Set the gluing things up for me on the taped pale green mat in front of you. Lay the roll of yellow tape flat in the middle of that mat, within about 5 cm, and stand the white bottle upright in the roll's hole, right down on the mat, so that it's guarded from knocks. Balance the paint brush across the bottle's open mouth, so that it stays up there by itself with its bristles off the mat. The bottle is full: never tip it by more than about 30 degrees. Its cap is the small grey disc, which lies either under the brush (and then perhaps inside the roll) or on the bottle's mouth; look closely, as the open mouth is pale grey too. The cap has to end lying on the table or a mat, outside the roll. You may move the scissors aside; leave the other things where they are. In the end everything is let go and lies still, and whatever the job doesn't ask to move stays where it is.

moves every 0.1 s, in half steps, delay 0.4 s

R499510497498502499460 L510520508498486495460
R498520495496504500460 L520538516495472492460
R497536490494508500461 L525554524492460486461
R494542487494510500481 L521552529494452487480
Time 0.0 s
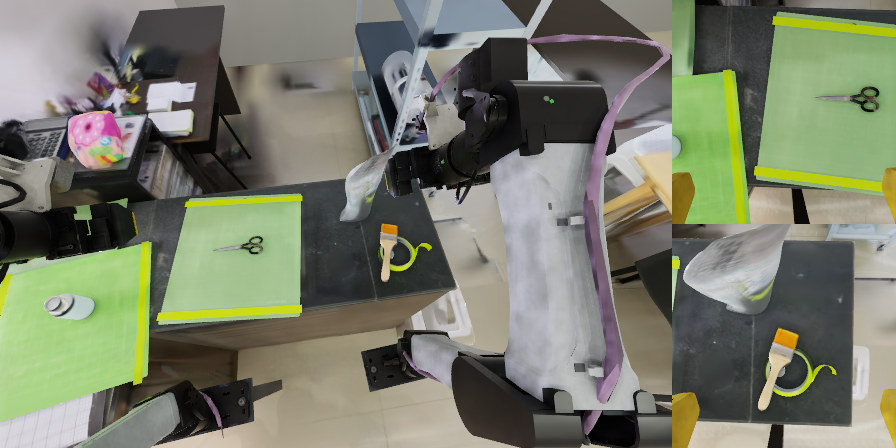C561 R540592325491591540598501518095 L405592299494585553597491524095

R491546484496512500491 L516550532496444488490
R494546483497514501500 L515554535496442488500
R495548485497516501500 L515556535496440488500
R494548487496516500500 L515558535496440488500
R493548489496516500500 L517558534496440488500
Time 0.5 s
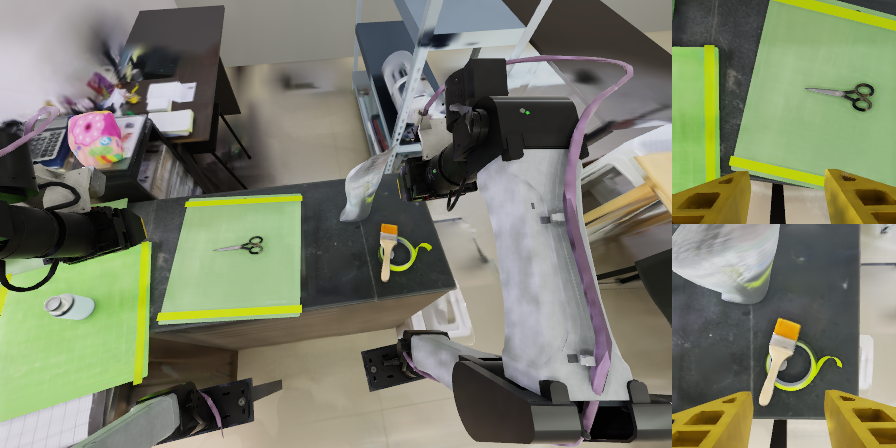C561 R539600324493594534599503515037 L411602302493589545590487541037

R494550487496516500500 L518558532494440487500
R495550485496516500500 L518558532494440487500
R495550485496516500500 L519560530494440487500
R494550487497516501500 L521562529492442488500
R494552487496516499500 L522562527492442488500
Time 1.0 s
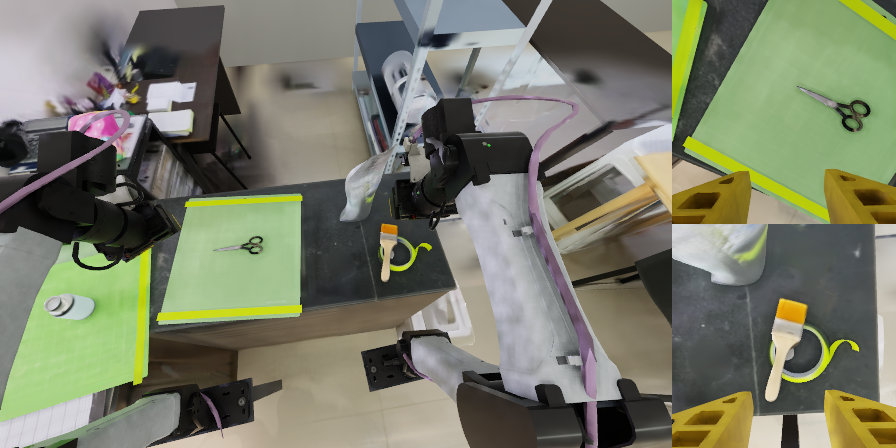C561 R538613320495596528600503506037 L416615307488593536572483567037

R494550487496516499500 L522562527492442488500
R494550487496516499500 L523562525492442488500
R496552488496518500500 L525562524490444488500
R495552485496518500500 L528564523490444488500
R494552487496518500500 L530564524490444486500
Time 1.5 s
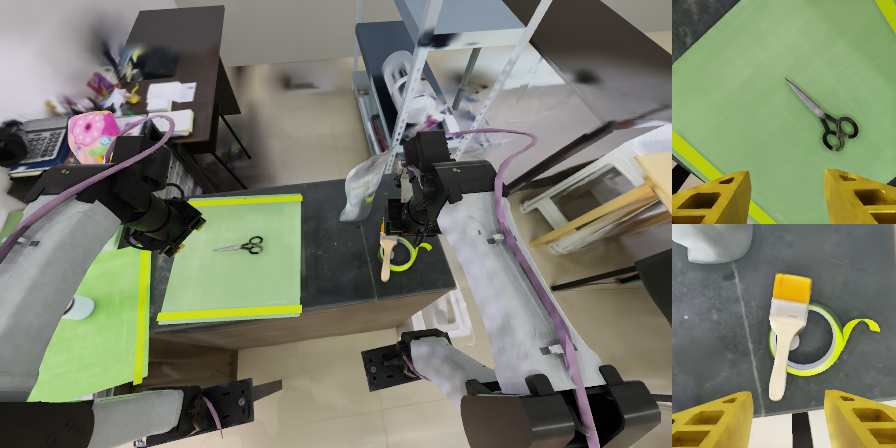C561 R536625316498598521600503498037 L421627313487596525546483587037

R494552487494516500500 L531560525491446484500
R496534492498512499500 L523540517494460487500
R498530495496510499500 L523534517493462489500
R498528495496510499500 L523528517495466490500
R497532490494508498500 L525530518493466489500
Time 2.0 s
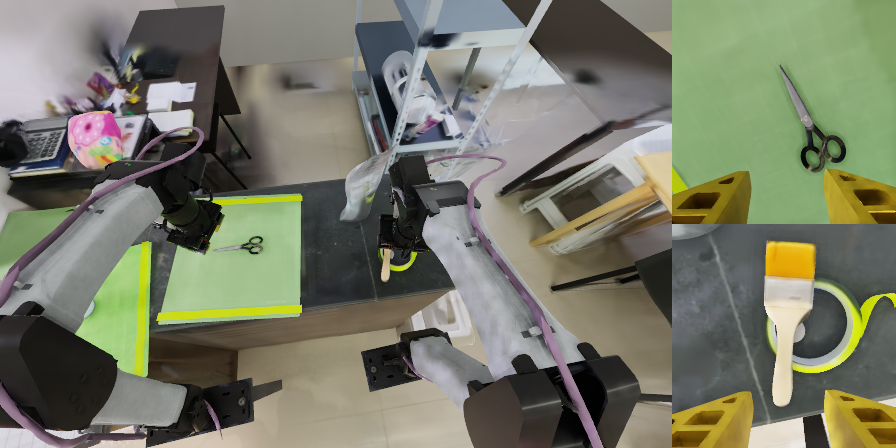C561 R535637313499599516599502489037 L426640318487598515515487598037

R499526491494506498500 L519524511495474492500
R499518491496506499500 L517518511495478492500
R500512494497504497500 L515514510496480492500
R501512492 L515514510494482493500
R501514492495504496500 L514516507494484493500
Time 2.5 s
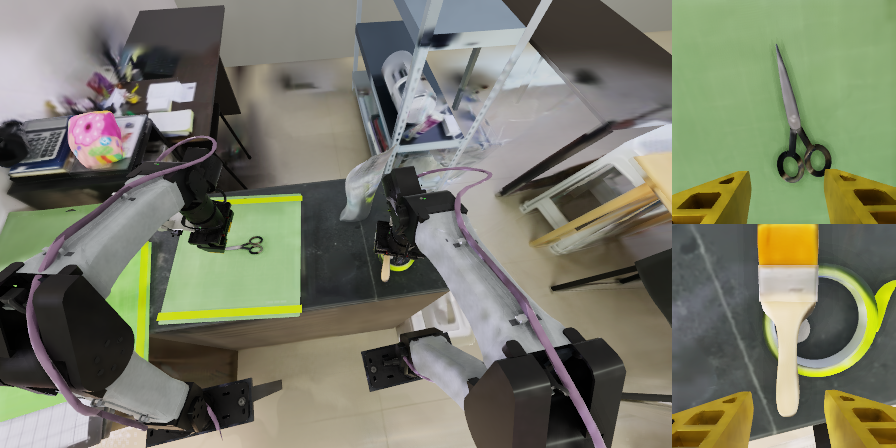C561 R534643312500599514599502484037 L429648321490599510495490599037

R502514490494504498500 L514514507494484493500
R502514490494504498500 L513514505494484493500
R502512488494502498500 L515514506494486493500
R502510490 L512510502495490496500
R502508490 L510506502495492496500
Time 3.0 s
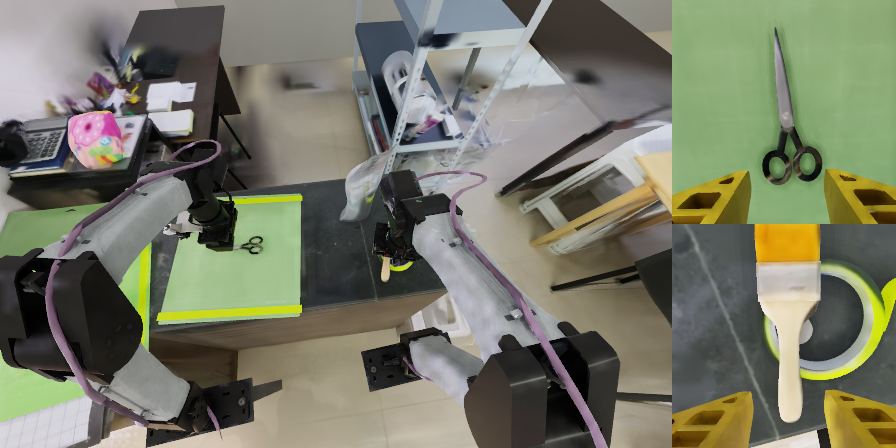C561 R534644312500599514598502481037 L431650322492599508485491599037

R502508490 L506502500496496499500
R502506490 L505502498496496499500
R502506490 L505502498
R502504490 L505502498
R503504493 L503502497
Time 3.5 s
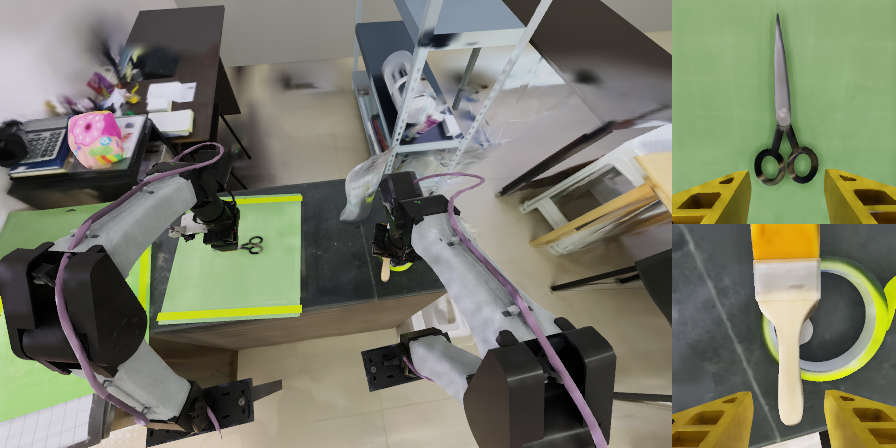C561 R534645312500599514598502481037 L432652323494600507480492598037

R503502493 L502500494
R502502494 L500500494
L500498494
hold
hold
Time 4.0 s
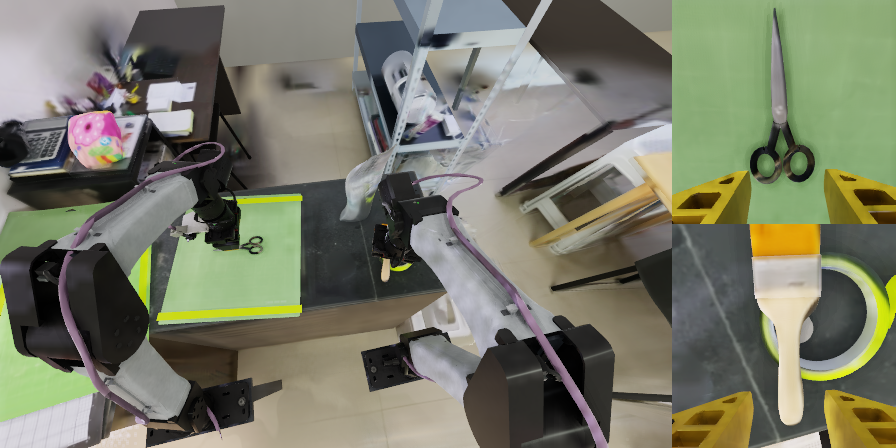C561 R534646311501599513598502480037 L432652324494600506479492597037

hold
hold
hold
R500520504 L501522503
R501536509 L501540503
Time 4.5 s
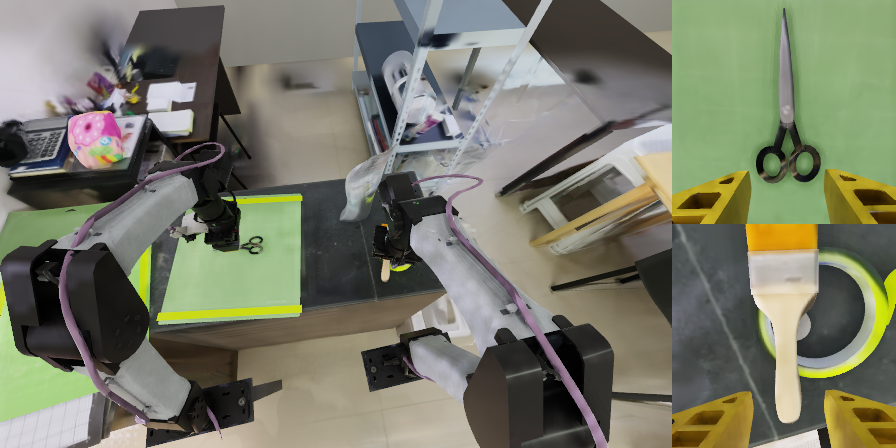C561 R534646311501599512598501480037 L432652323494600505479494597037

R500546511 L502554501
R498530516 L501548496
R498522523508500501500 L501542498
R498518523508498501500 L501534503
R499522519506498502500 L500534500
R500520517 L501536498
R500518517506498502500 L501534496
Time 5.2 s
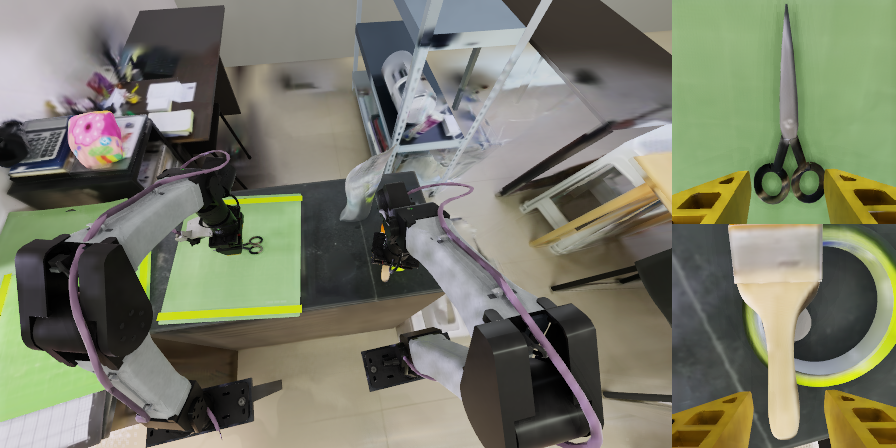C561 R535653309502600508598500480037 L432658323494600504479494598037

R498516516506498502500 L500532496
R499516515 L500530496
R499514515 L500528496
R499510515 L500524494
R500506513 L500518494
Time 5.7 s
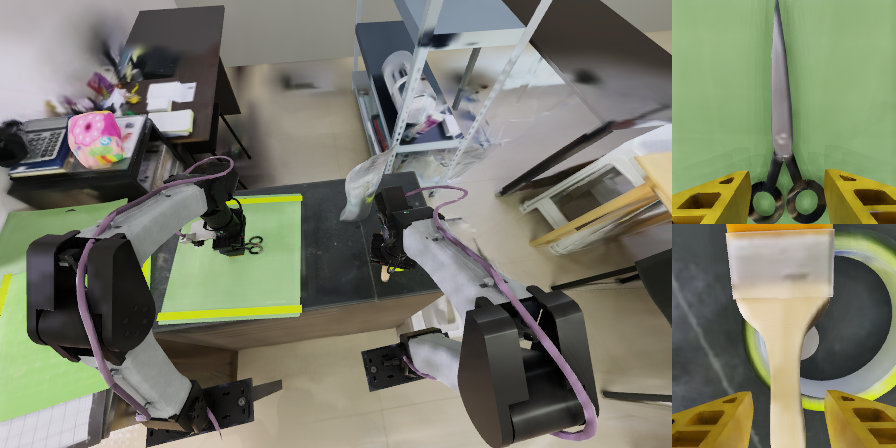C561 R534657311502599510598500481037 L433663324494600506479493597037

R500502511 L500514494
R501500509 L500514494
R502500507 L499514491
R502500507 L499514491
R500502506 L499512491
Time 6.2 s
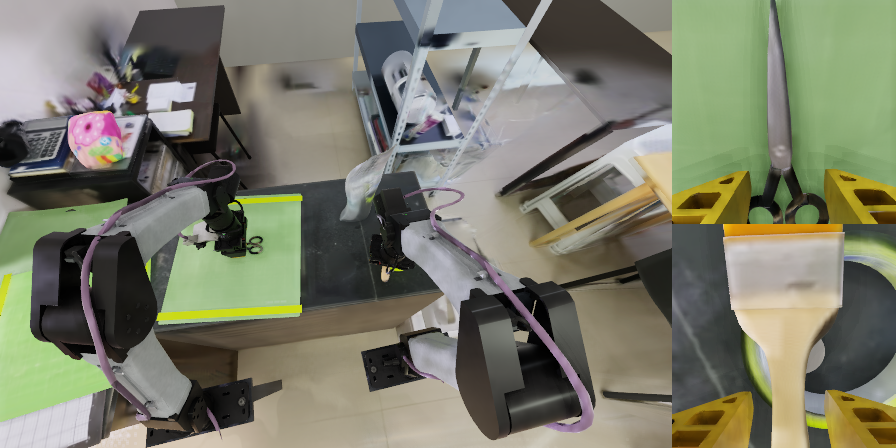C561 R534659312502599511598500481037 L433664324494600506479493597037

R499502504 L500506496
hold
hold
hold
hold
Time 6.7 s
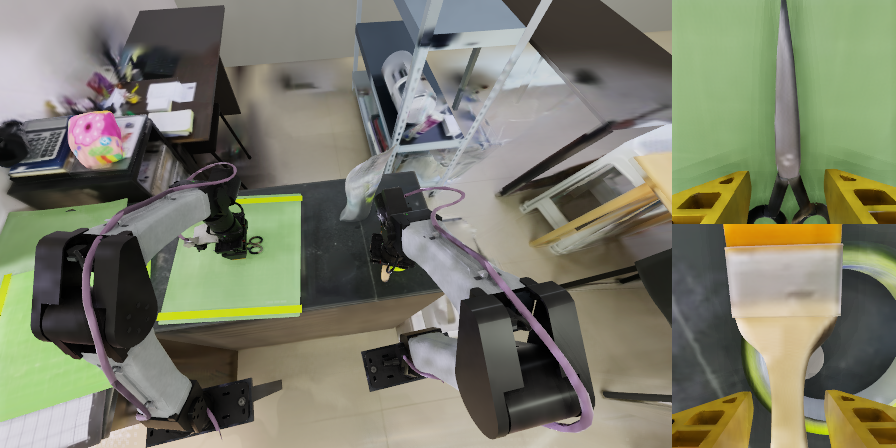C561 R534659313502599512598501481037 L433666323494600505479494597037

hold
R501500498500500500474 L500500500498500499470
R500500500500500500474 L500500500498500499470
R503500499500500500486 L500500500498500499486
R505500498499500497493 L500500500500500500491
R505500498499500497493 L499500502500500500491
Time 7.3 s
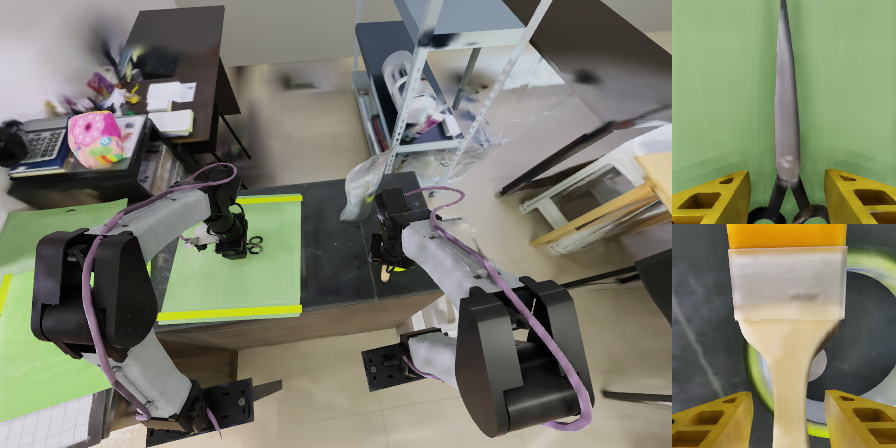C561 R534659313501599512598501482031 L433666323494600505479494597029

R503500497499500497493 L499500502500500500491
R503500497
hold
R503500499499500497504
hold
R503500499501500498490
R503478499501494498490 L496474499500510500490
R501456496501486498504 L495448496500520500490
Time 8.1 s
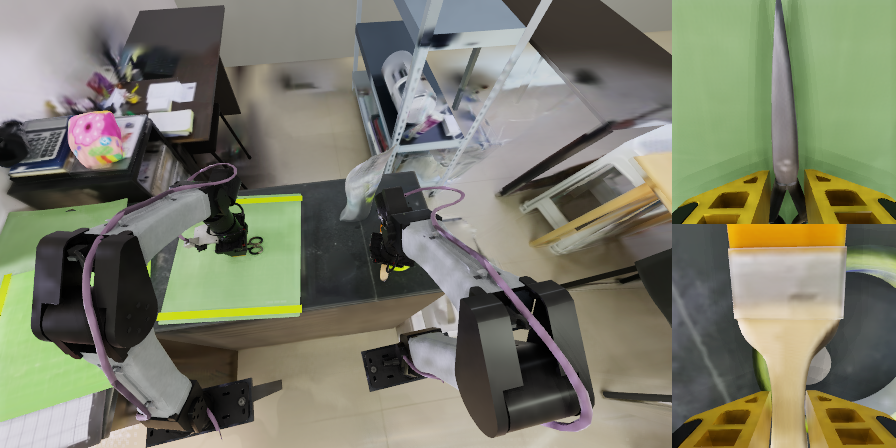C561 R534659313500599512598502482018 L433666323494600505479494597017

R486446474501478498500 L480440480500534500490
R468442460504474501500 L465440468504544500490
R445462454505474504500 L450450451504548500490
R427484449502476505500 L440460443506548500490
R435502457498486506500 L452472450504542501490
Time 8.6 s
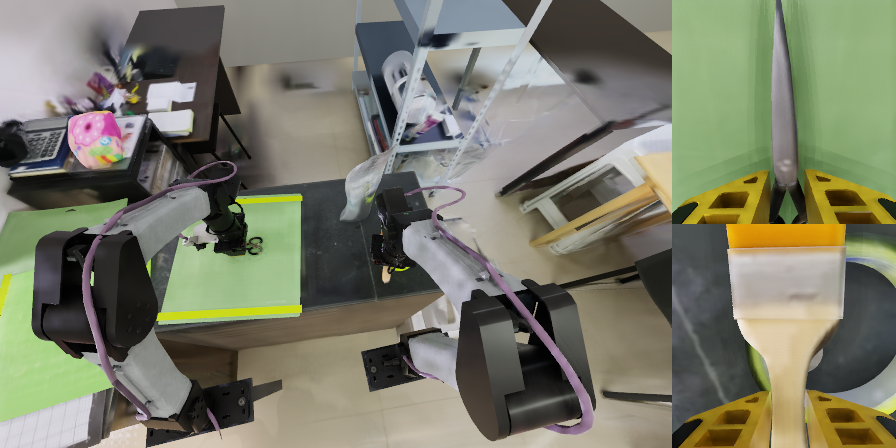C561 R535657311502599510599500485018 L433665322495600503483496598017

R431508468498492506500 L455480453504544501490
R422504481500496506500 L454480457506544500490
R421504488502496507500 L455480460508540501490
R415504505504496508500 L450478462510542502490
R409496521507496509500 L449478464512546502490
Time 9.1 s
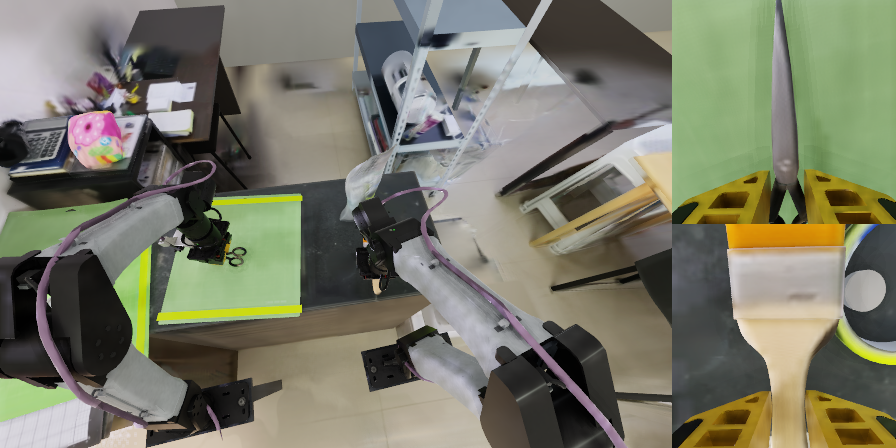C561 R525653303500599512600499504018 L424660314496600503506497600017

R408492530509496510500 L455480466512542502490
R411496537508496512500 L458486469512540502490
R421502539508496512500 L466490477512540502490
R428506537507494511500 L468494482512536502490
R434504533507492511500 L473492486512532502490
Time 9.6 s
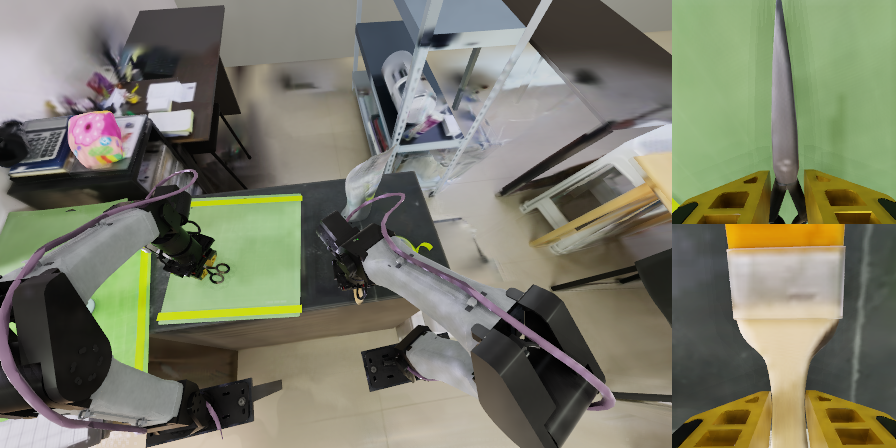C561 R510656300502600508599497514018 L414660304498600502529498596017

R445504527508494514500 L481498495511526504490
R458506521506494513500 L487502500511520504490
R467508515507494511500 L490506503511516504490
R471510508503492510500 L490506505511512504490
R474514505502492507500 L490506505509510504490
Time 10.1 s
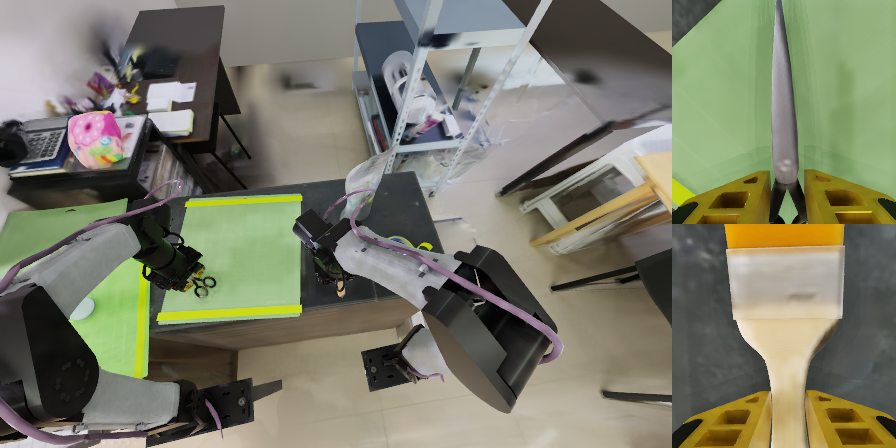C561 R502659304501600509598498517018 L410662299500600503545497589017

R478516502502492507500 L488506504509508504490
R478516502502492507500 L488510504507508503490
R480512501502494507500 L491510501507506503490
R478506502502494507500 L493506502506504502490
R480502501500496506500 L495500502506504502490
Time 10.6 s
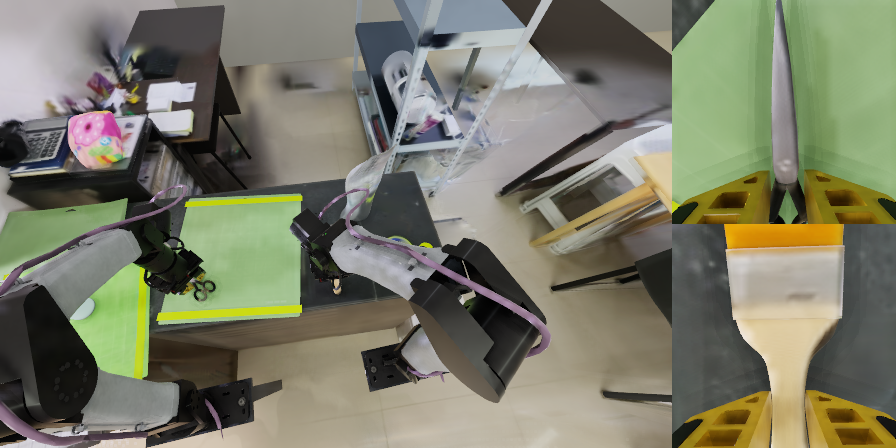C561 R499662306499599511598499520018 L409665299500600505552496585017

R480500501500496506500 L494498504506502502490
R480500501500496506500 L495498502506502502490
R480500501500496506500 L495498502
R482500502500498506500 L496496500
R485500501500498506500 L496496500
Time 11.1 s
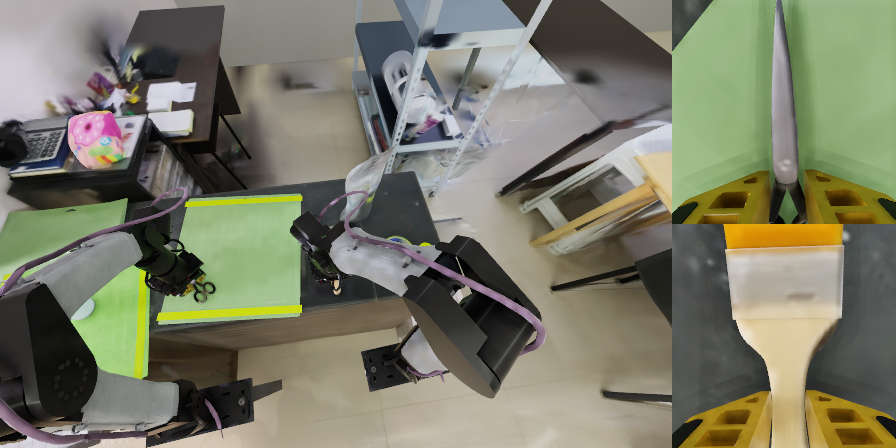C561 R499663306499599512598499521018 L409666298500600505553496584017

R487500501 L496496500
R487500501 L496496500
R491500501 L496496500
R493500502 L496496500
R496500500 L496496500
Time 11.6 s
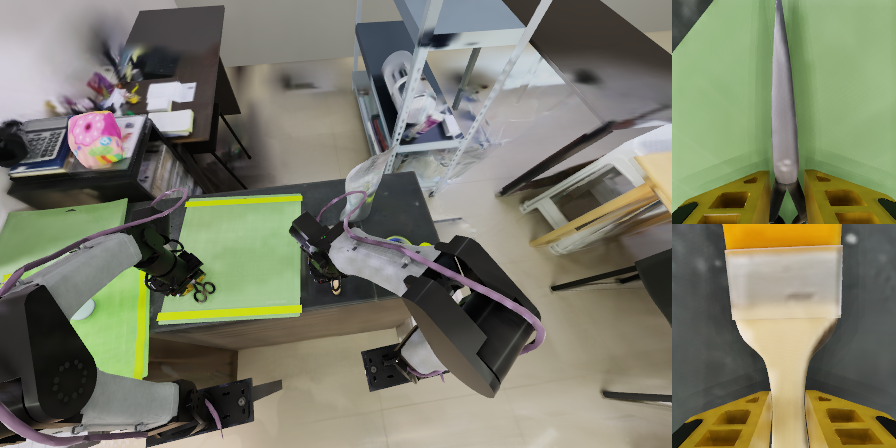C561 R498663306498599512598500522017 L409666298500600507554494584017

L497496501
hold
hold
hold
hold
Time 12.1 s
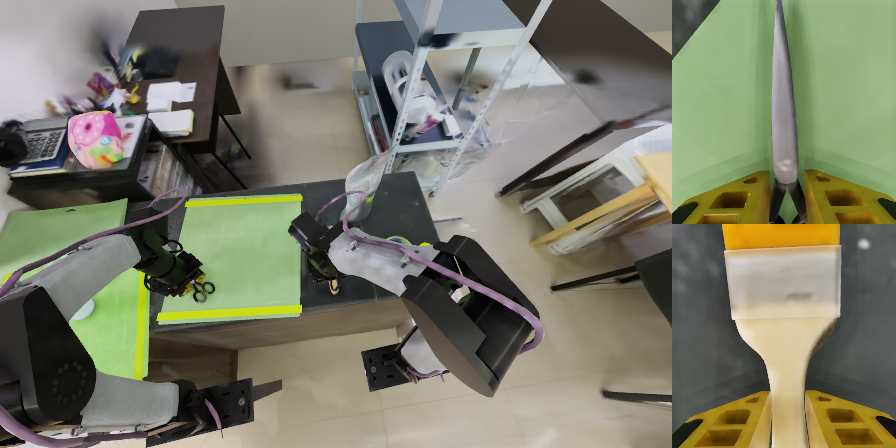C561 R497663306496599512597501523017 L408666298500600507554494584017

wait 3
R503500499498500499524 L501500503500500500540
R503500499498500499524 L501500503500500500540
R503498499500500500515 L499500502500500500540
R504500500 L499500502500500500522
R507500498 L499500502500500500514
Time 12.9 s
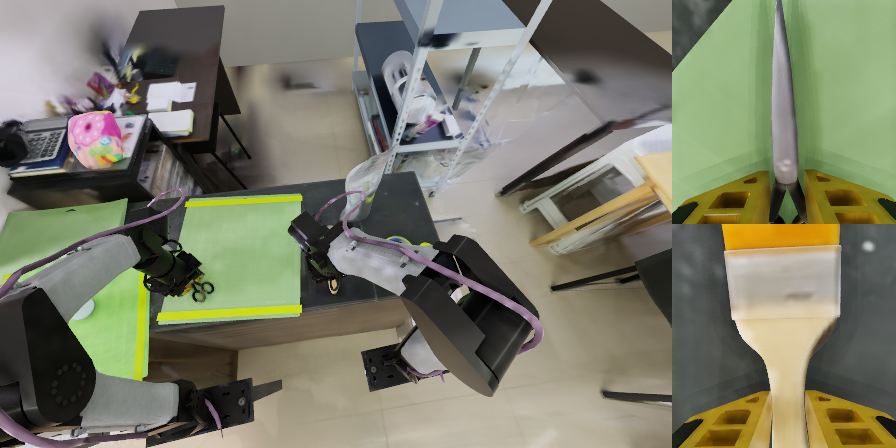C561 R497664306495599512597502523026 L408666298499600508554494584029

R507500498
R505500498
R504498500
R504500500
hold
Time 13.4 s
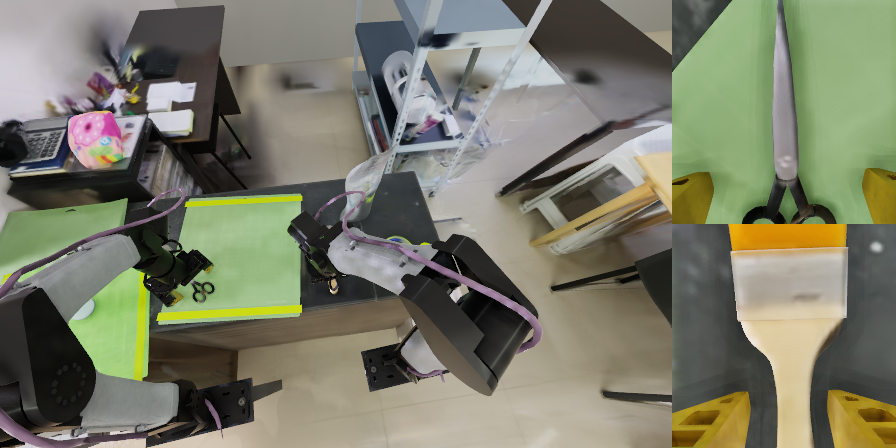C561 R496664306494599512597503523040 L408666298499600508554494584075

hold
R506474500498510499500 L497478501504500506500
R511450500496518499500 L496456500508498512500
R528440504494528500500 L474438490514496520500
R541436511497536503500 L456430481516494525500
R544456508495532502500 L455450477511494521500
R555472501493532502500 L443470464506494519500
R561480503493532502500 L436484455502496518500
R558484505492530504500 L438490453501498515500
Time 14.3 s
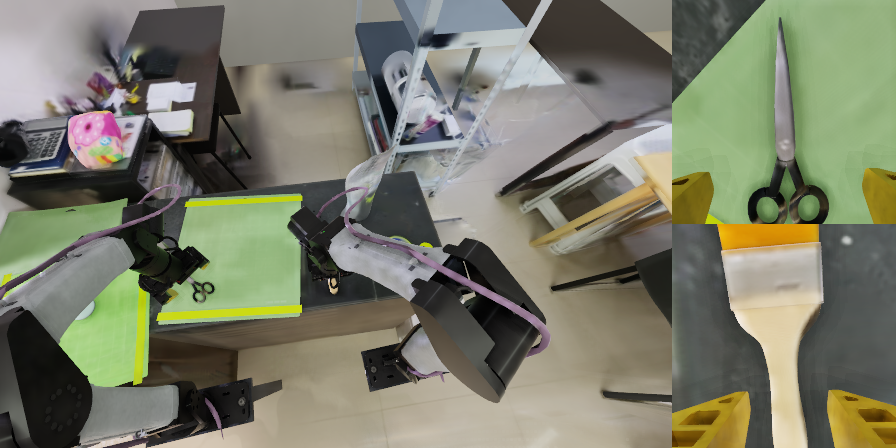C561 R499659306496599510599502516040 L406659299493599514554492583075

R562488500492530504500 L433486458504500517500
R565492497490530503500 L431482461508502520500
R559492496490526503500 L436484465508502518500
R561490497492528505500 L433482467509504521500
R563490498492528505500 L428482469509504521500
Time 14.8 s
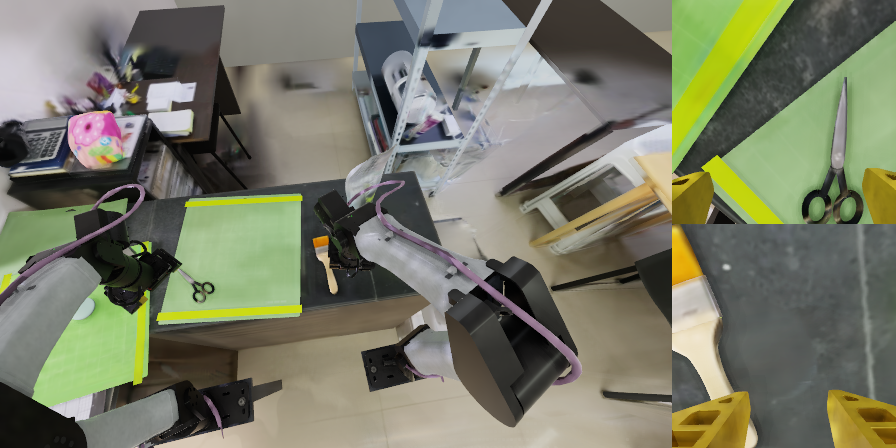C561 R512654308498600508600502492040 L393650293480596520550492586075

R559492496492524505500 L434484471508504518500
R561490497492524504500 L431482472509504521500
R561490497490524505500 L431480474511504521500
R556490499492522504500 L436482478512504519500
R554488503494520504500 L439480481513506518500
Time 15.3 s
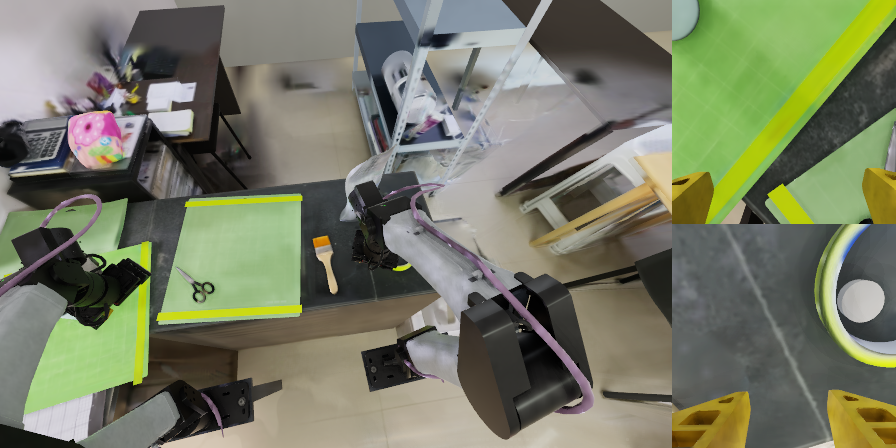C561 R525653309499600505596502471040 L380645286469592525548493587075

R547486507496518505500 L445482488513508518500
R543484510496516505500 L448484489513508516500
R536486511496514505500 L455484494511508515500
R529488509496510505500 L464488499512508513500
R523492507496510505500 L471490502511508511500
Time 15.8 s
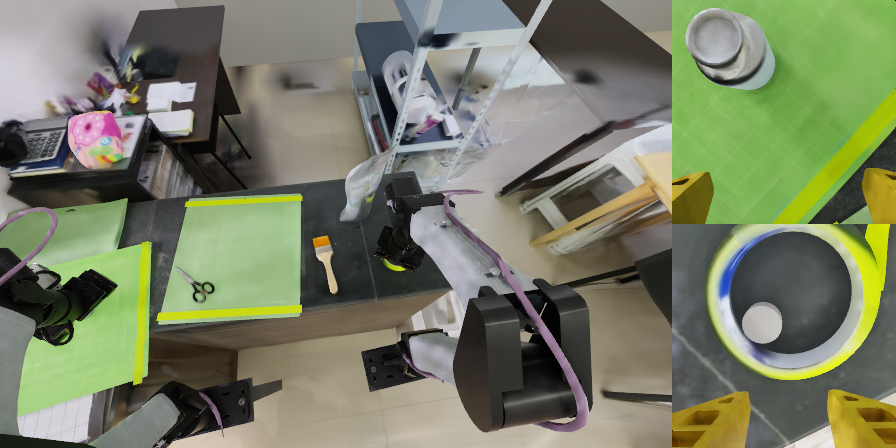C561 R538652308499600499588500453040 L366640279458587527546494589075

R519490507496508505500 L477490504510506508500
R514490507499506504500 L481492506510506508500
R514490509499506504500 L481492506510506508500
R512492507499504504500 L479492505510506508500
R514492509499506504500 L479490505510504508500
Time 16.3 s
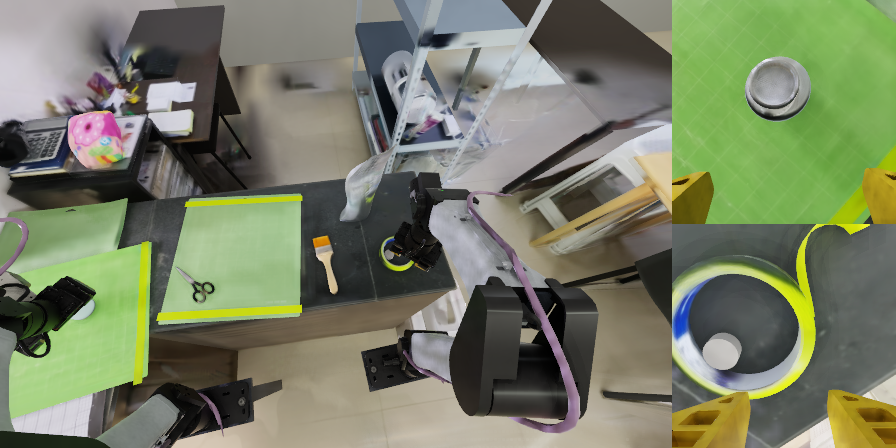C561 R546651309499600497582500443040 L359638275452583530546495588075

R512492509499504504500 L483492506510504508500
R505492508 L488494510509506505500
R499492508 L489494511509506505500
R497494507 L491496512507504505500
R497494507 L491496512507504505500
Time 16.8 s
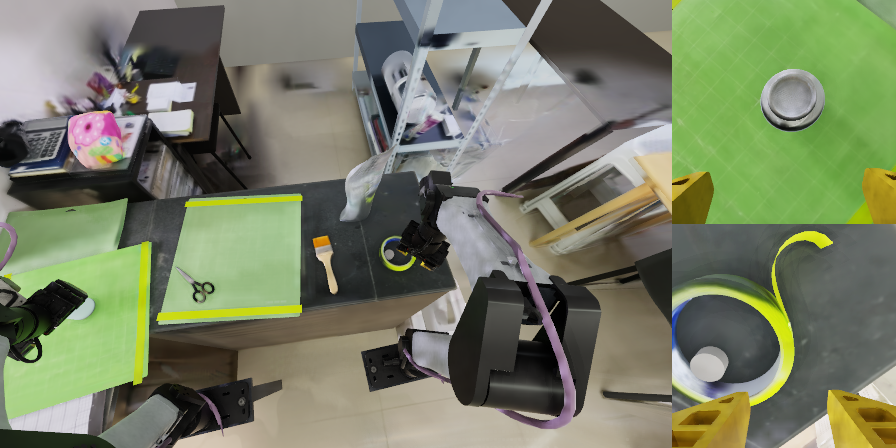C561 R550651309498600496579499439040 L356637274451581531547494588075

R497494507 L493496512507504505500
R497494507 L495498509505504504500
R497496503 L498502506
L500504500
L503506499
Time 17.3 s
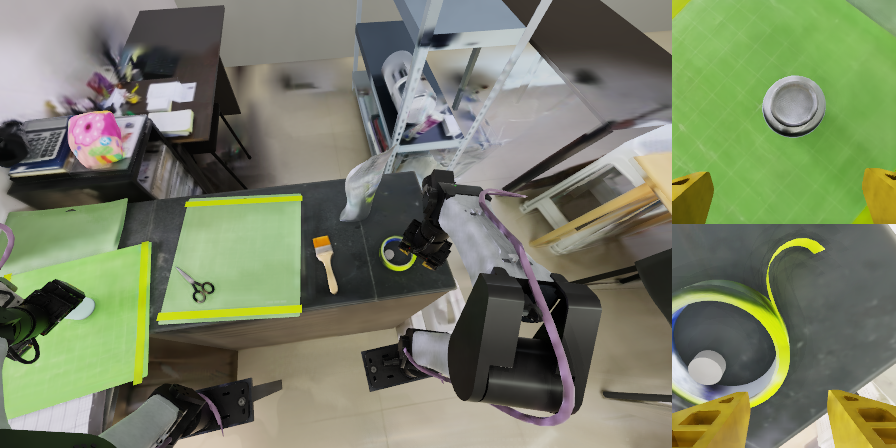C561 R551650309498600496579499438040 L355636275450580533548494588075

L503504499
hold
hold
hold
R502516501 L491520507
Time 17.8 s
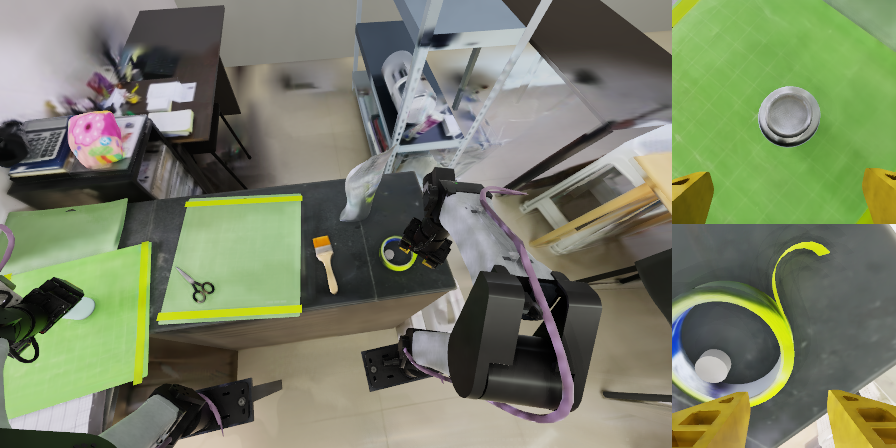C561 R550650310497600496579500438040 L354636275449578535549493587075

R502530501 L480538514
R501544503 L469556520
R503552499 L466562523
R502548501 L466550523
R502540505 L468536522
R502528505 L474520518
R500526504 L479518516
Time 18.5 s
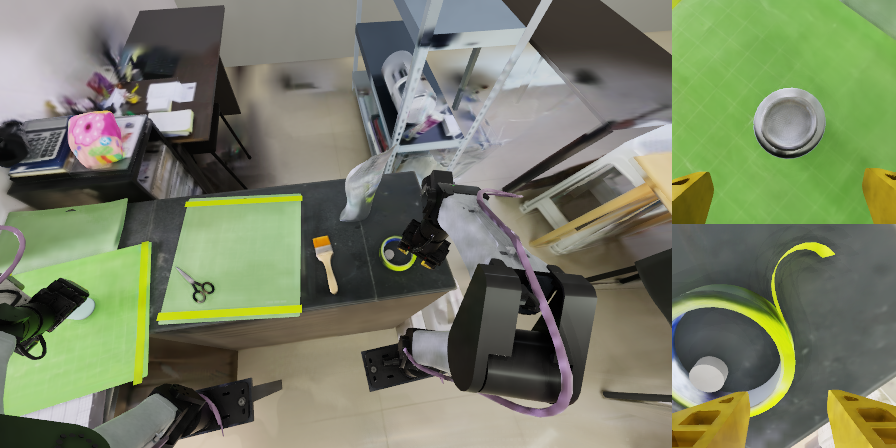C561 R550654310497600495579499438040 L352644277451580534549493587075

R500524500 L482520513
R501524498 L485524511
R500522496 L488524508
R500522496 L490522509
R500522496 L490522509
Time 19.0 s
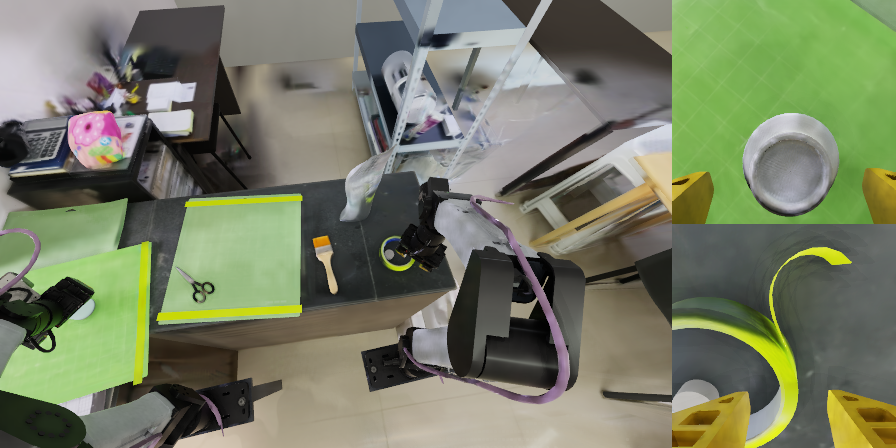C561 R551659311497600496579500438040 L347648280449578535549493587075

R500522496 L491524507
R500518496 L493520506
R500514494 L496514505
R500512494 L499510504
R500512494 L499510502
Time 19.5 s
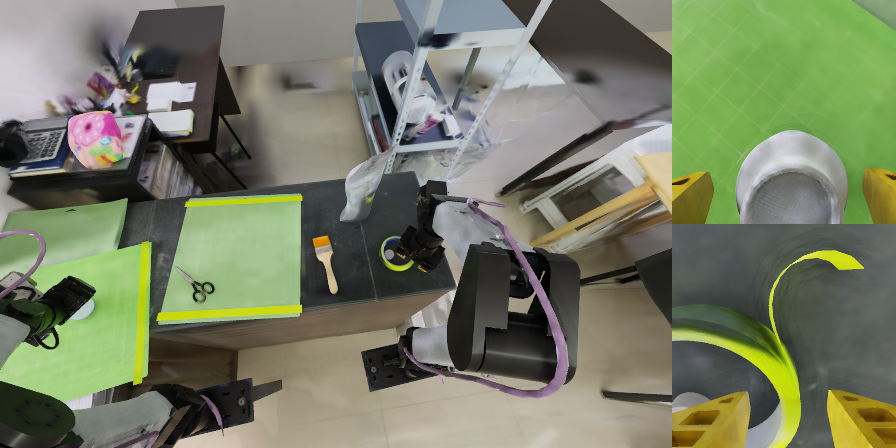C561 R551661311497600496579500438040 L345651281449578535549493587075

R501510492 L499510502
R499510491 L501510503
R498508493 L502510501
R499504497 L499504502
L500502500
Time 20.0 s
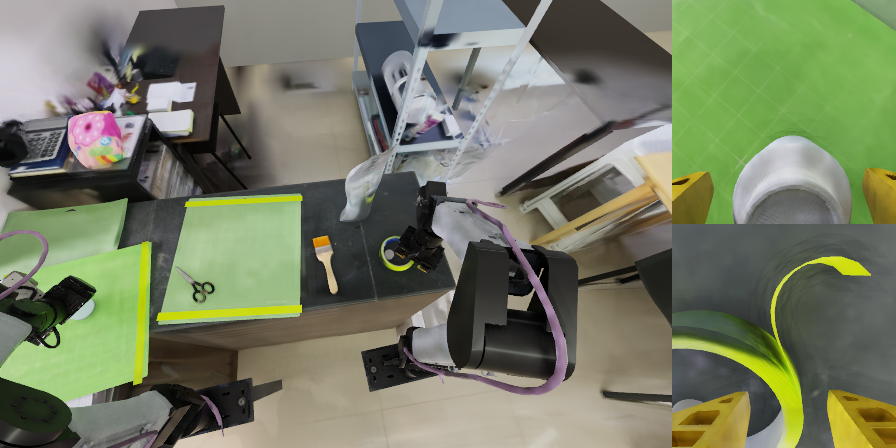C561 R551662311497600497579500438040 L345652281449578536549493587075

hold
hold
hold
R500500500500500500467 L498500499500498500467
R500500500500500500467 L498500499500498500467
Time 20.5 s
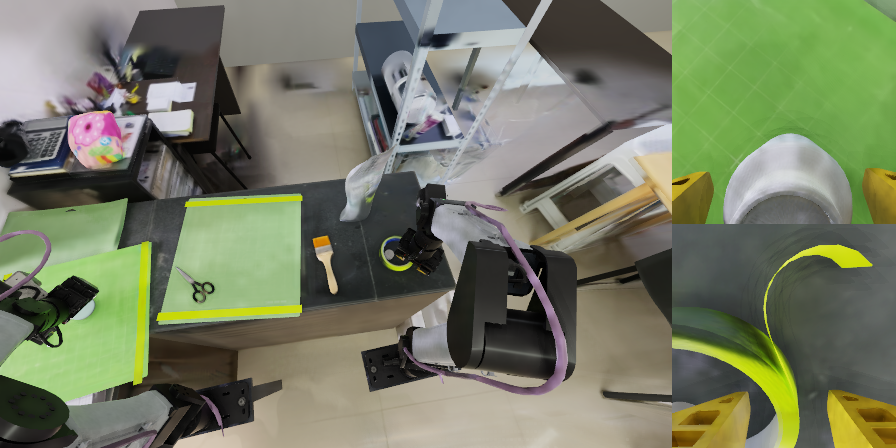C561 R551663310497600496579500438040 L345653282450579535549493587075

R500500500500500500484 L498500499500500500482
L498500499500500500493
L500500500500500500493
L498500499500500500493
hold
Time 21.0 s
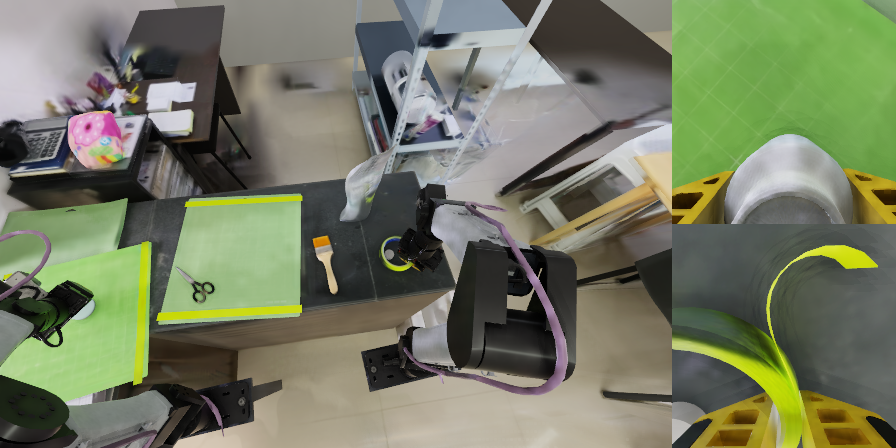C561 R551663310497600496579500438011 L345653282449579535549492587050

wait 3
R497474497500490500490 L500488500500504500490
R492446493500480500490 L500478500500508500490
R470442478500476500504 L505464504500514500490
R450442468504474501500 L509452505500518500490
R441458459502476501500 L508444507502518501504
R433476451497480501490 L512442513505520504500
R427490449496484500490 L517442517506520507490
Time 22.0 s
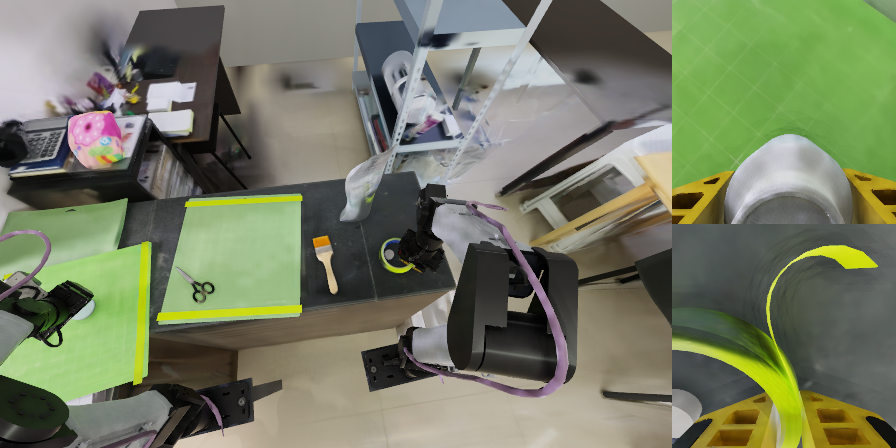C561 R550661309497600495581499442011 L345653281450579535550493587049

R421494454496488500504 L523446519506522507490
R419494470498492499500 L530454524506522507490
R418492484500494500500 L537458527506524507504
R414492496502494501490 L542464531507524505500
R412492506502496501490 L548472526505524504490
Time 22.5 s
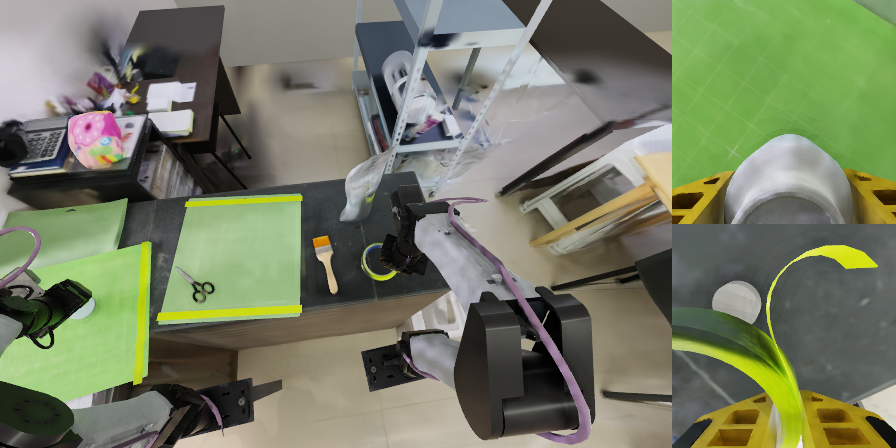C561 R537655303498600496591500459011 L348650282455581538556493582049

R408488517504496501504 L551480523504524501490
R407486521506496502500 L552484521504524501490
R406488523505494504500 L550482521504522501504
R407488521505494504490 L549480523506522502500
R407488521505492504490 L551480523506522502490
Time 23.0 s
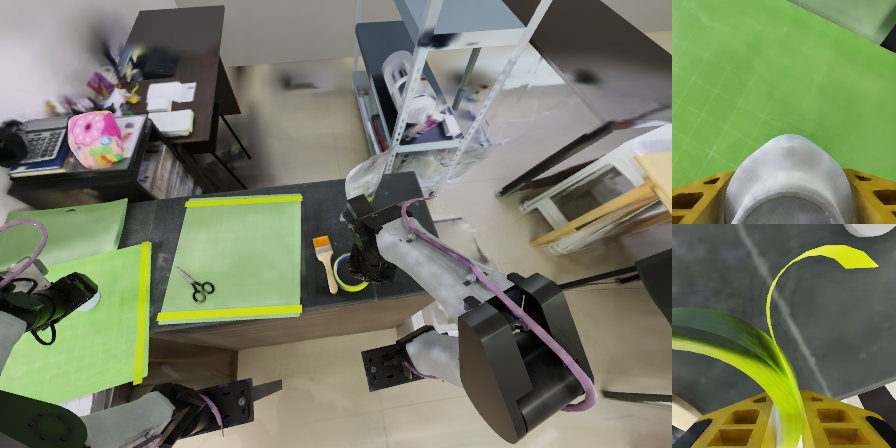C561 R518655299500600493596498472011 L355646286459580544566494574049

R405488520505492504504 L551482523506522502490
R404488522505490504500 L552482521504524501490
R404490522503490503500 L550482521504522501504
R406490523503488503490 L550482521506522502500
R408490523502488501490 L552482521506522502490
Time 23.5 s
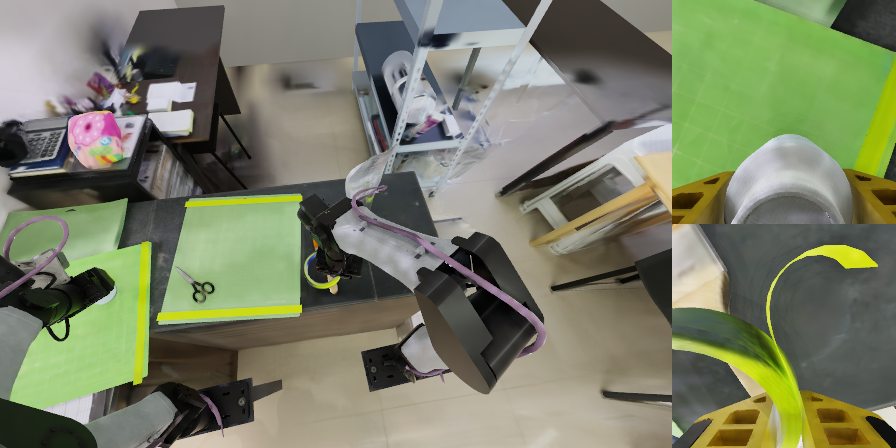C561 R502655302500600493598498480011 L362646290464580548574493567049

R413490521502488501504 L551484519506522500490
R414490524500488500500 L550482521504522500490
R418490525501486498500 L550482521504522500504
R420490526499486497490 L552484521504524500500
R422492526499484497490 L552484520506524500490
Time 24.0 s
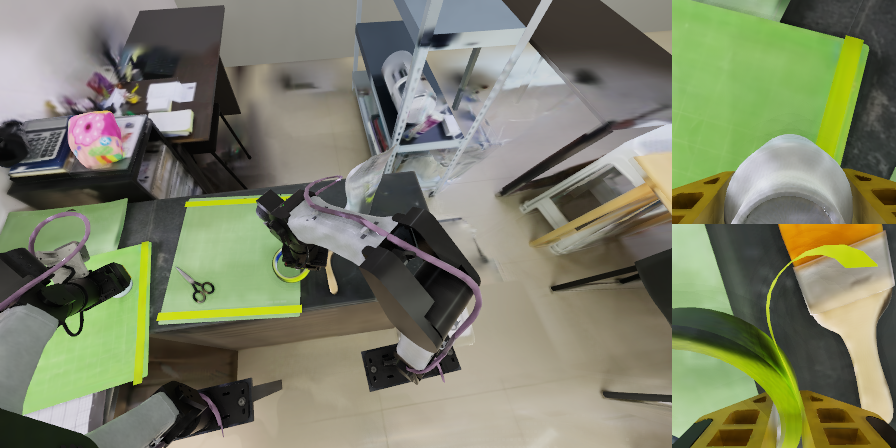C561 R480655307499600495600501491011 L371645295470580552582494557049

R424492527499482497504 L551484517506522502490
R426492526499480497500 L551484517506522502490
R427496524500480496500 L551482519506522500504
R435500520498480495490 L545484517504520500500
R445504516498482495490 L540484513504518500490
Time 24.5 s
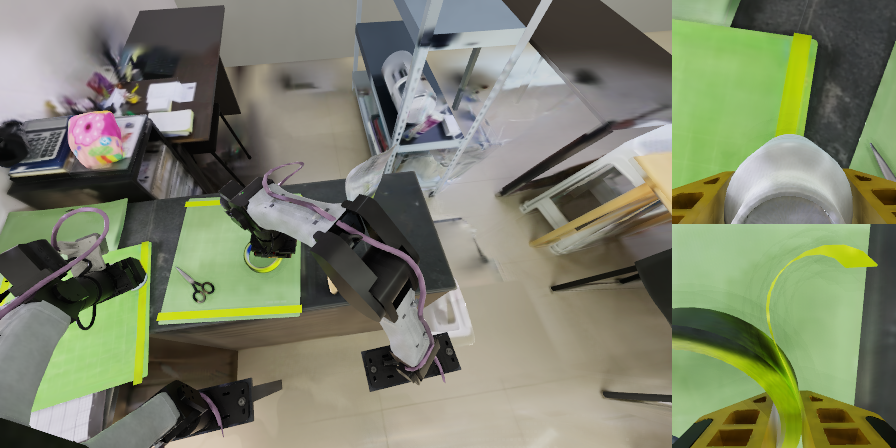C561 R462655315498600496600502500011 L380645298476580555588493548049

R462504511496484492504 L536484511504516500490
R480500503496488492500 L527484508506512500490
R491508496498488495500 L523484507506512500504
R498516493498488495490 L522484504506510500500
R498522493498488495490 L524484505506510500490
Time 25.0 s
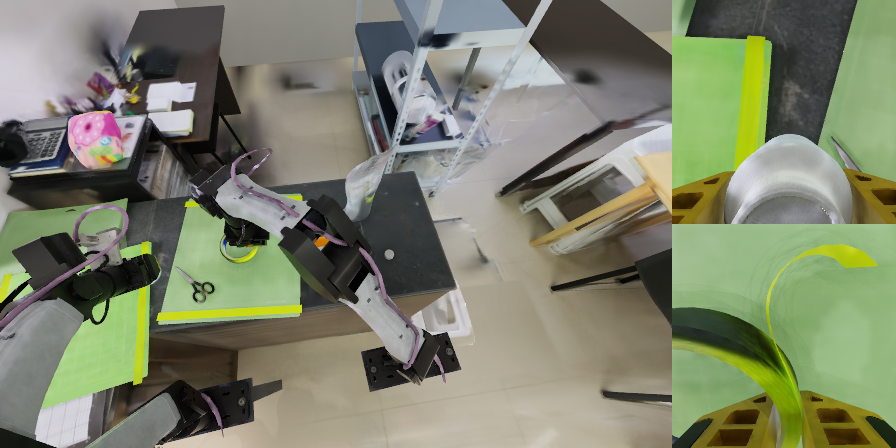C561 R448656321498600496600503509011 L386645302482580557592493539049

R496526494498490495504 L524484505506510500490
R493528495500490496500 L522484504506510500490
R491524496501492498500 L520484503504510500504
R489522500502492501490 L520484503504510500500
R489520500502492501490 L520484503504510500490
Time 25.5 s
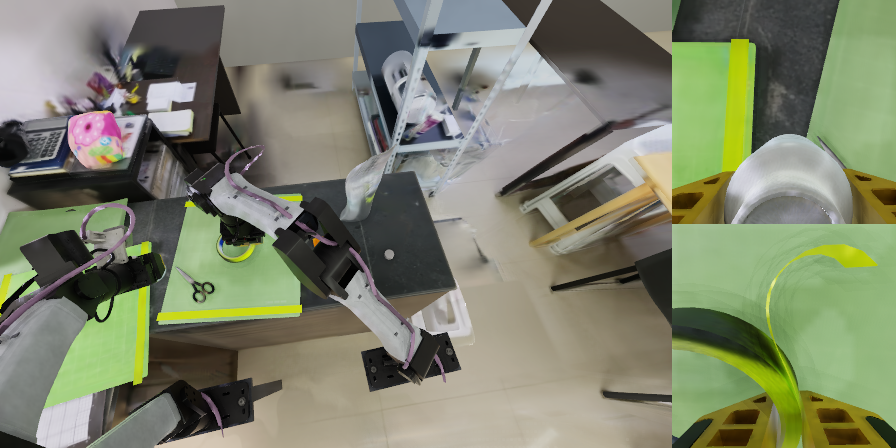C561 R446657322500600495599501515011 L389644303483580557593493536049

R494518500501494498504 L516484504506508500490
R494516498 L514482503506506500490
R496512499 L511482504506506500504
R494506498500496500490 L512482502506506500500
R494504498 L510482502506506500490
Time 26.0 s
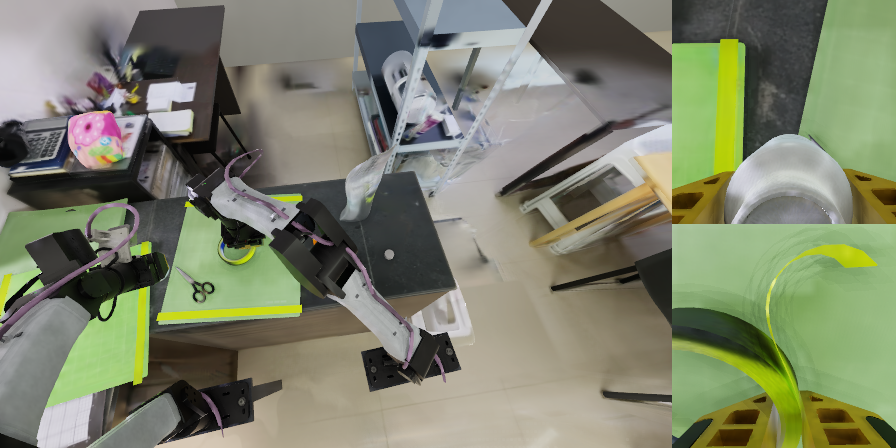C561 R446661322500600495598501518011 L391645303485581557594493534049

R494504498500496500504 L509484504506506500490
R494504498 L507492503
R496504499 L504498501503502499504
R496500500502500501490
L501502498500500500490
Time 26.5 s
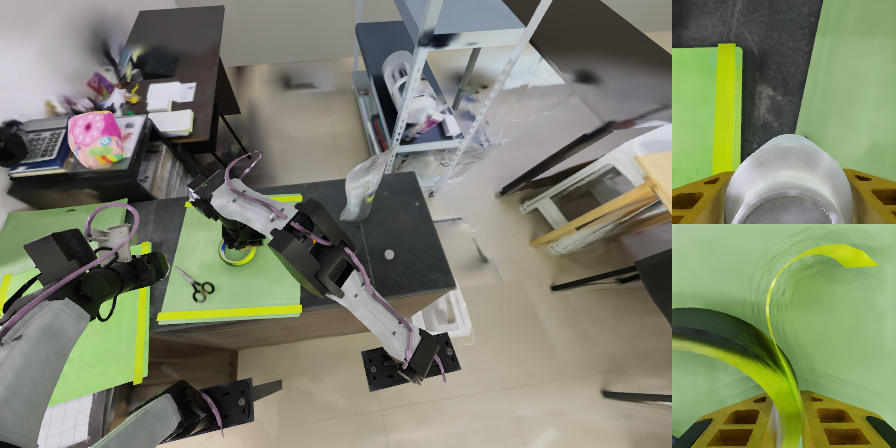C561 R446662322501600494598500519011 L391643303485579559594493533049

R497500501502500501504
hold
L498500499500500500504
R501500503500502500490
L498500499500500500490
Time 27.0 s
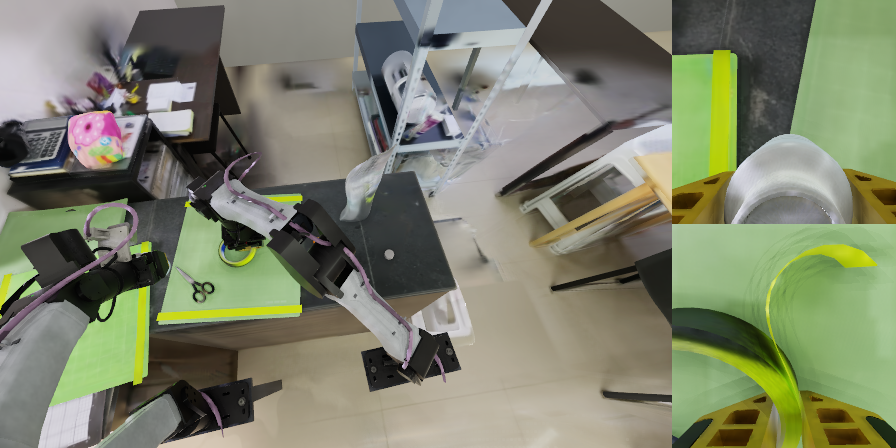C561 R445662322501600494598500520011 L392642304487579560595492531049

R502500501500502500504
R502500501500500500533 L499500502500500500504
R502500501500500500533
R502500501500500500519 L499500502500500500490
hold
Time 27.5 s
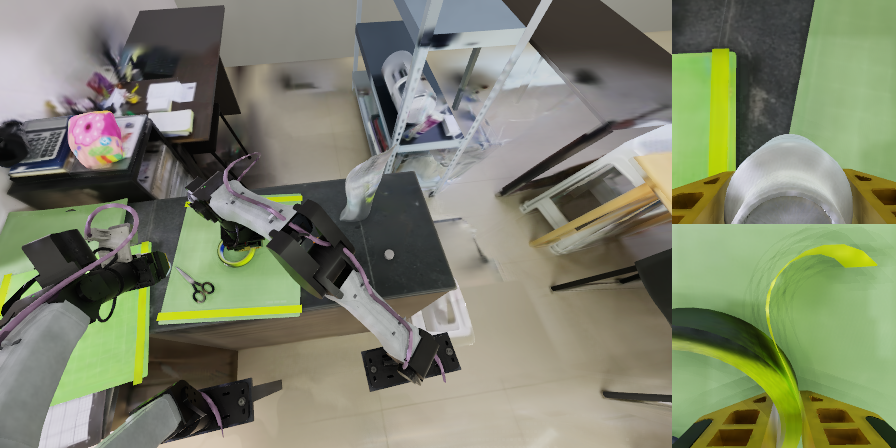C561 R445662322501600495598500520011 L392642303487579560595492531049

hold
L499500502500500500504
hold
L500500500500500500490
R504474500506500500500
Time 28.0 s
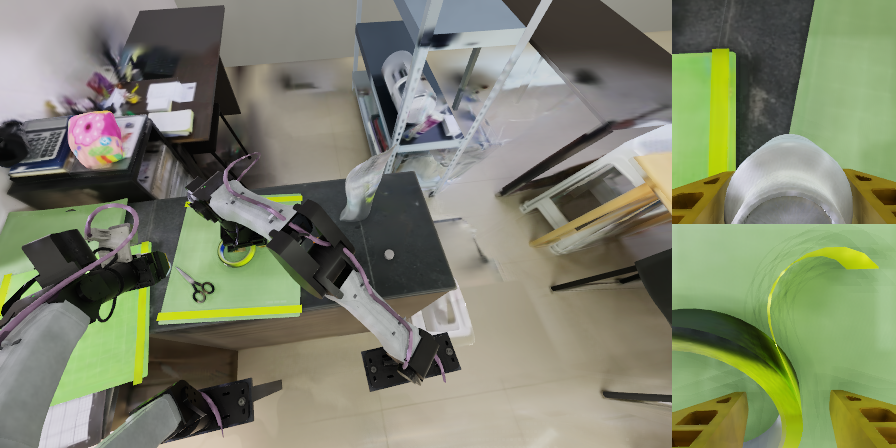C561 R445662322500600495598501520042 L392642303487579560595492531049

R504448500514500503500
R529434492521500506500 L499500502500500500504
R549418484529498509500
R545416487529498513500 L500500500500500500490
R541430494530498516500 L516500508500504500490
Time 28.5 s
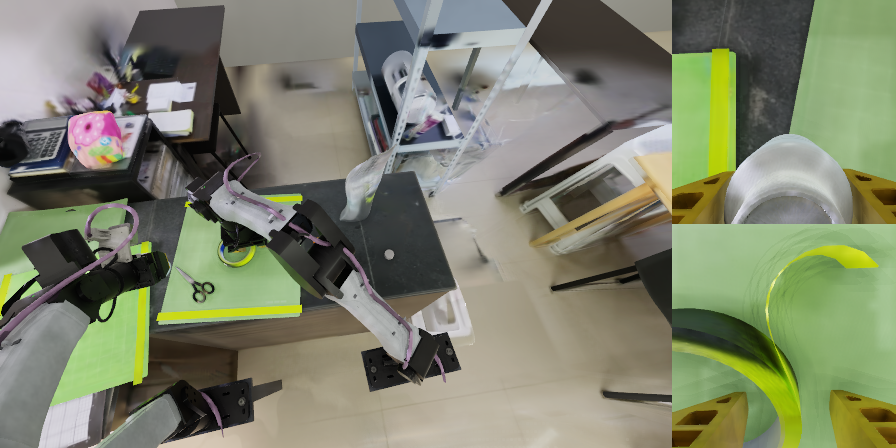C561 R445663322501600495598500520042 L392642303487579560595492531049

R544454495528500517500 L534500517500508500490
R555474489526500512500 L544502521500508500504
R558474488526498512500 L555502525500510500500
R554468492529498515500 L560504527499508502490
R551466494528498517500 L562504528499508502490
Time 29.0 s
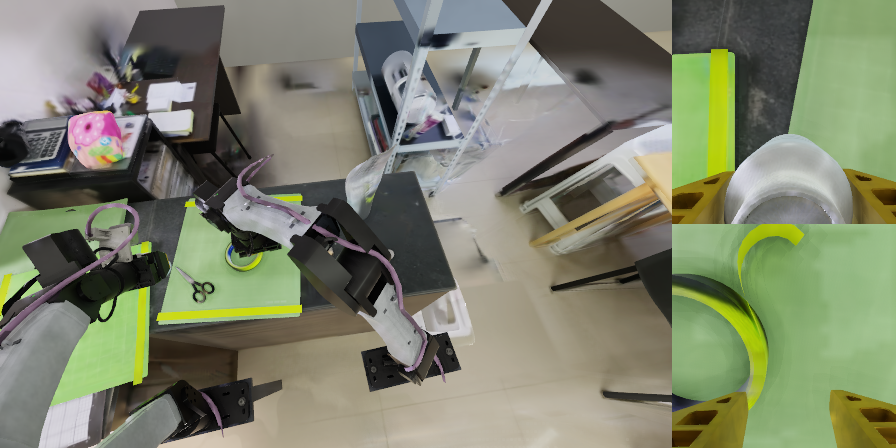C561 R458655316500600506598498521042 L395642305489579561596492528049

R553468494528498517500 L562504529501508503490
R558470494529498515500 L559506531501506503504
R555474495527498514500 L556506532501506503500
R556474493527498512500 L558506532499506502490
R550474497526498512500 L549502533501504503490
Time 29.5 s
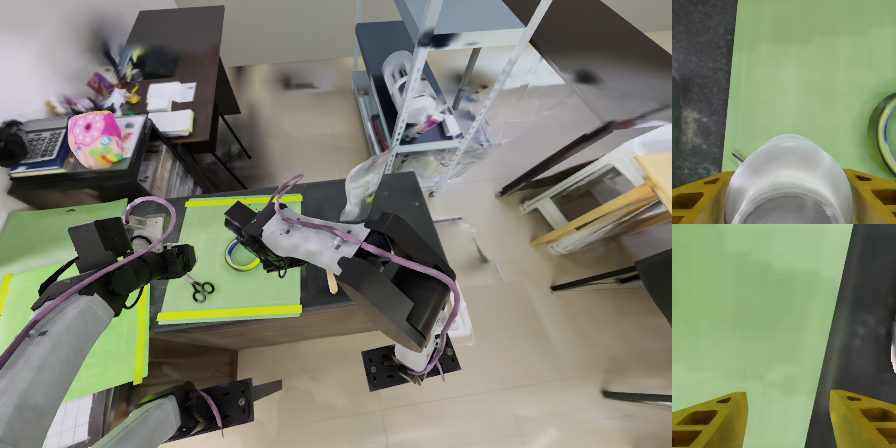C561 R475655308498599515598498522042 L410642310499579562599491514049

R548476499524498511500 L542496535503502503504
R539476504520498510500 L532488535507500503500
R522480508516500508500 L514482531507496503490
R518482509515500506500 L508482529507496503490
R516484508515500506500 L507484528507496505490
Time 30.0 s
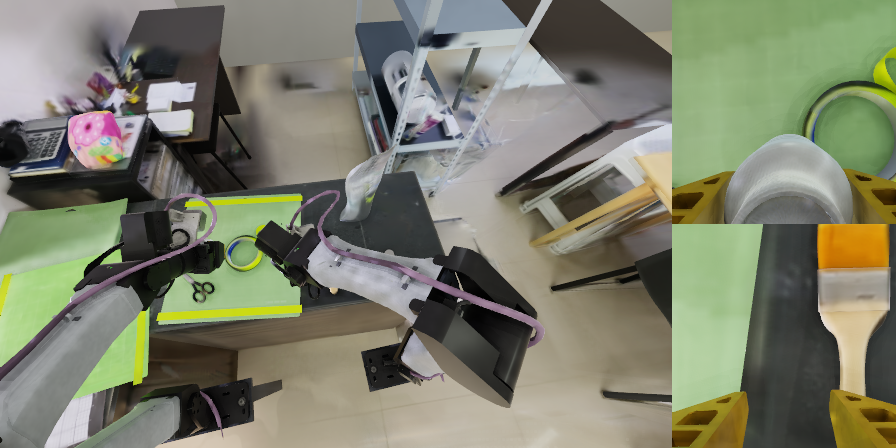C561 R488654302494597525597500524042 L425646314506581559600491503049

R519484505515500506500 L509486527505496504504
R517482506512500507500 L510488525505496504500
R514482507512500507500 L506488524505496504490
R514482507512500507500 L505488521505496504490
R515484506511500504500 L504488523506496502490
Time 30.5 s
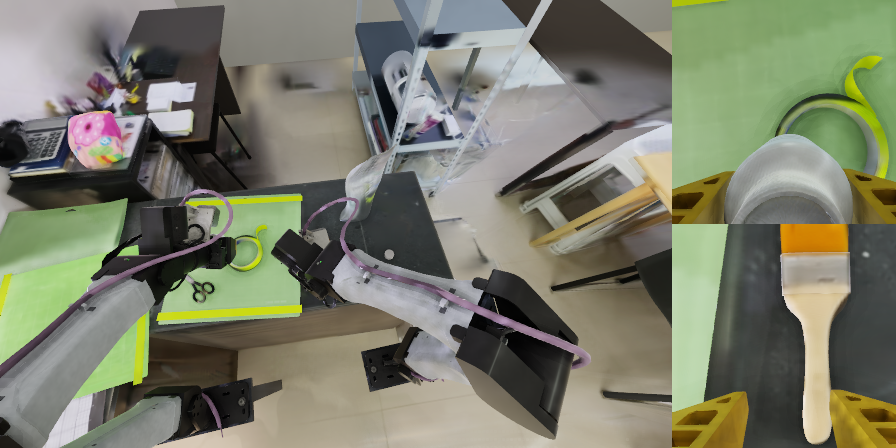C561 R494653301492595530597500524042 L430645317508580559600491499049

R512484507511500504500 L504486523507496503504
R507484509511500504500 L500486522507496503500
R505486510509502504500 L497486520507494505490
R500486513509502505500 L493486519505494504490
R498486512509502505500 L492488516505494504504
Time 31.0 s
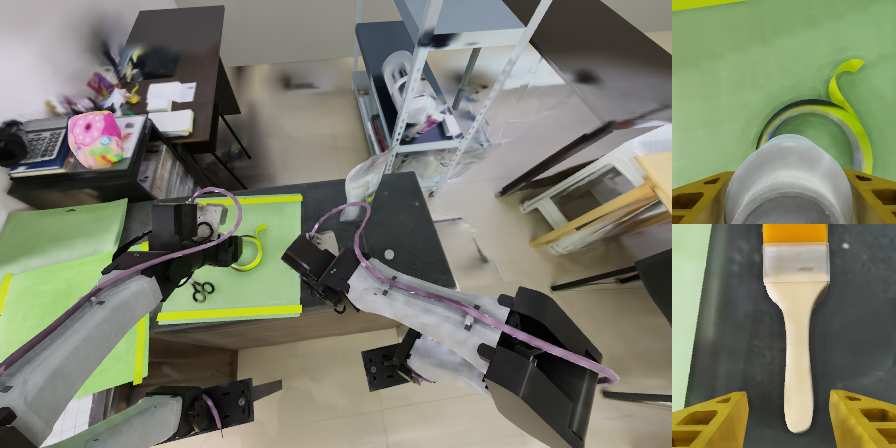C561 R497653300491594532597501525042 L433646318509580559600491497049

R498486512507502505500 L492486516506494502500
R498486512507502505500 L491488514505494504490
R498488510507500505500 L493488514506494502490
R497490507506500502500 L494492511
R499494504 L498496506502498501504
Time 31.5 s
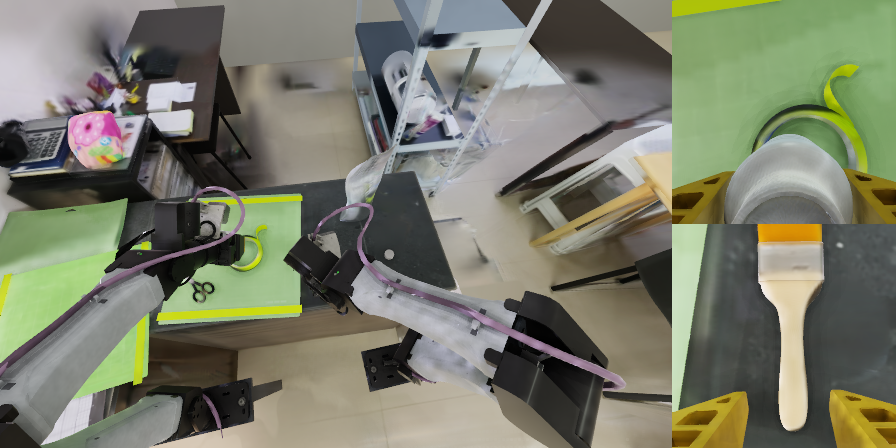C561 R498653300491594533597501525042 L434645319509580560600491497049

hold
L500500500500500500490
hold
L501502498498500499504
R498514506 L517508494
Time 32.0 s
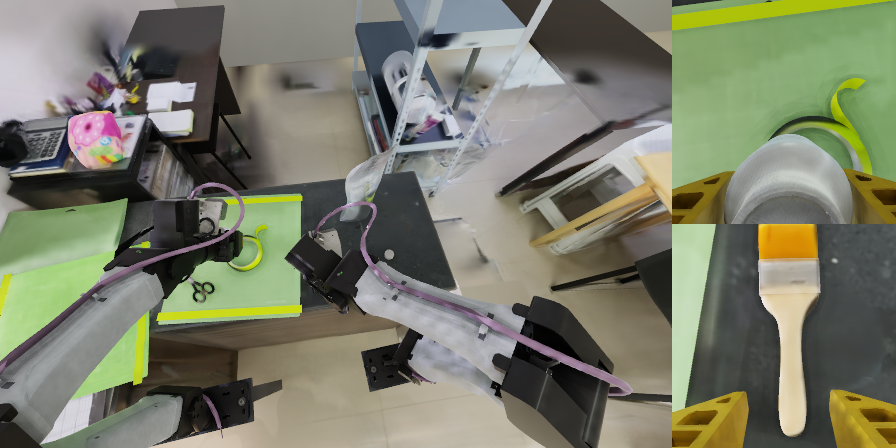C561 R498651301489593536597502524042 L433644321507578562600492499049

R497528514 L533516487498500499490
R495542519 L533526487
R497548520 L518536485498498499504
R493540519 L502542484
R489532517 L497542486496496500490
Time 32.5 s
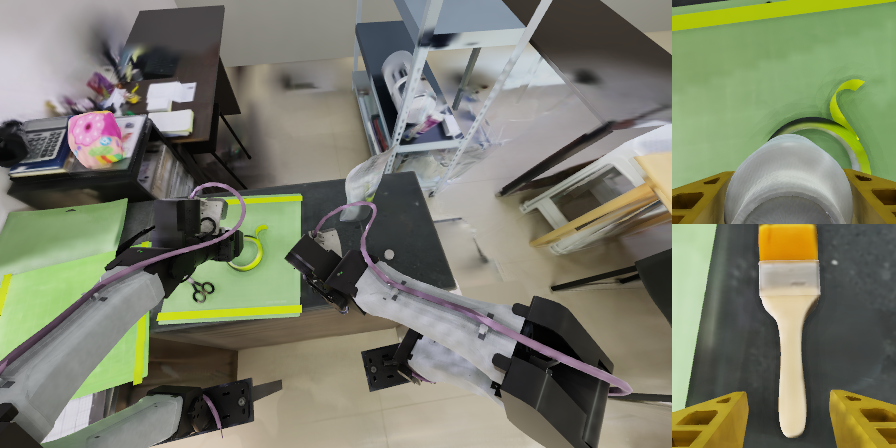C561 R497652302489592537597502525042 L435644321507578562600492499049

R489520511 L496532488
R491520507 L497530490
R492520504 L498532489497498501504
R495524502 L497538486
R495526502 L497540486495500502490
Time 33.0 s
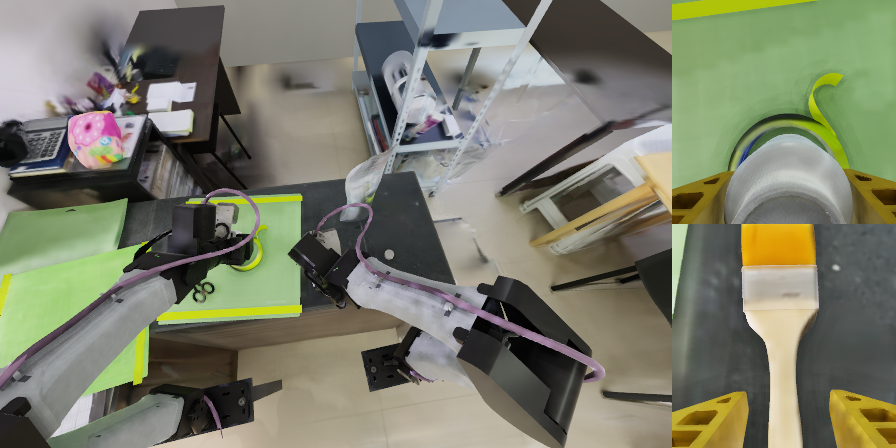C561 R498658305491593537597500524042 L438647320508578562600492499049

R495524502 L497538486
R496522500 L496532488497500501504
R496516499 L497526486
R497514497 L497520486496500500490
R498512495 L497518486
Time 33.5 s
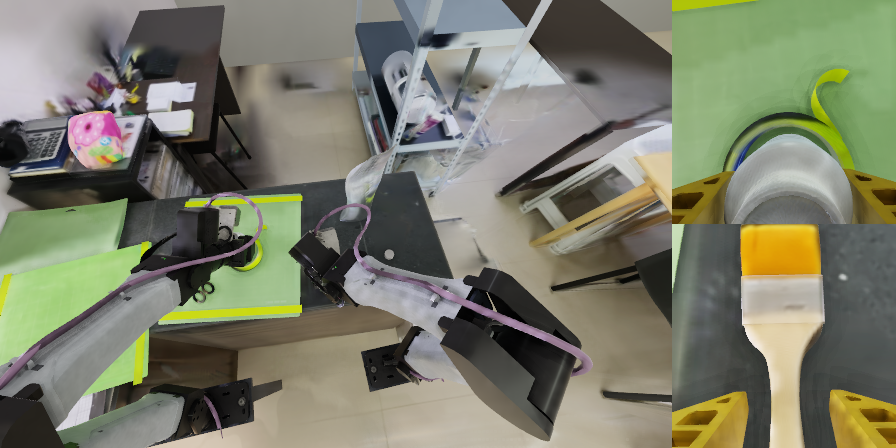C561 R497661307490592538597500524042 L438650321507578563600492499049

R498512493 L497518486495500502504
R498512493495500502500 L497518486
R499512491493500502500 L497518486496500500490
R500510494 L497514490
R500506496 L500506496497500501504
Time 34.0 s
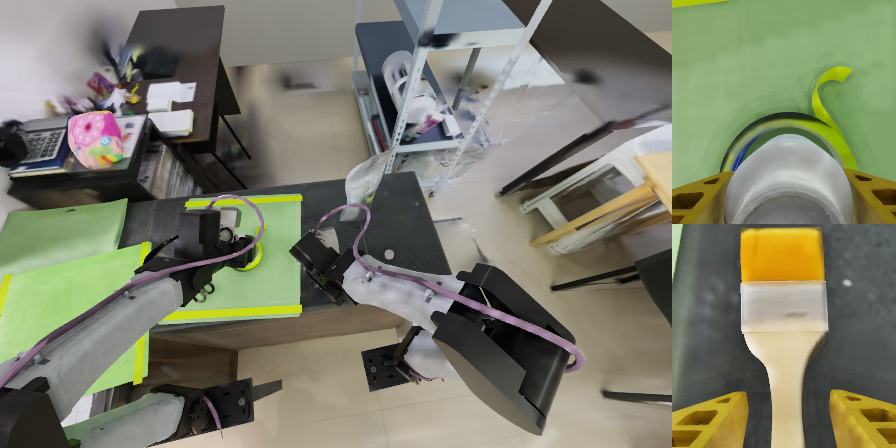C561 R496662308490592538597501524042 L438652321507577563600492499049

R501504498
L502498501500500500490
hold
L499498502500500500504
hold
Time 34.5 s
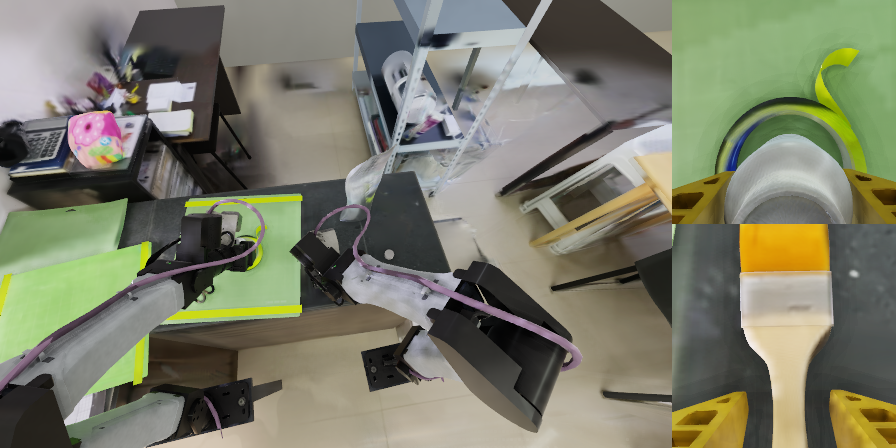C561 R496663307489593536597502524042 L438654319507579561600492500049

R500500500501500498468 L499498502500500500531
R500500500500500500468 L499498502500500500531
R500500500502500501484 L500498500500500500519
R500498500502500501494
R500498500500500500494
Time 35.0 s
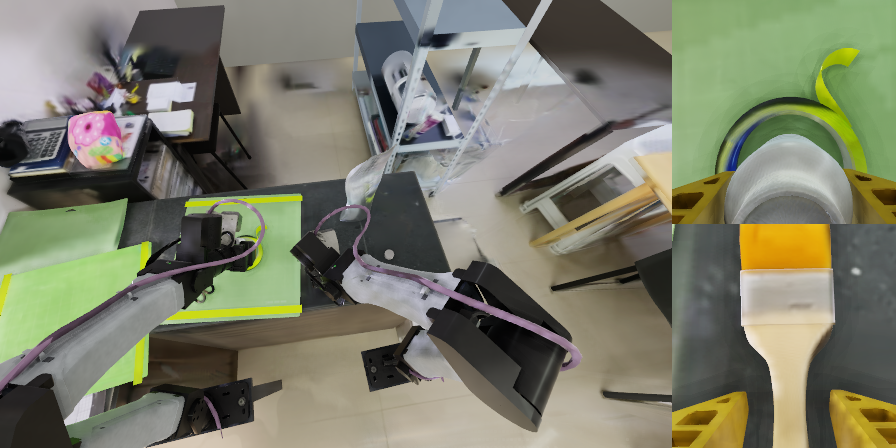C561 R496663307489593535597502524035 L438654319507579561600492500055

R500498500501500498494
R501498498501500498504
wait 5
R499472502503492499500 L499476485500496500500
R497446503503482499500 L499454468502490501500
R475414514503468499500 L489426443503482499500
R450392526504458501500 L477410425503476499500
R438400530504456501500 L455432419500472500500
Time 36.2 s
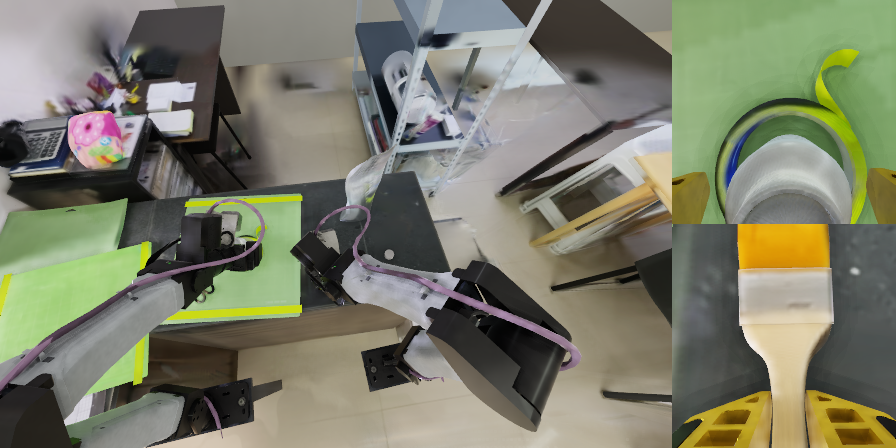C561 R497663307490593535597502524018 L438654319506579561600492500079

R440420523501456498500 L441464418493472502500
R448442515498458495500 L434492420489474502500
R443456515496460494500 L429504420487474501500
R437458519495460496500 L432506419489476500500
R433458520496462499500 L436508419489478500500
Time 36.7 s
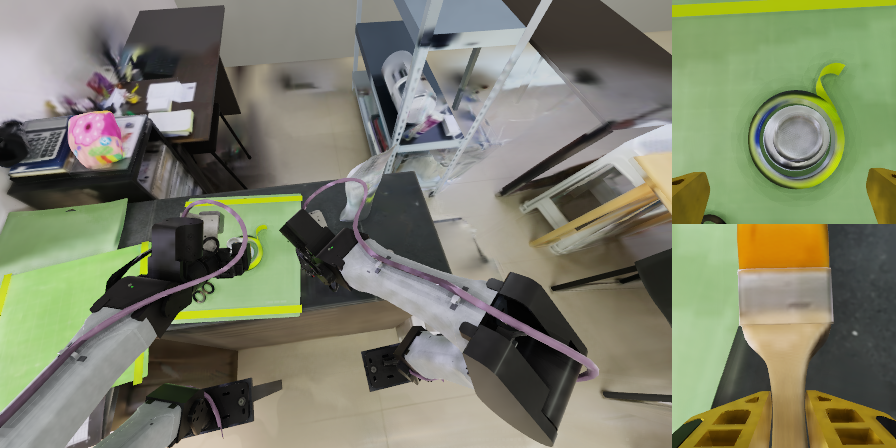C561 R490647312483591537592501540018 L435637310501574568599491508079

R426466521498460499500 L438512419489482500500
R422476520500460500500 L444512421487486500500
R420482521500460500500 L450514424488488498500
R414488519500460500500 L455512426489490496500
R411490516499462502500 L461510432489492496500
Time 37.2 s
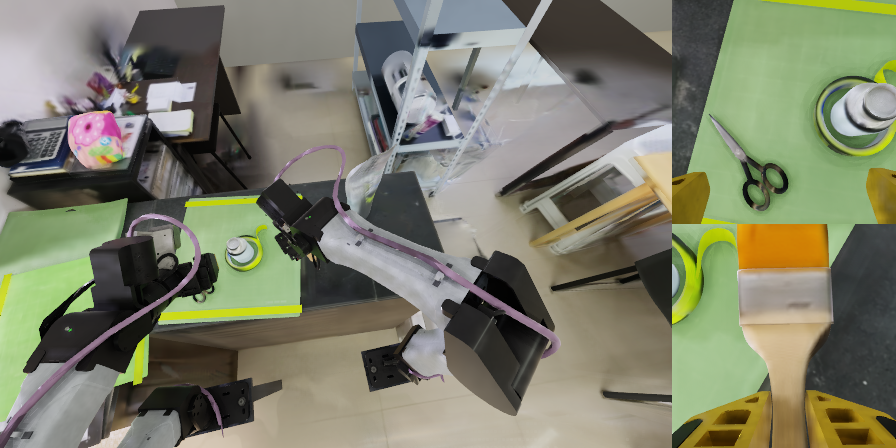C561 R479637318479592533581498558018 L420631298487573567596491528079

R417492512499464504500 L468510443491496495500
R429494508499470504500 L480506456493500495500
R451494501499476504500 L495504474495506496500
R457494495499480504500 L500498483499508497500
R459494491499480504500 L499494487501506496500
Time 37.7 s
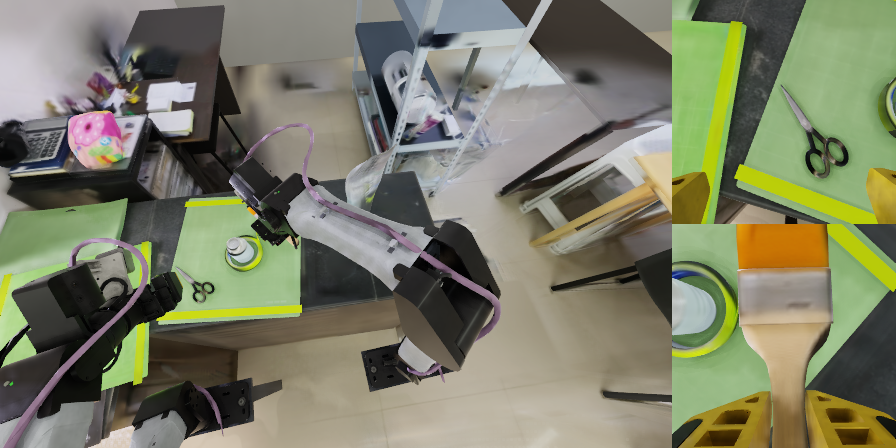C561 R465635325476593529569495572018 L405629285475574563590493544079

R456496492498482506500 L493492485
R459496491500484506500 L496492488503504497500
R460498492498484506500 L499494491503506499500
R460494492500484506500 L501494492503506499500
R459494495500486506500 L498492493503504499500
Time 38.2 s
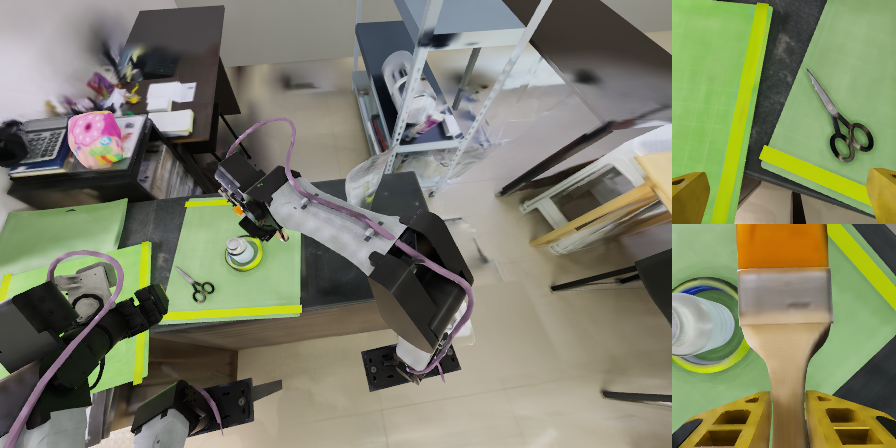C561 R459635326474593527562494579017 L401629279473576560588494548079

R462494494500486506500 L496492492
R466496494498488506500 L501494496503504497500
R472496494498490506500 L506496500503506497500
R476496495498490506500 L509498504503506497500
R479496494498492506500 L509498504503506497500
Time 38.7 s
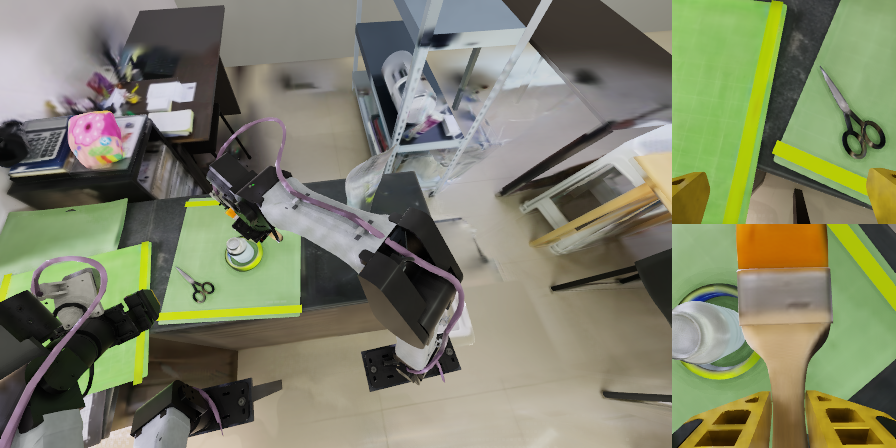C561 R455635325473593526558494582017 L398628276471576559587494550079

R478496496498492506500 L507498503503506497500
R478496496498492506500 L507498503503506497500
R480496497498492506500 L507498503
R486498497499494504500 L505498504
R492498499 L504498501
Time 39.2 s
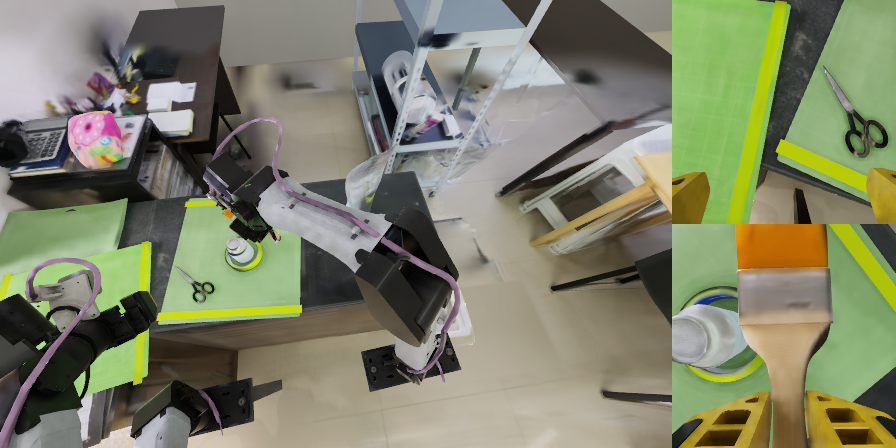C561 R454635325473593525556494582017 L398628275472576559587494549079

R496498500
R497498501
hold
hold
hold
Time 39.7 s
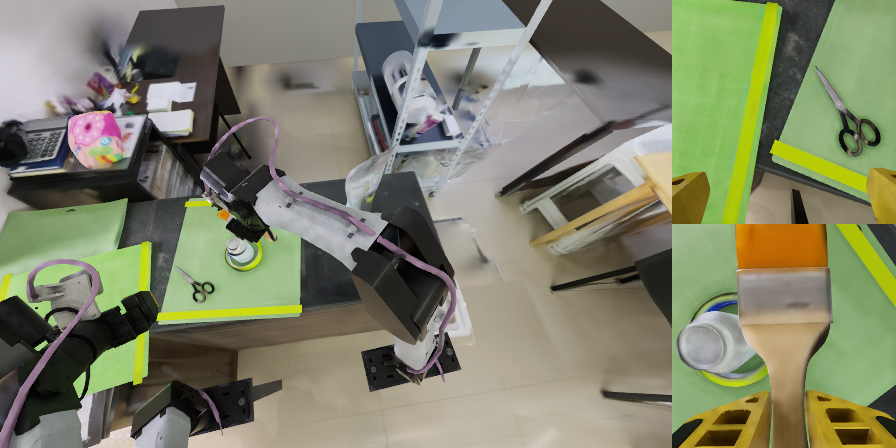C561 R451635325470593523553496585017 L399627276474575561588492547079

R489502485503502503500
R480504467
R475510452
R482514451502504501500
R491512460504508501500
R497508473506510502500
R503500486506510502500
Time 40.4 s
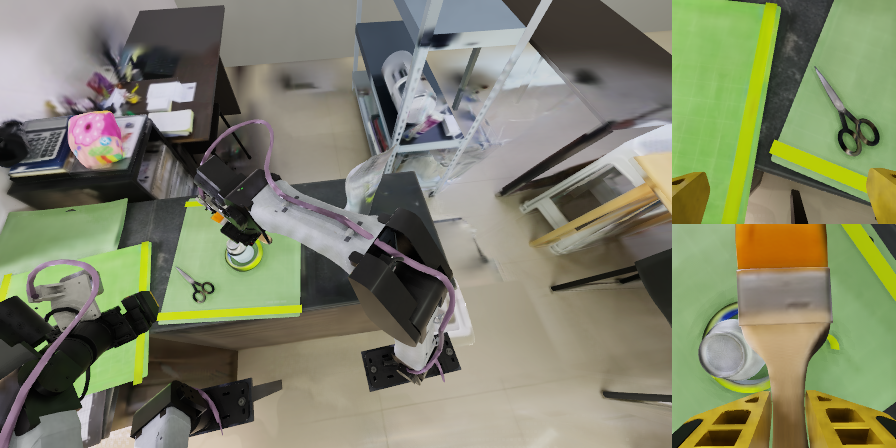C561 R448635321468592522551497586018 L399627276474575561588492547079

R505498493506510502500
R508500501506510502500
R511506500504508501500
R511508498504508501500
R511510500504506501500
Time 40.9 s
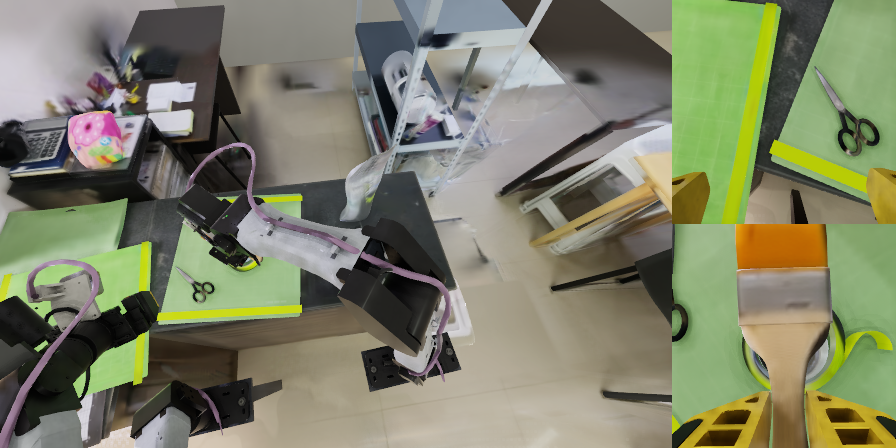C561 R443639313468592522550496587018 L399627276474575561588492547079

R509510499504506501500
R511504500504506501500
R510500502502506501500
R515500501503506499500
R515500499501506498500
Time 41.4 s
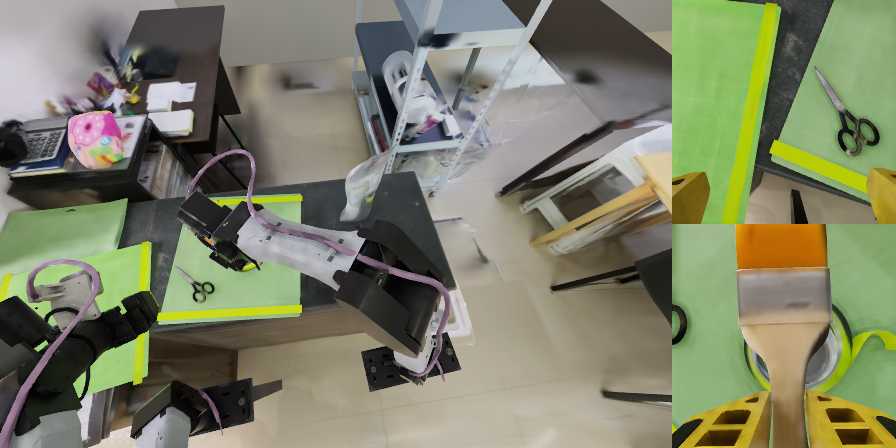C561 R443641312468592523551496586018 L399627276474575561588492547079

R515500501501506498500
R515500501501506498500
R515500499501506498500
R515500499
R511500500
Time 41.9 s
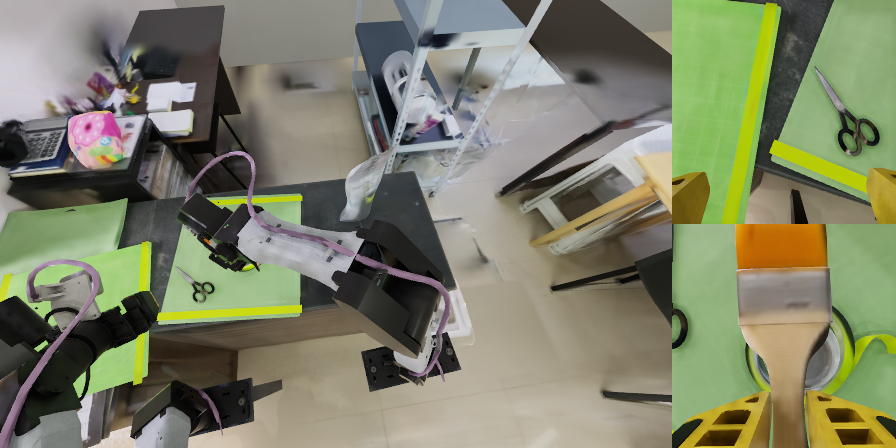C561 R442642312467591524551496586018 L399627276474575561588492547079

R507500498
R504500500
R504500500
R505500498
R504500500
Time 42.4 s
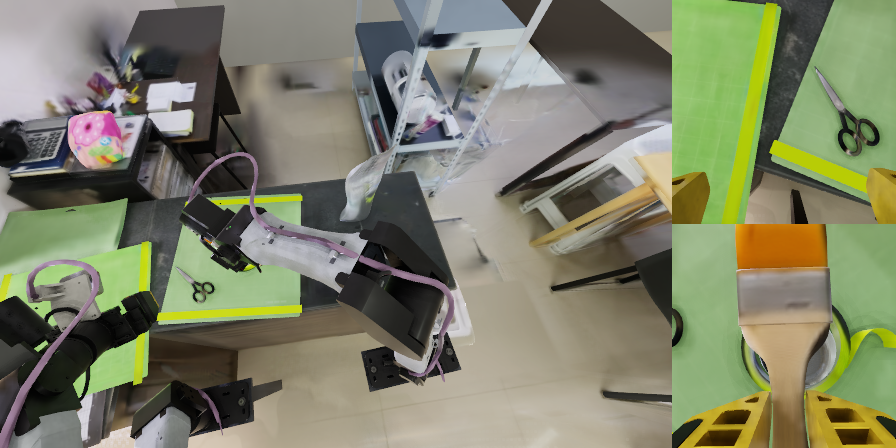C561 R443642312467591525553496585018 L399627276474575561588492547079

R504500500
hold
hold
R502498501
R500496500
R500496500
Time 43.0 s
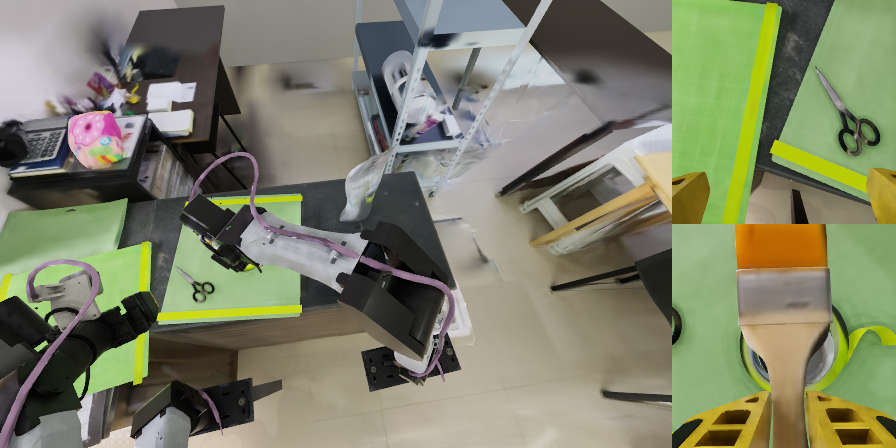C561 R444641312468591525553495584018 L399627276474575561588492547079

hold
hold
hold
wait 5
R496498500
R496498500
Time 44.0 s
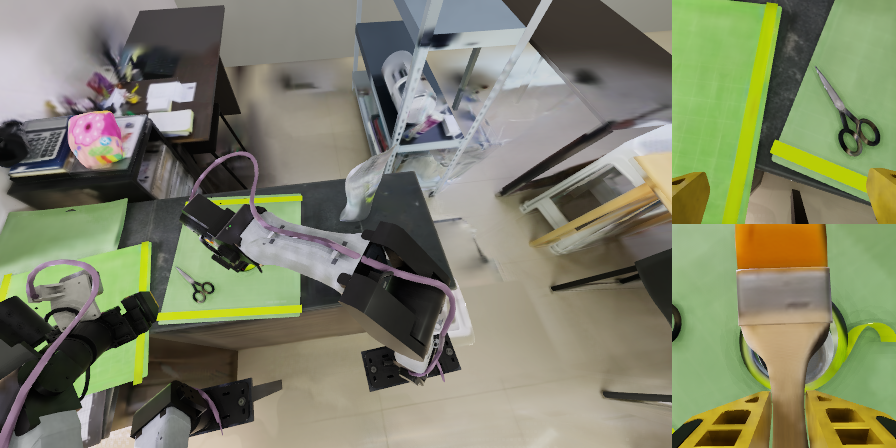C561 R444641312469592525553495584018 L399627276474575561588492547079

R496498500
R497498501
R497498503
R497498501
R496498500
R496498500
R497498501
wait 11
R502498501
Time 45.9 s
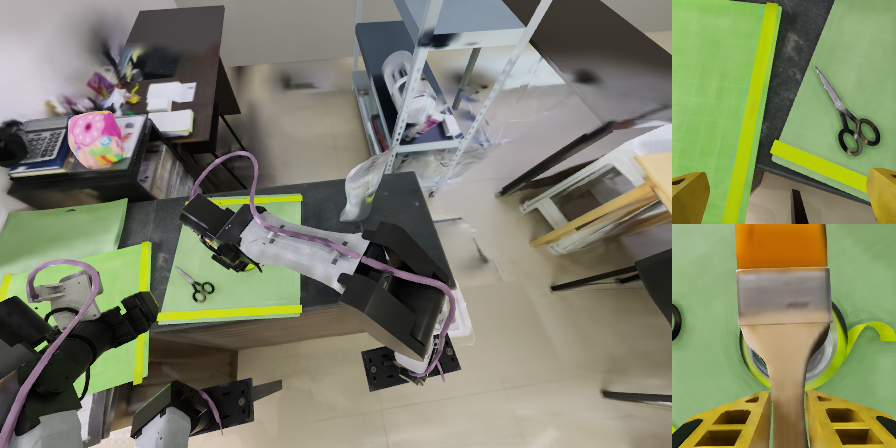C561 R444641312469592525553495584018 L399627276474575561588492547079

R506496502
R507498503
R510500502
R510500502
R510500502
R511502500
R511502498
R510504497
R510504497
R509504499
R506502500
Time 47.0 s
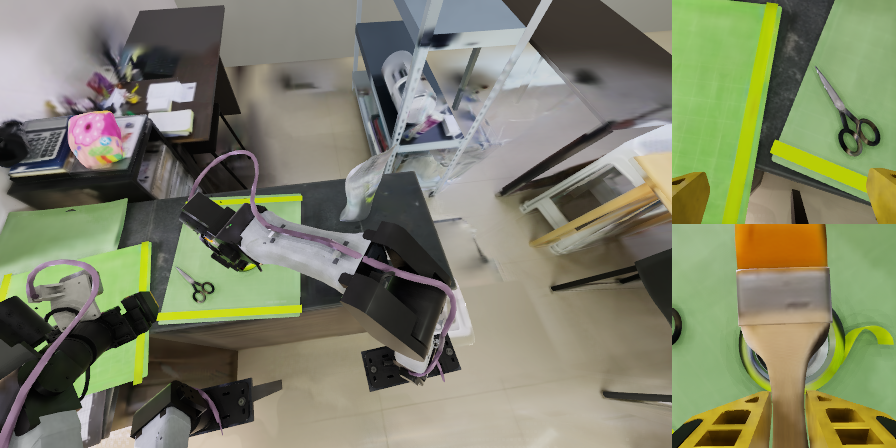C561 R444640312468591526553495584018 L399627276474575561588492547079

hold
hold
hold
hold
R500500500500500500540
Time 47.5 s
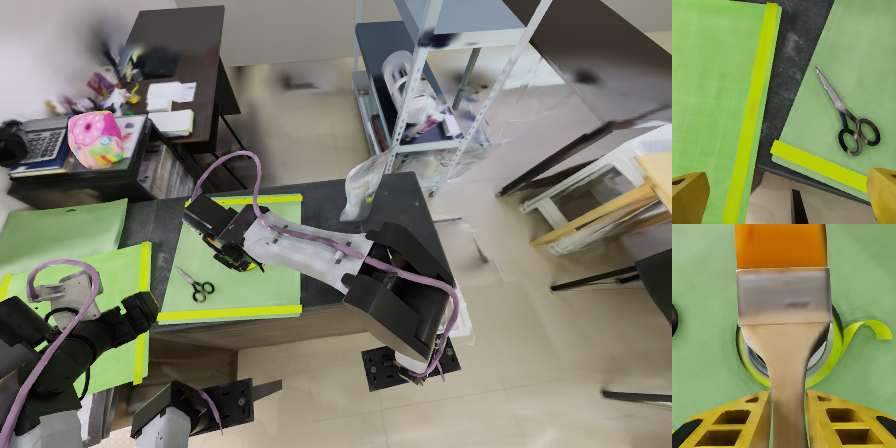C561 R445641312468591526553495584018 L399627276474575561588492547079

R501500498500500500540
R500500500500500500531
R500500500500500500508
hold
hold
hold
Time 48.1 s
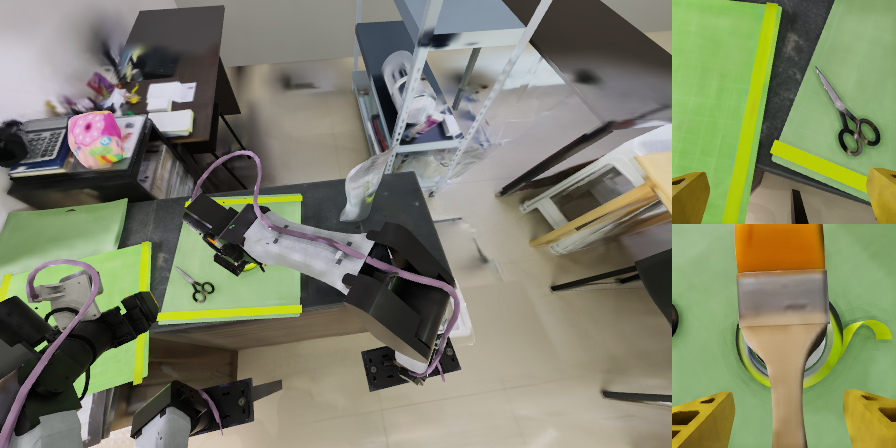C561 R445641312468591526553495584060 L399627276474575561588492547079

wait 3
R500480500
R501458498
R514426490
R525400486
R538404478
R543422476
R536462479498500495500
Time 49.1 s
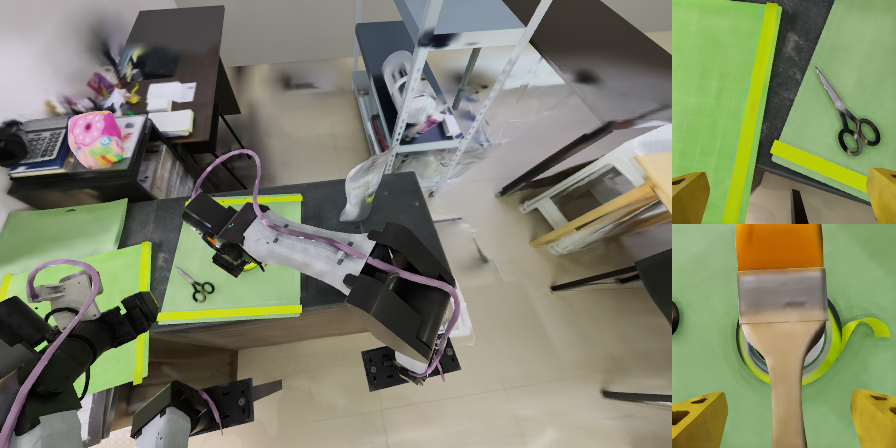C561 R446638312469591525553495585064 L399627276474575561588492547079

R522490487496500492500
R511502493496500492500
R503502497
R501500498
hold
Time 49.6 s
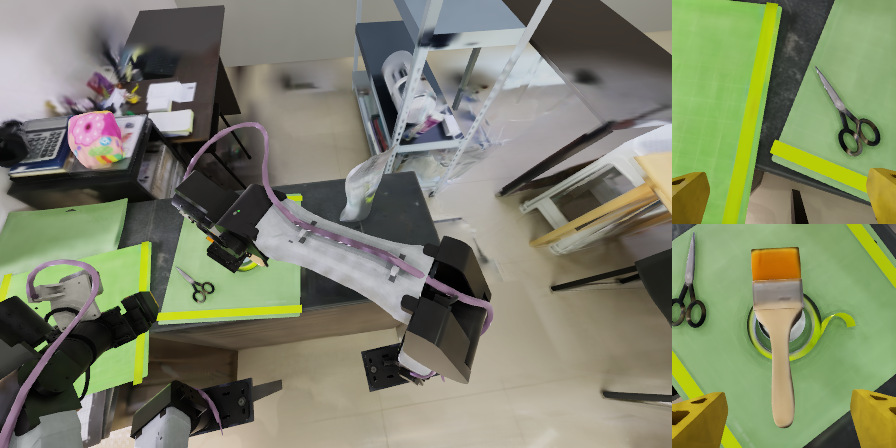C561 R451623309466590527553495584064 L399627276474575561588492547079

hold
R497504501
R500508500
R500510500
R500510500
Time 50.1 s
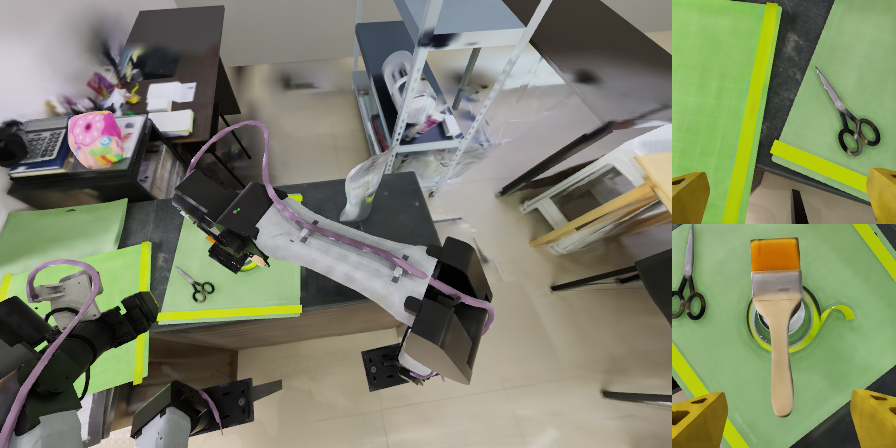C561 R452622309467591526553495584064 L399627276474575561588492547079

R500508500
R500504500
hold
hold
hold
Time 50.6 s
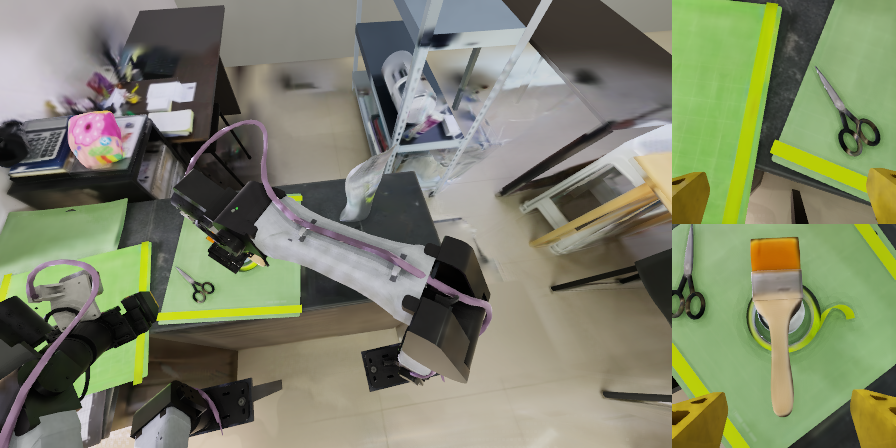C561 R452623309468591526553495584064 L399627276474575561588492547079

hold
hold
hold
hold
hold
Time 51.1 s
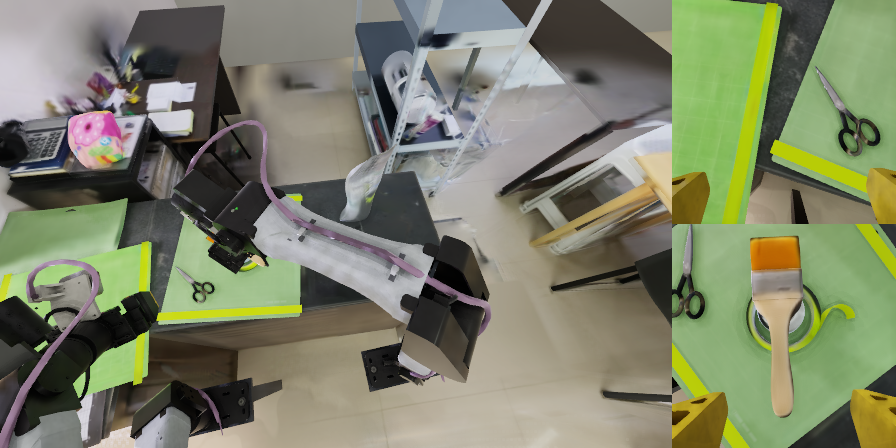C561 R452623309468591526553495584064 L399627276474575561588492547079

hold
hold
hold
hold
hold
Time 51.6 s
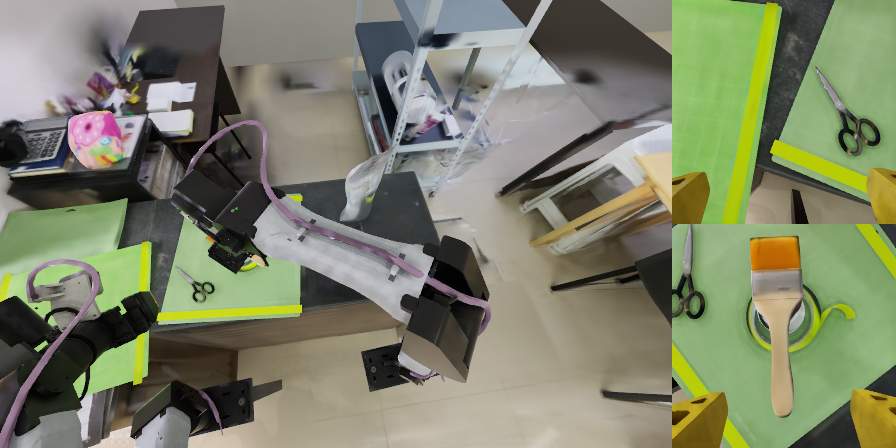C561 R452623309468591526553495584064 L399627276474575561588492547079

done
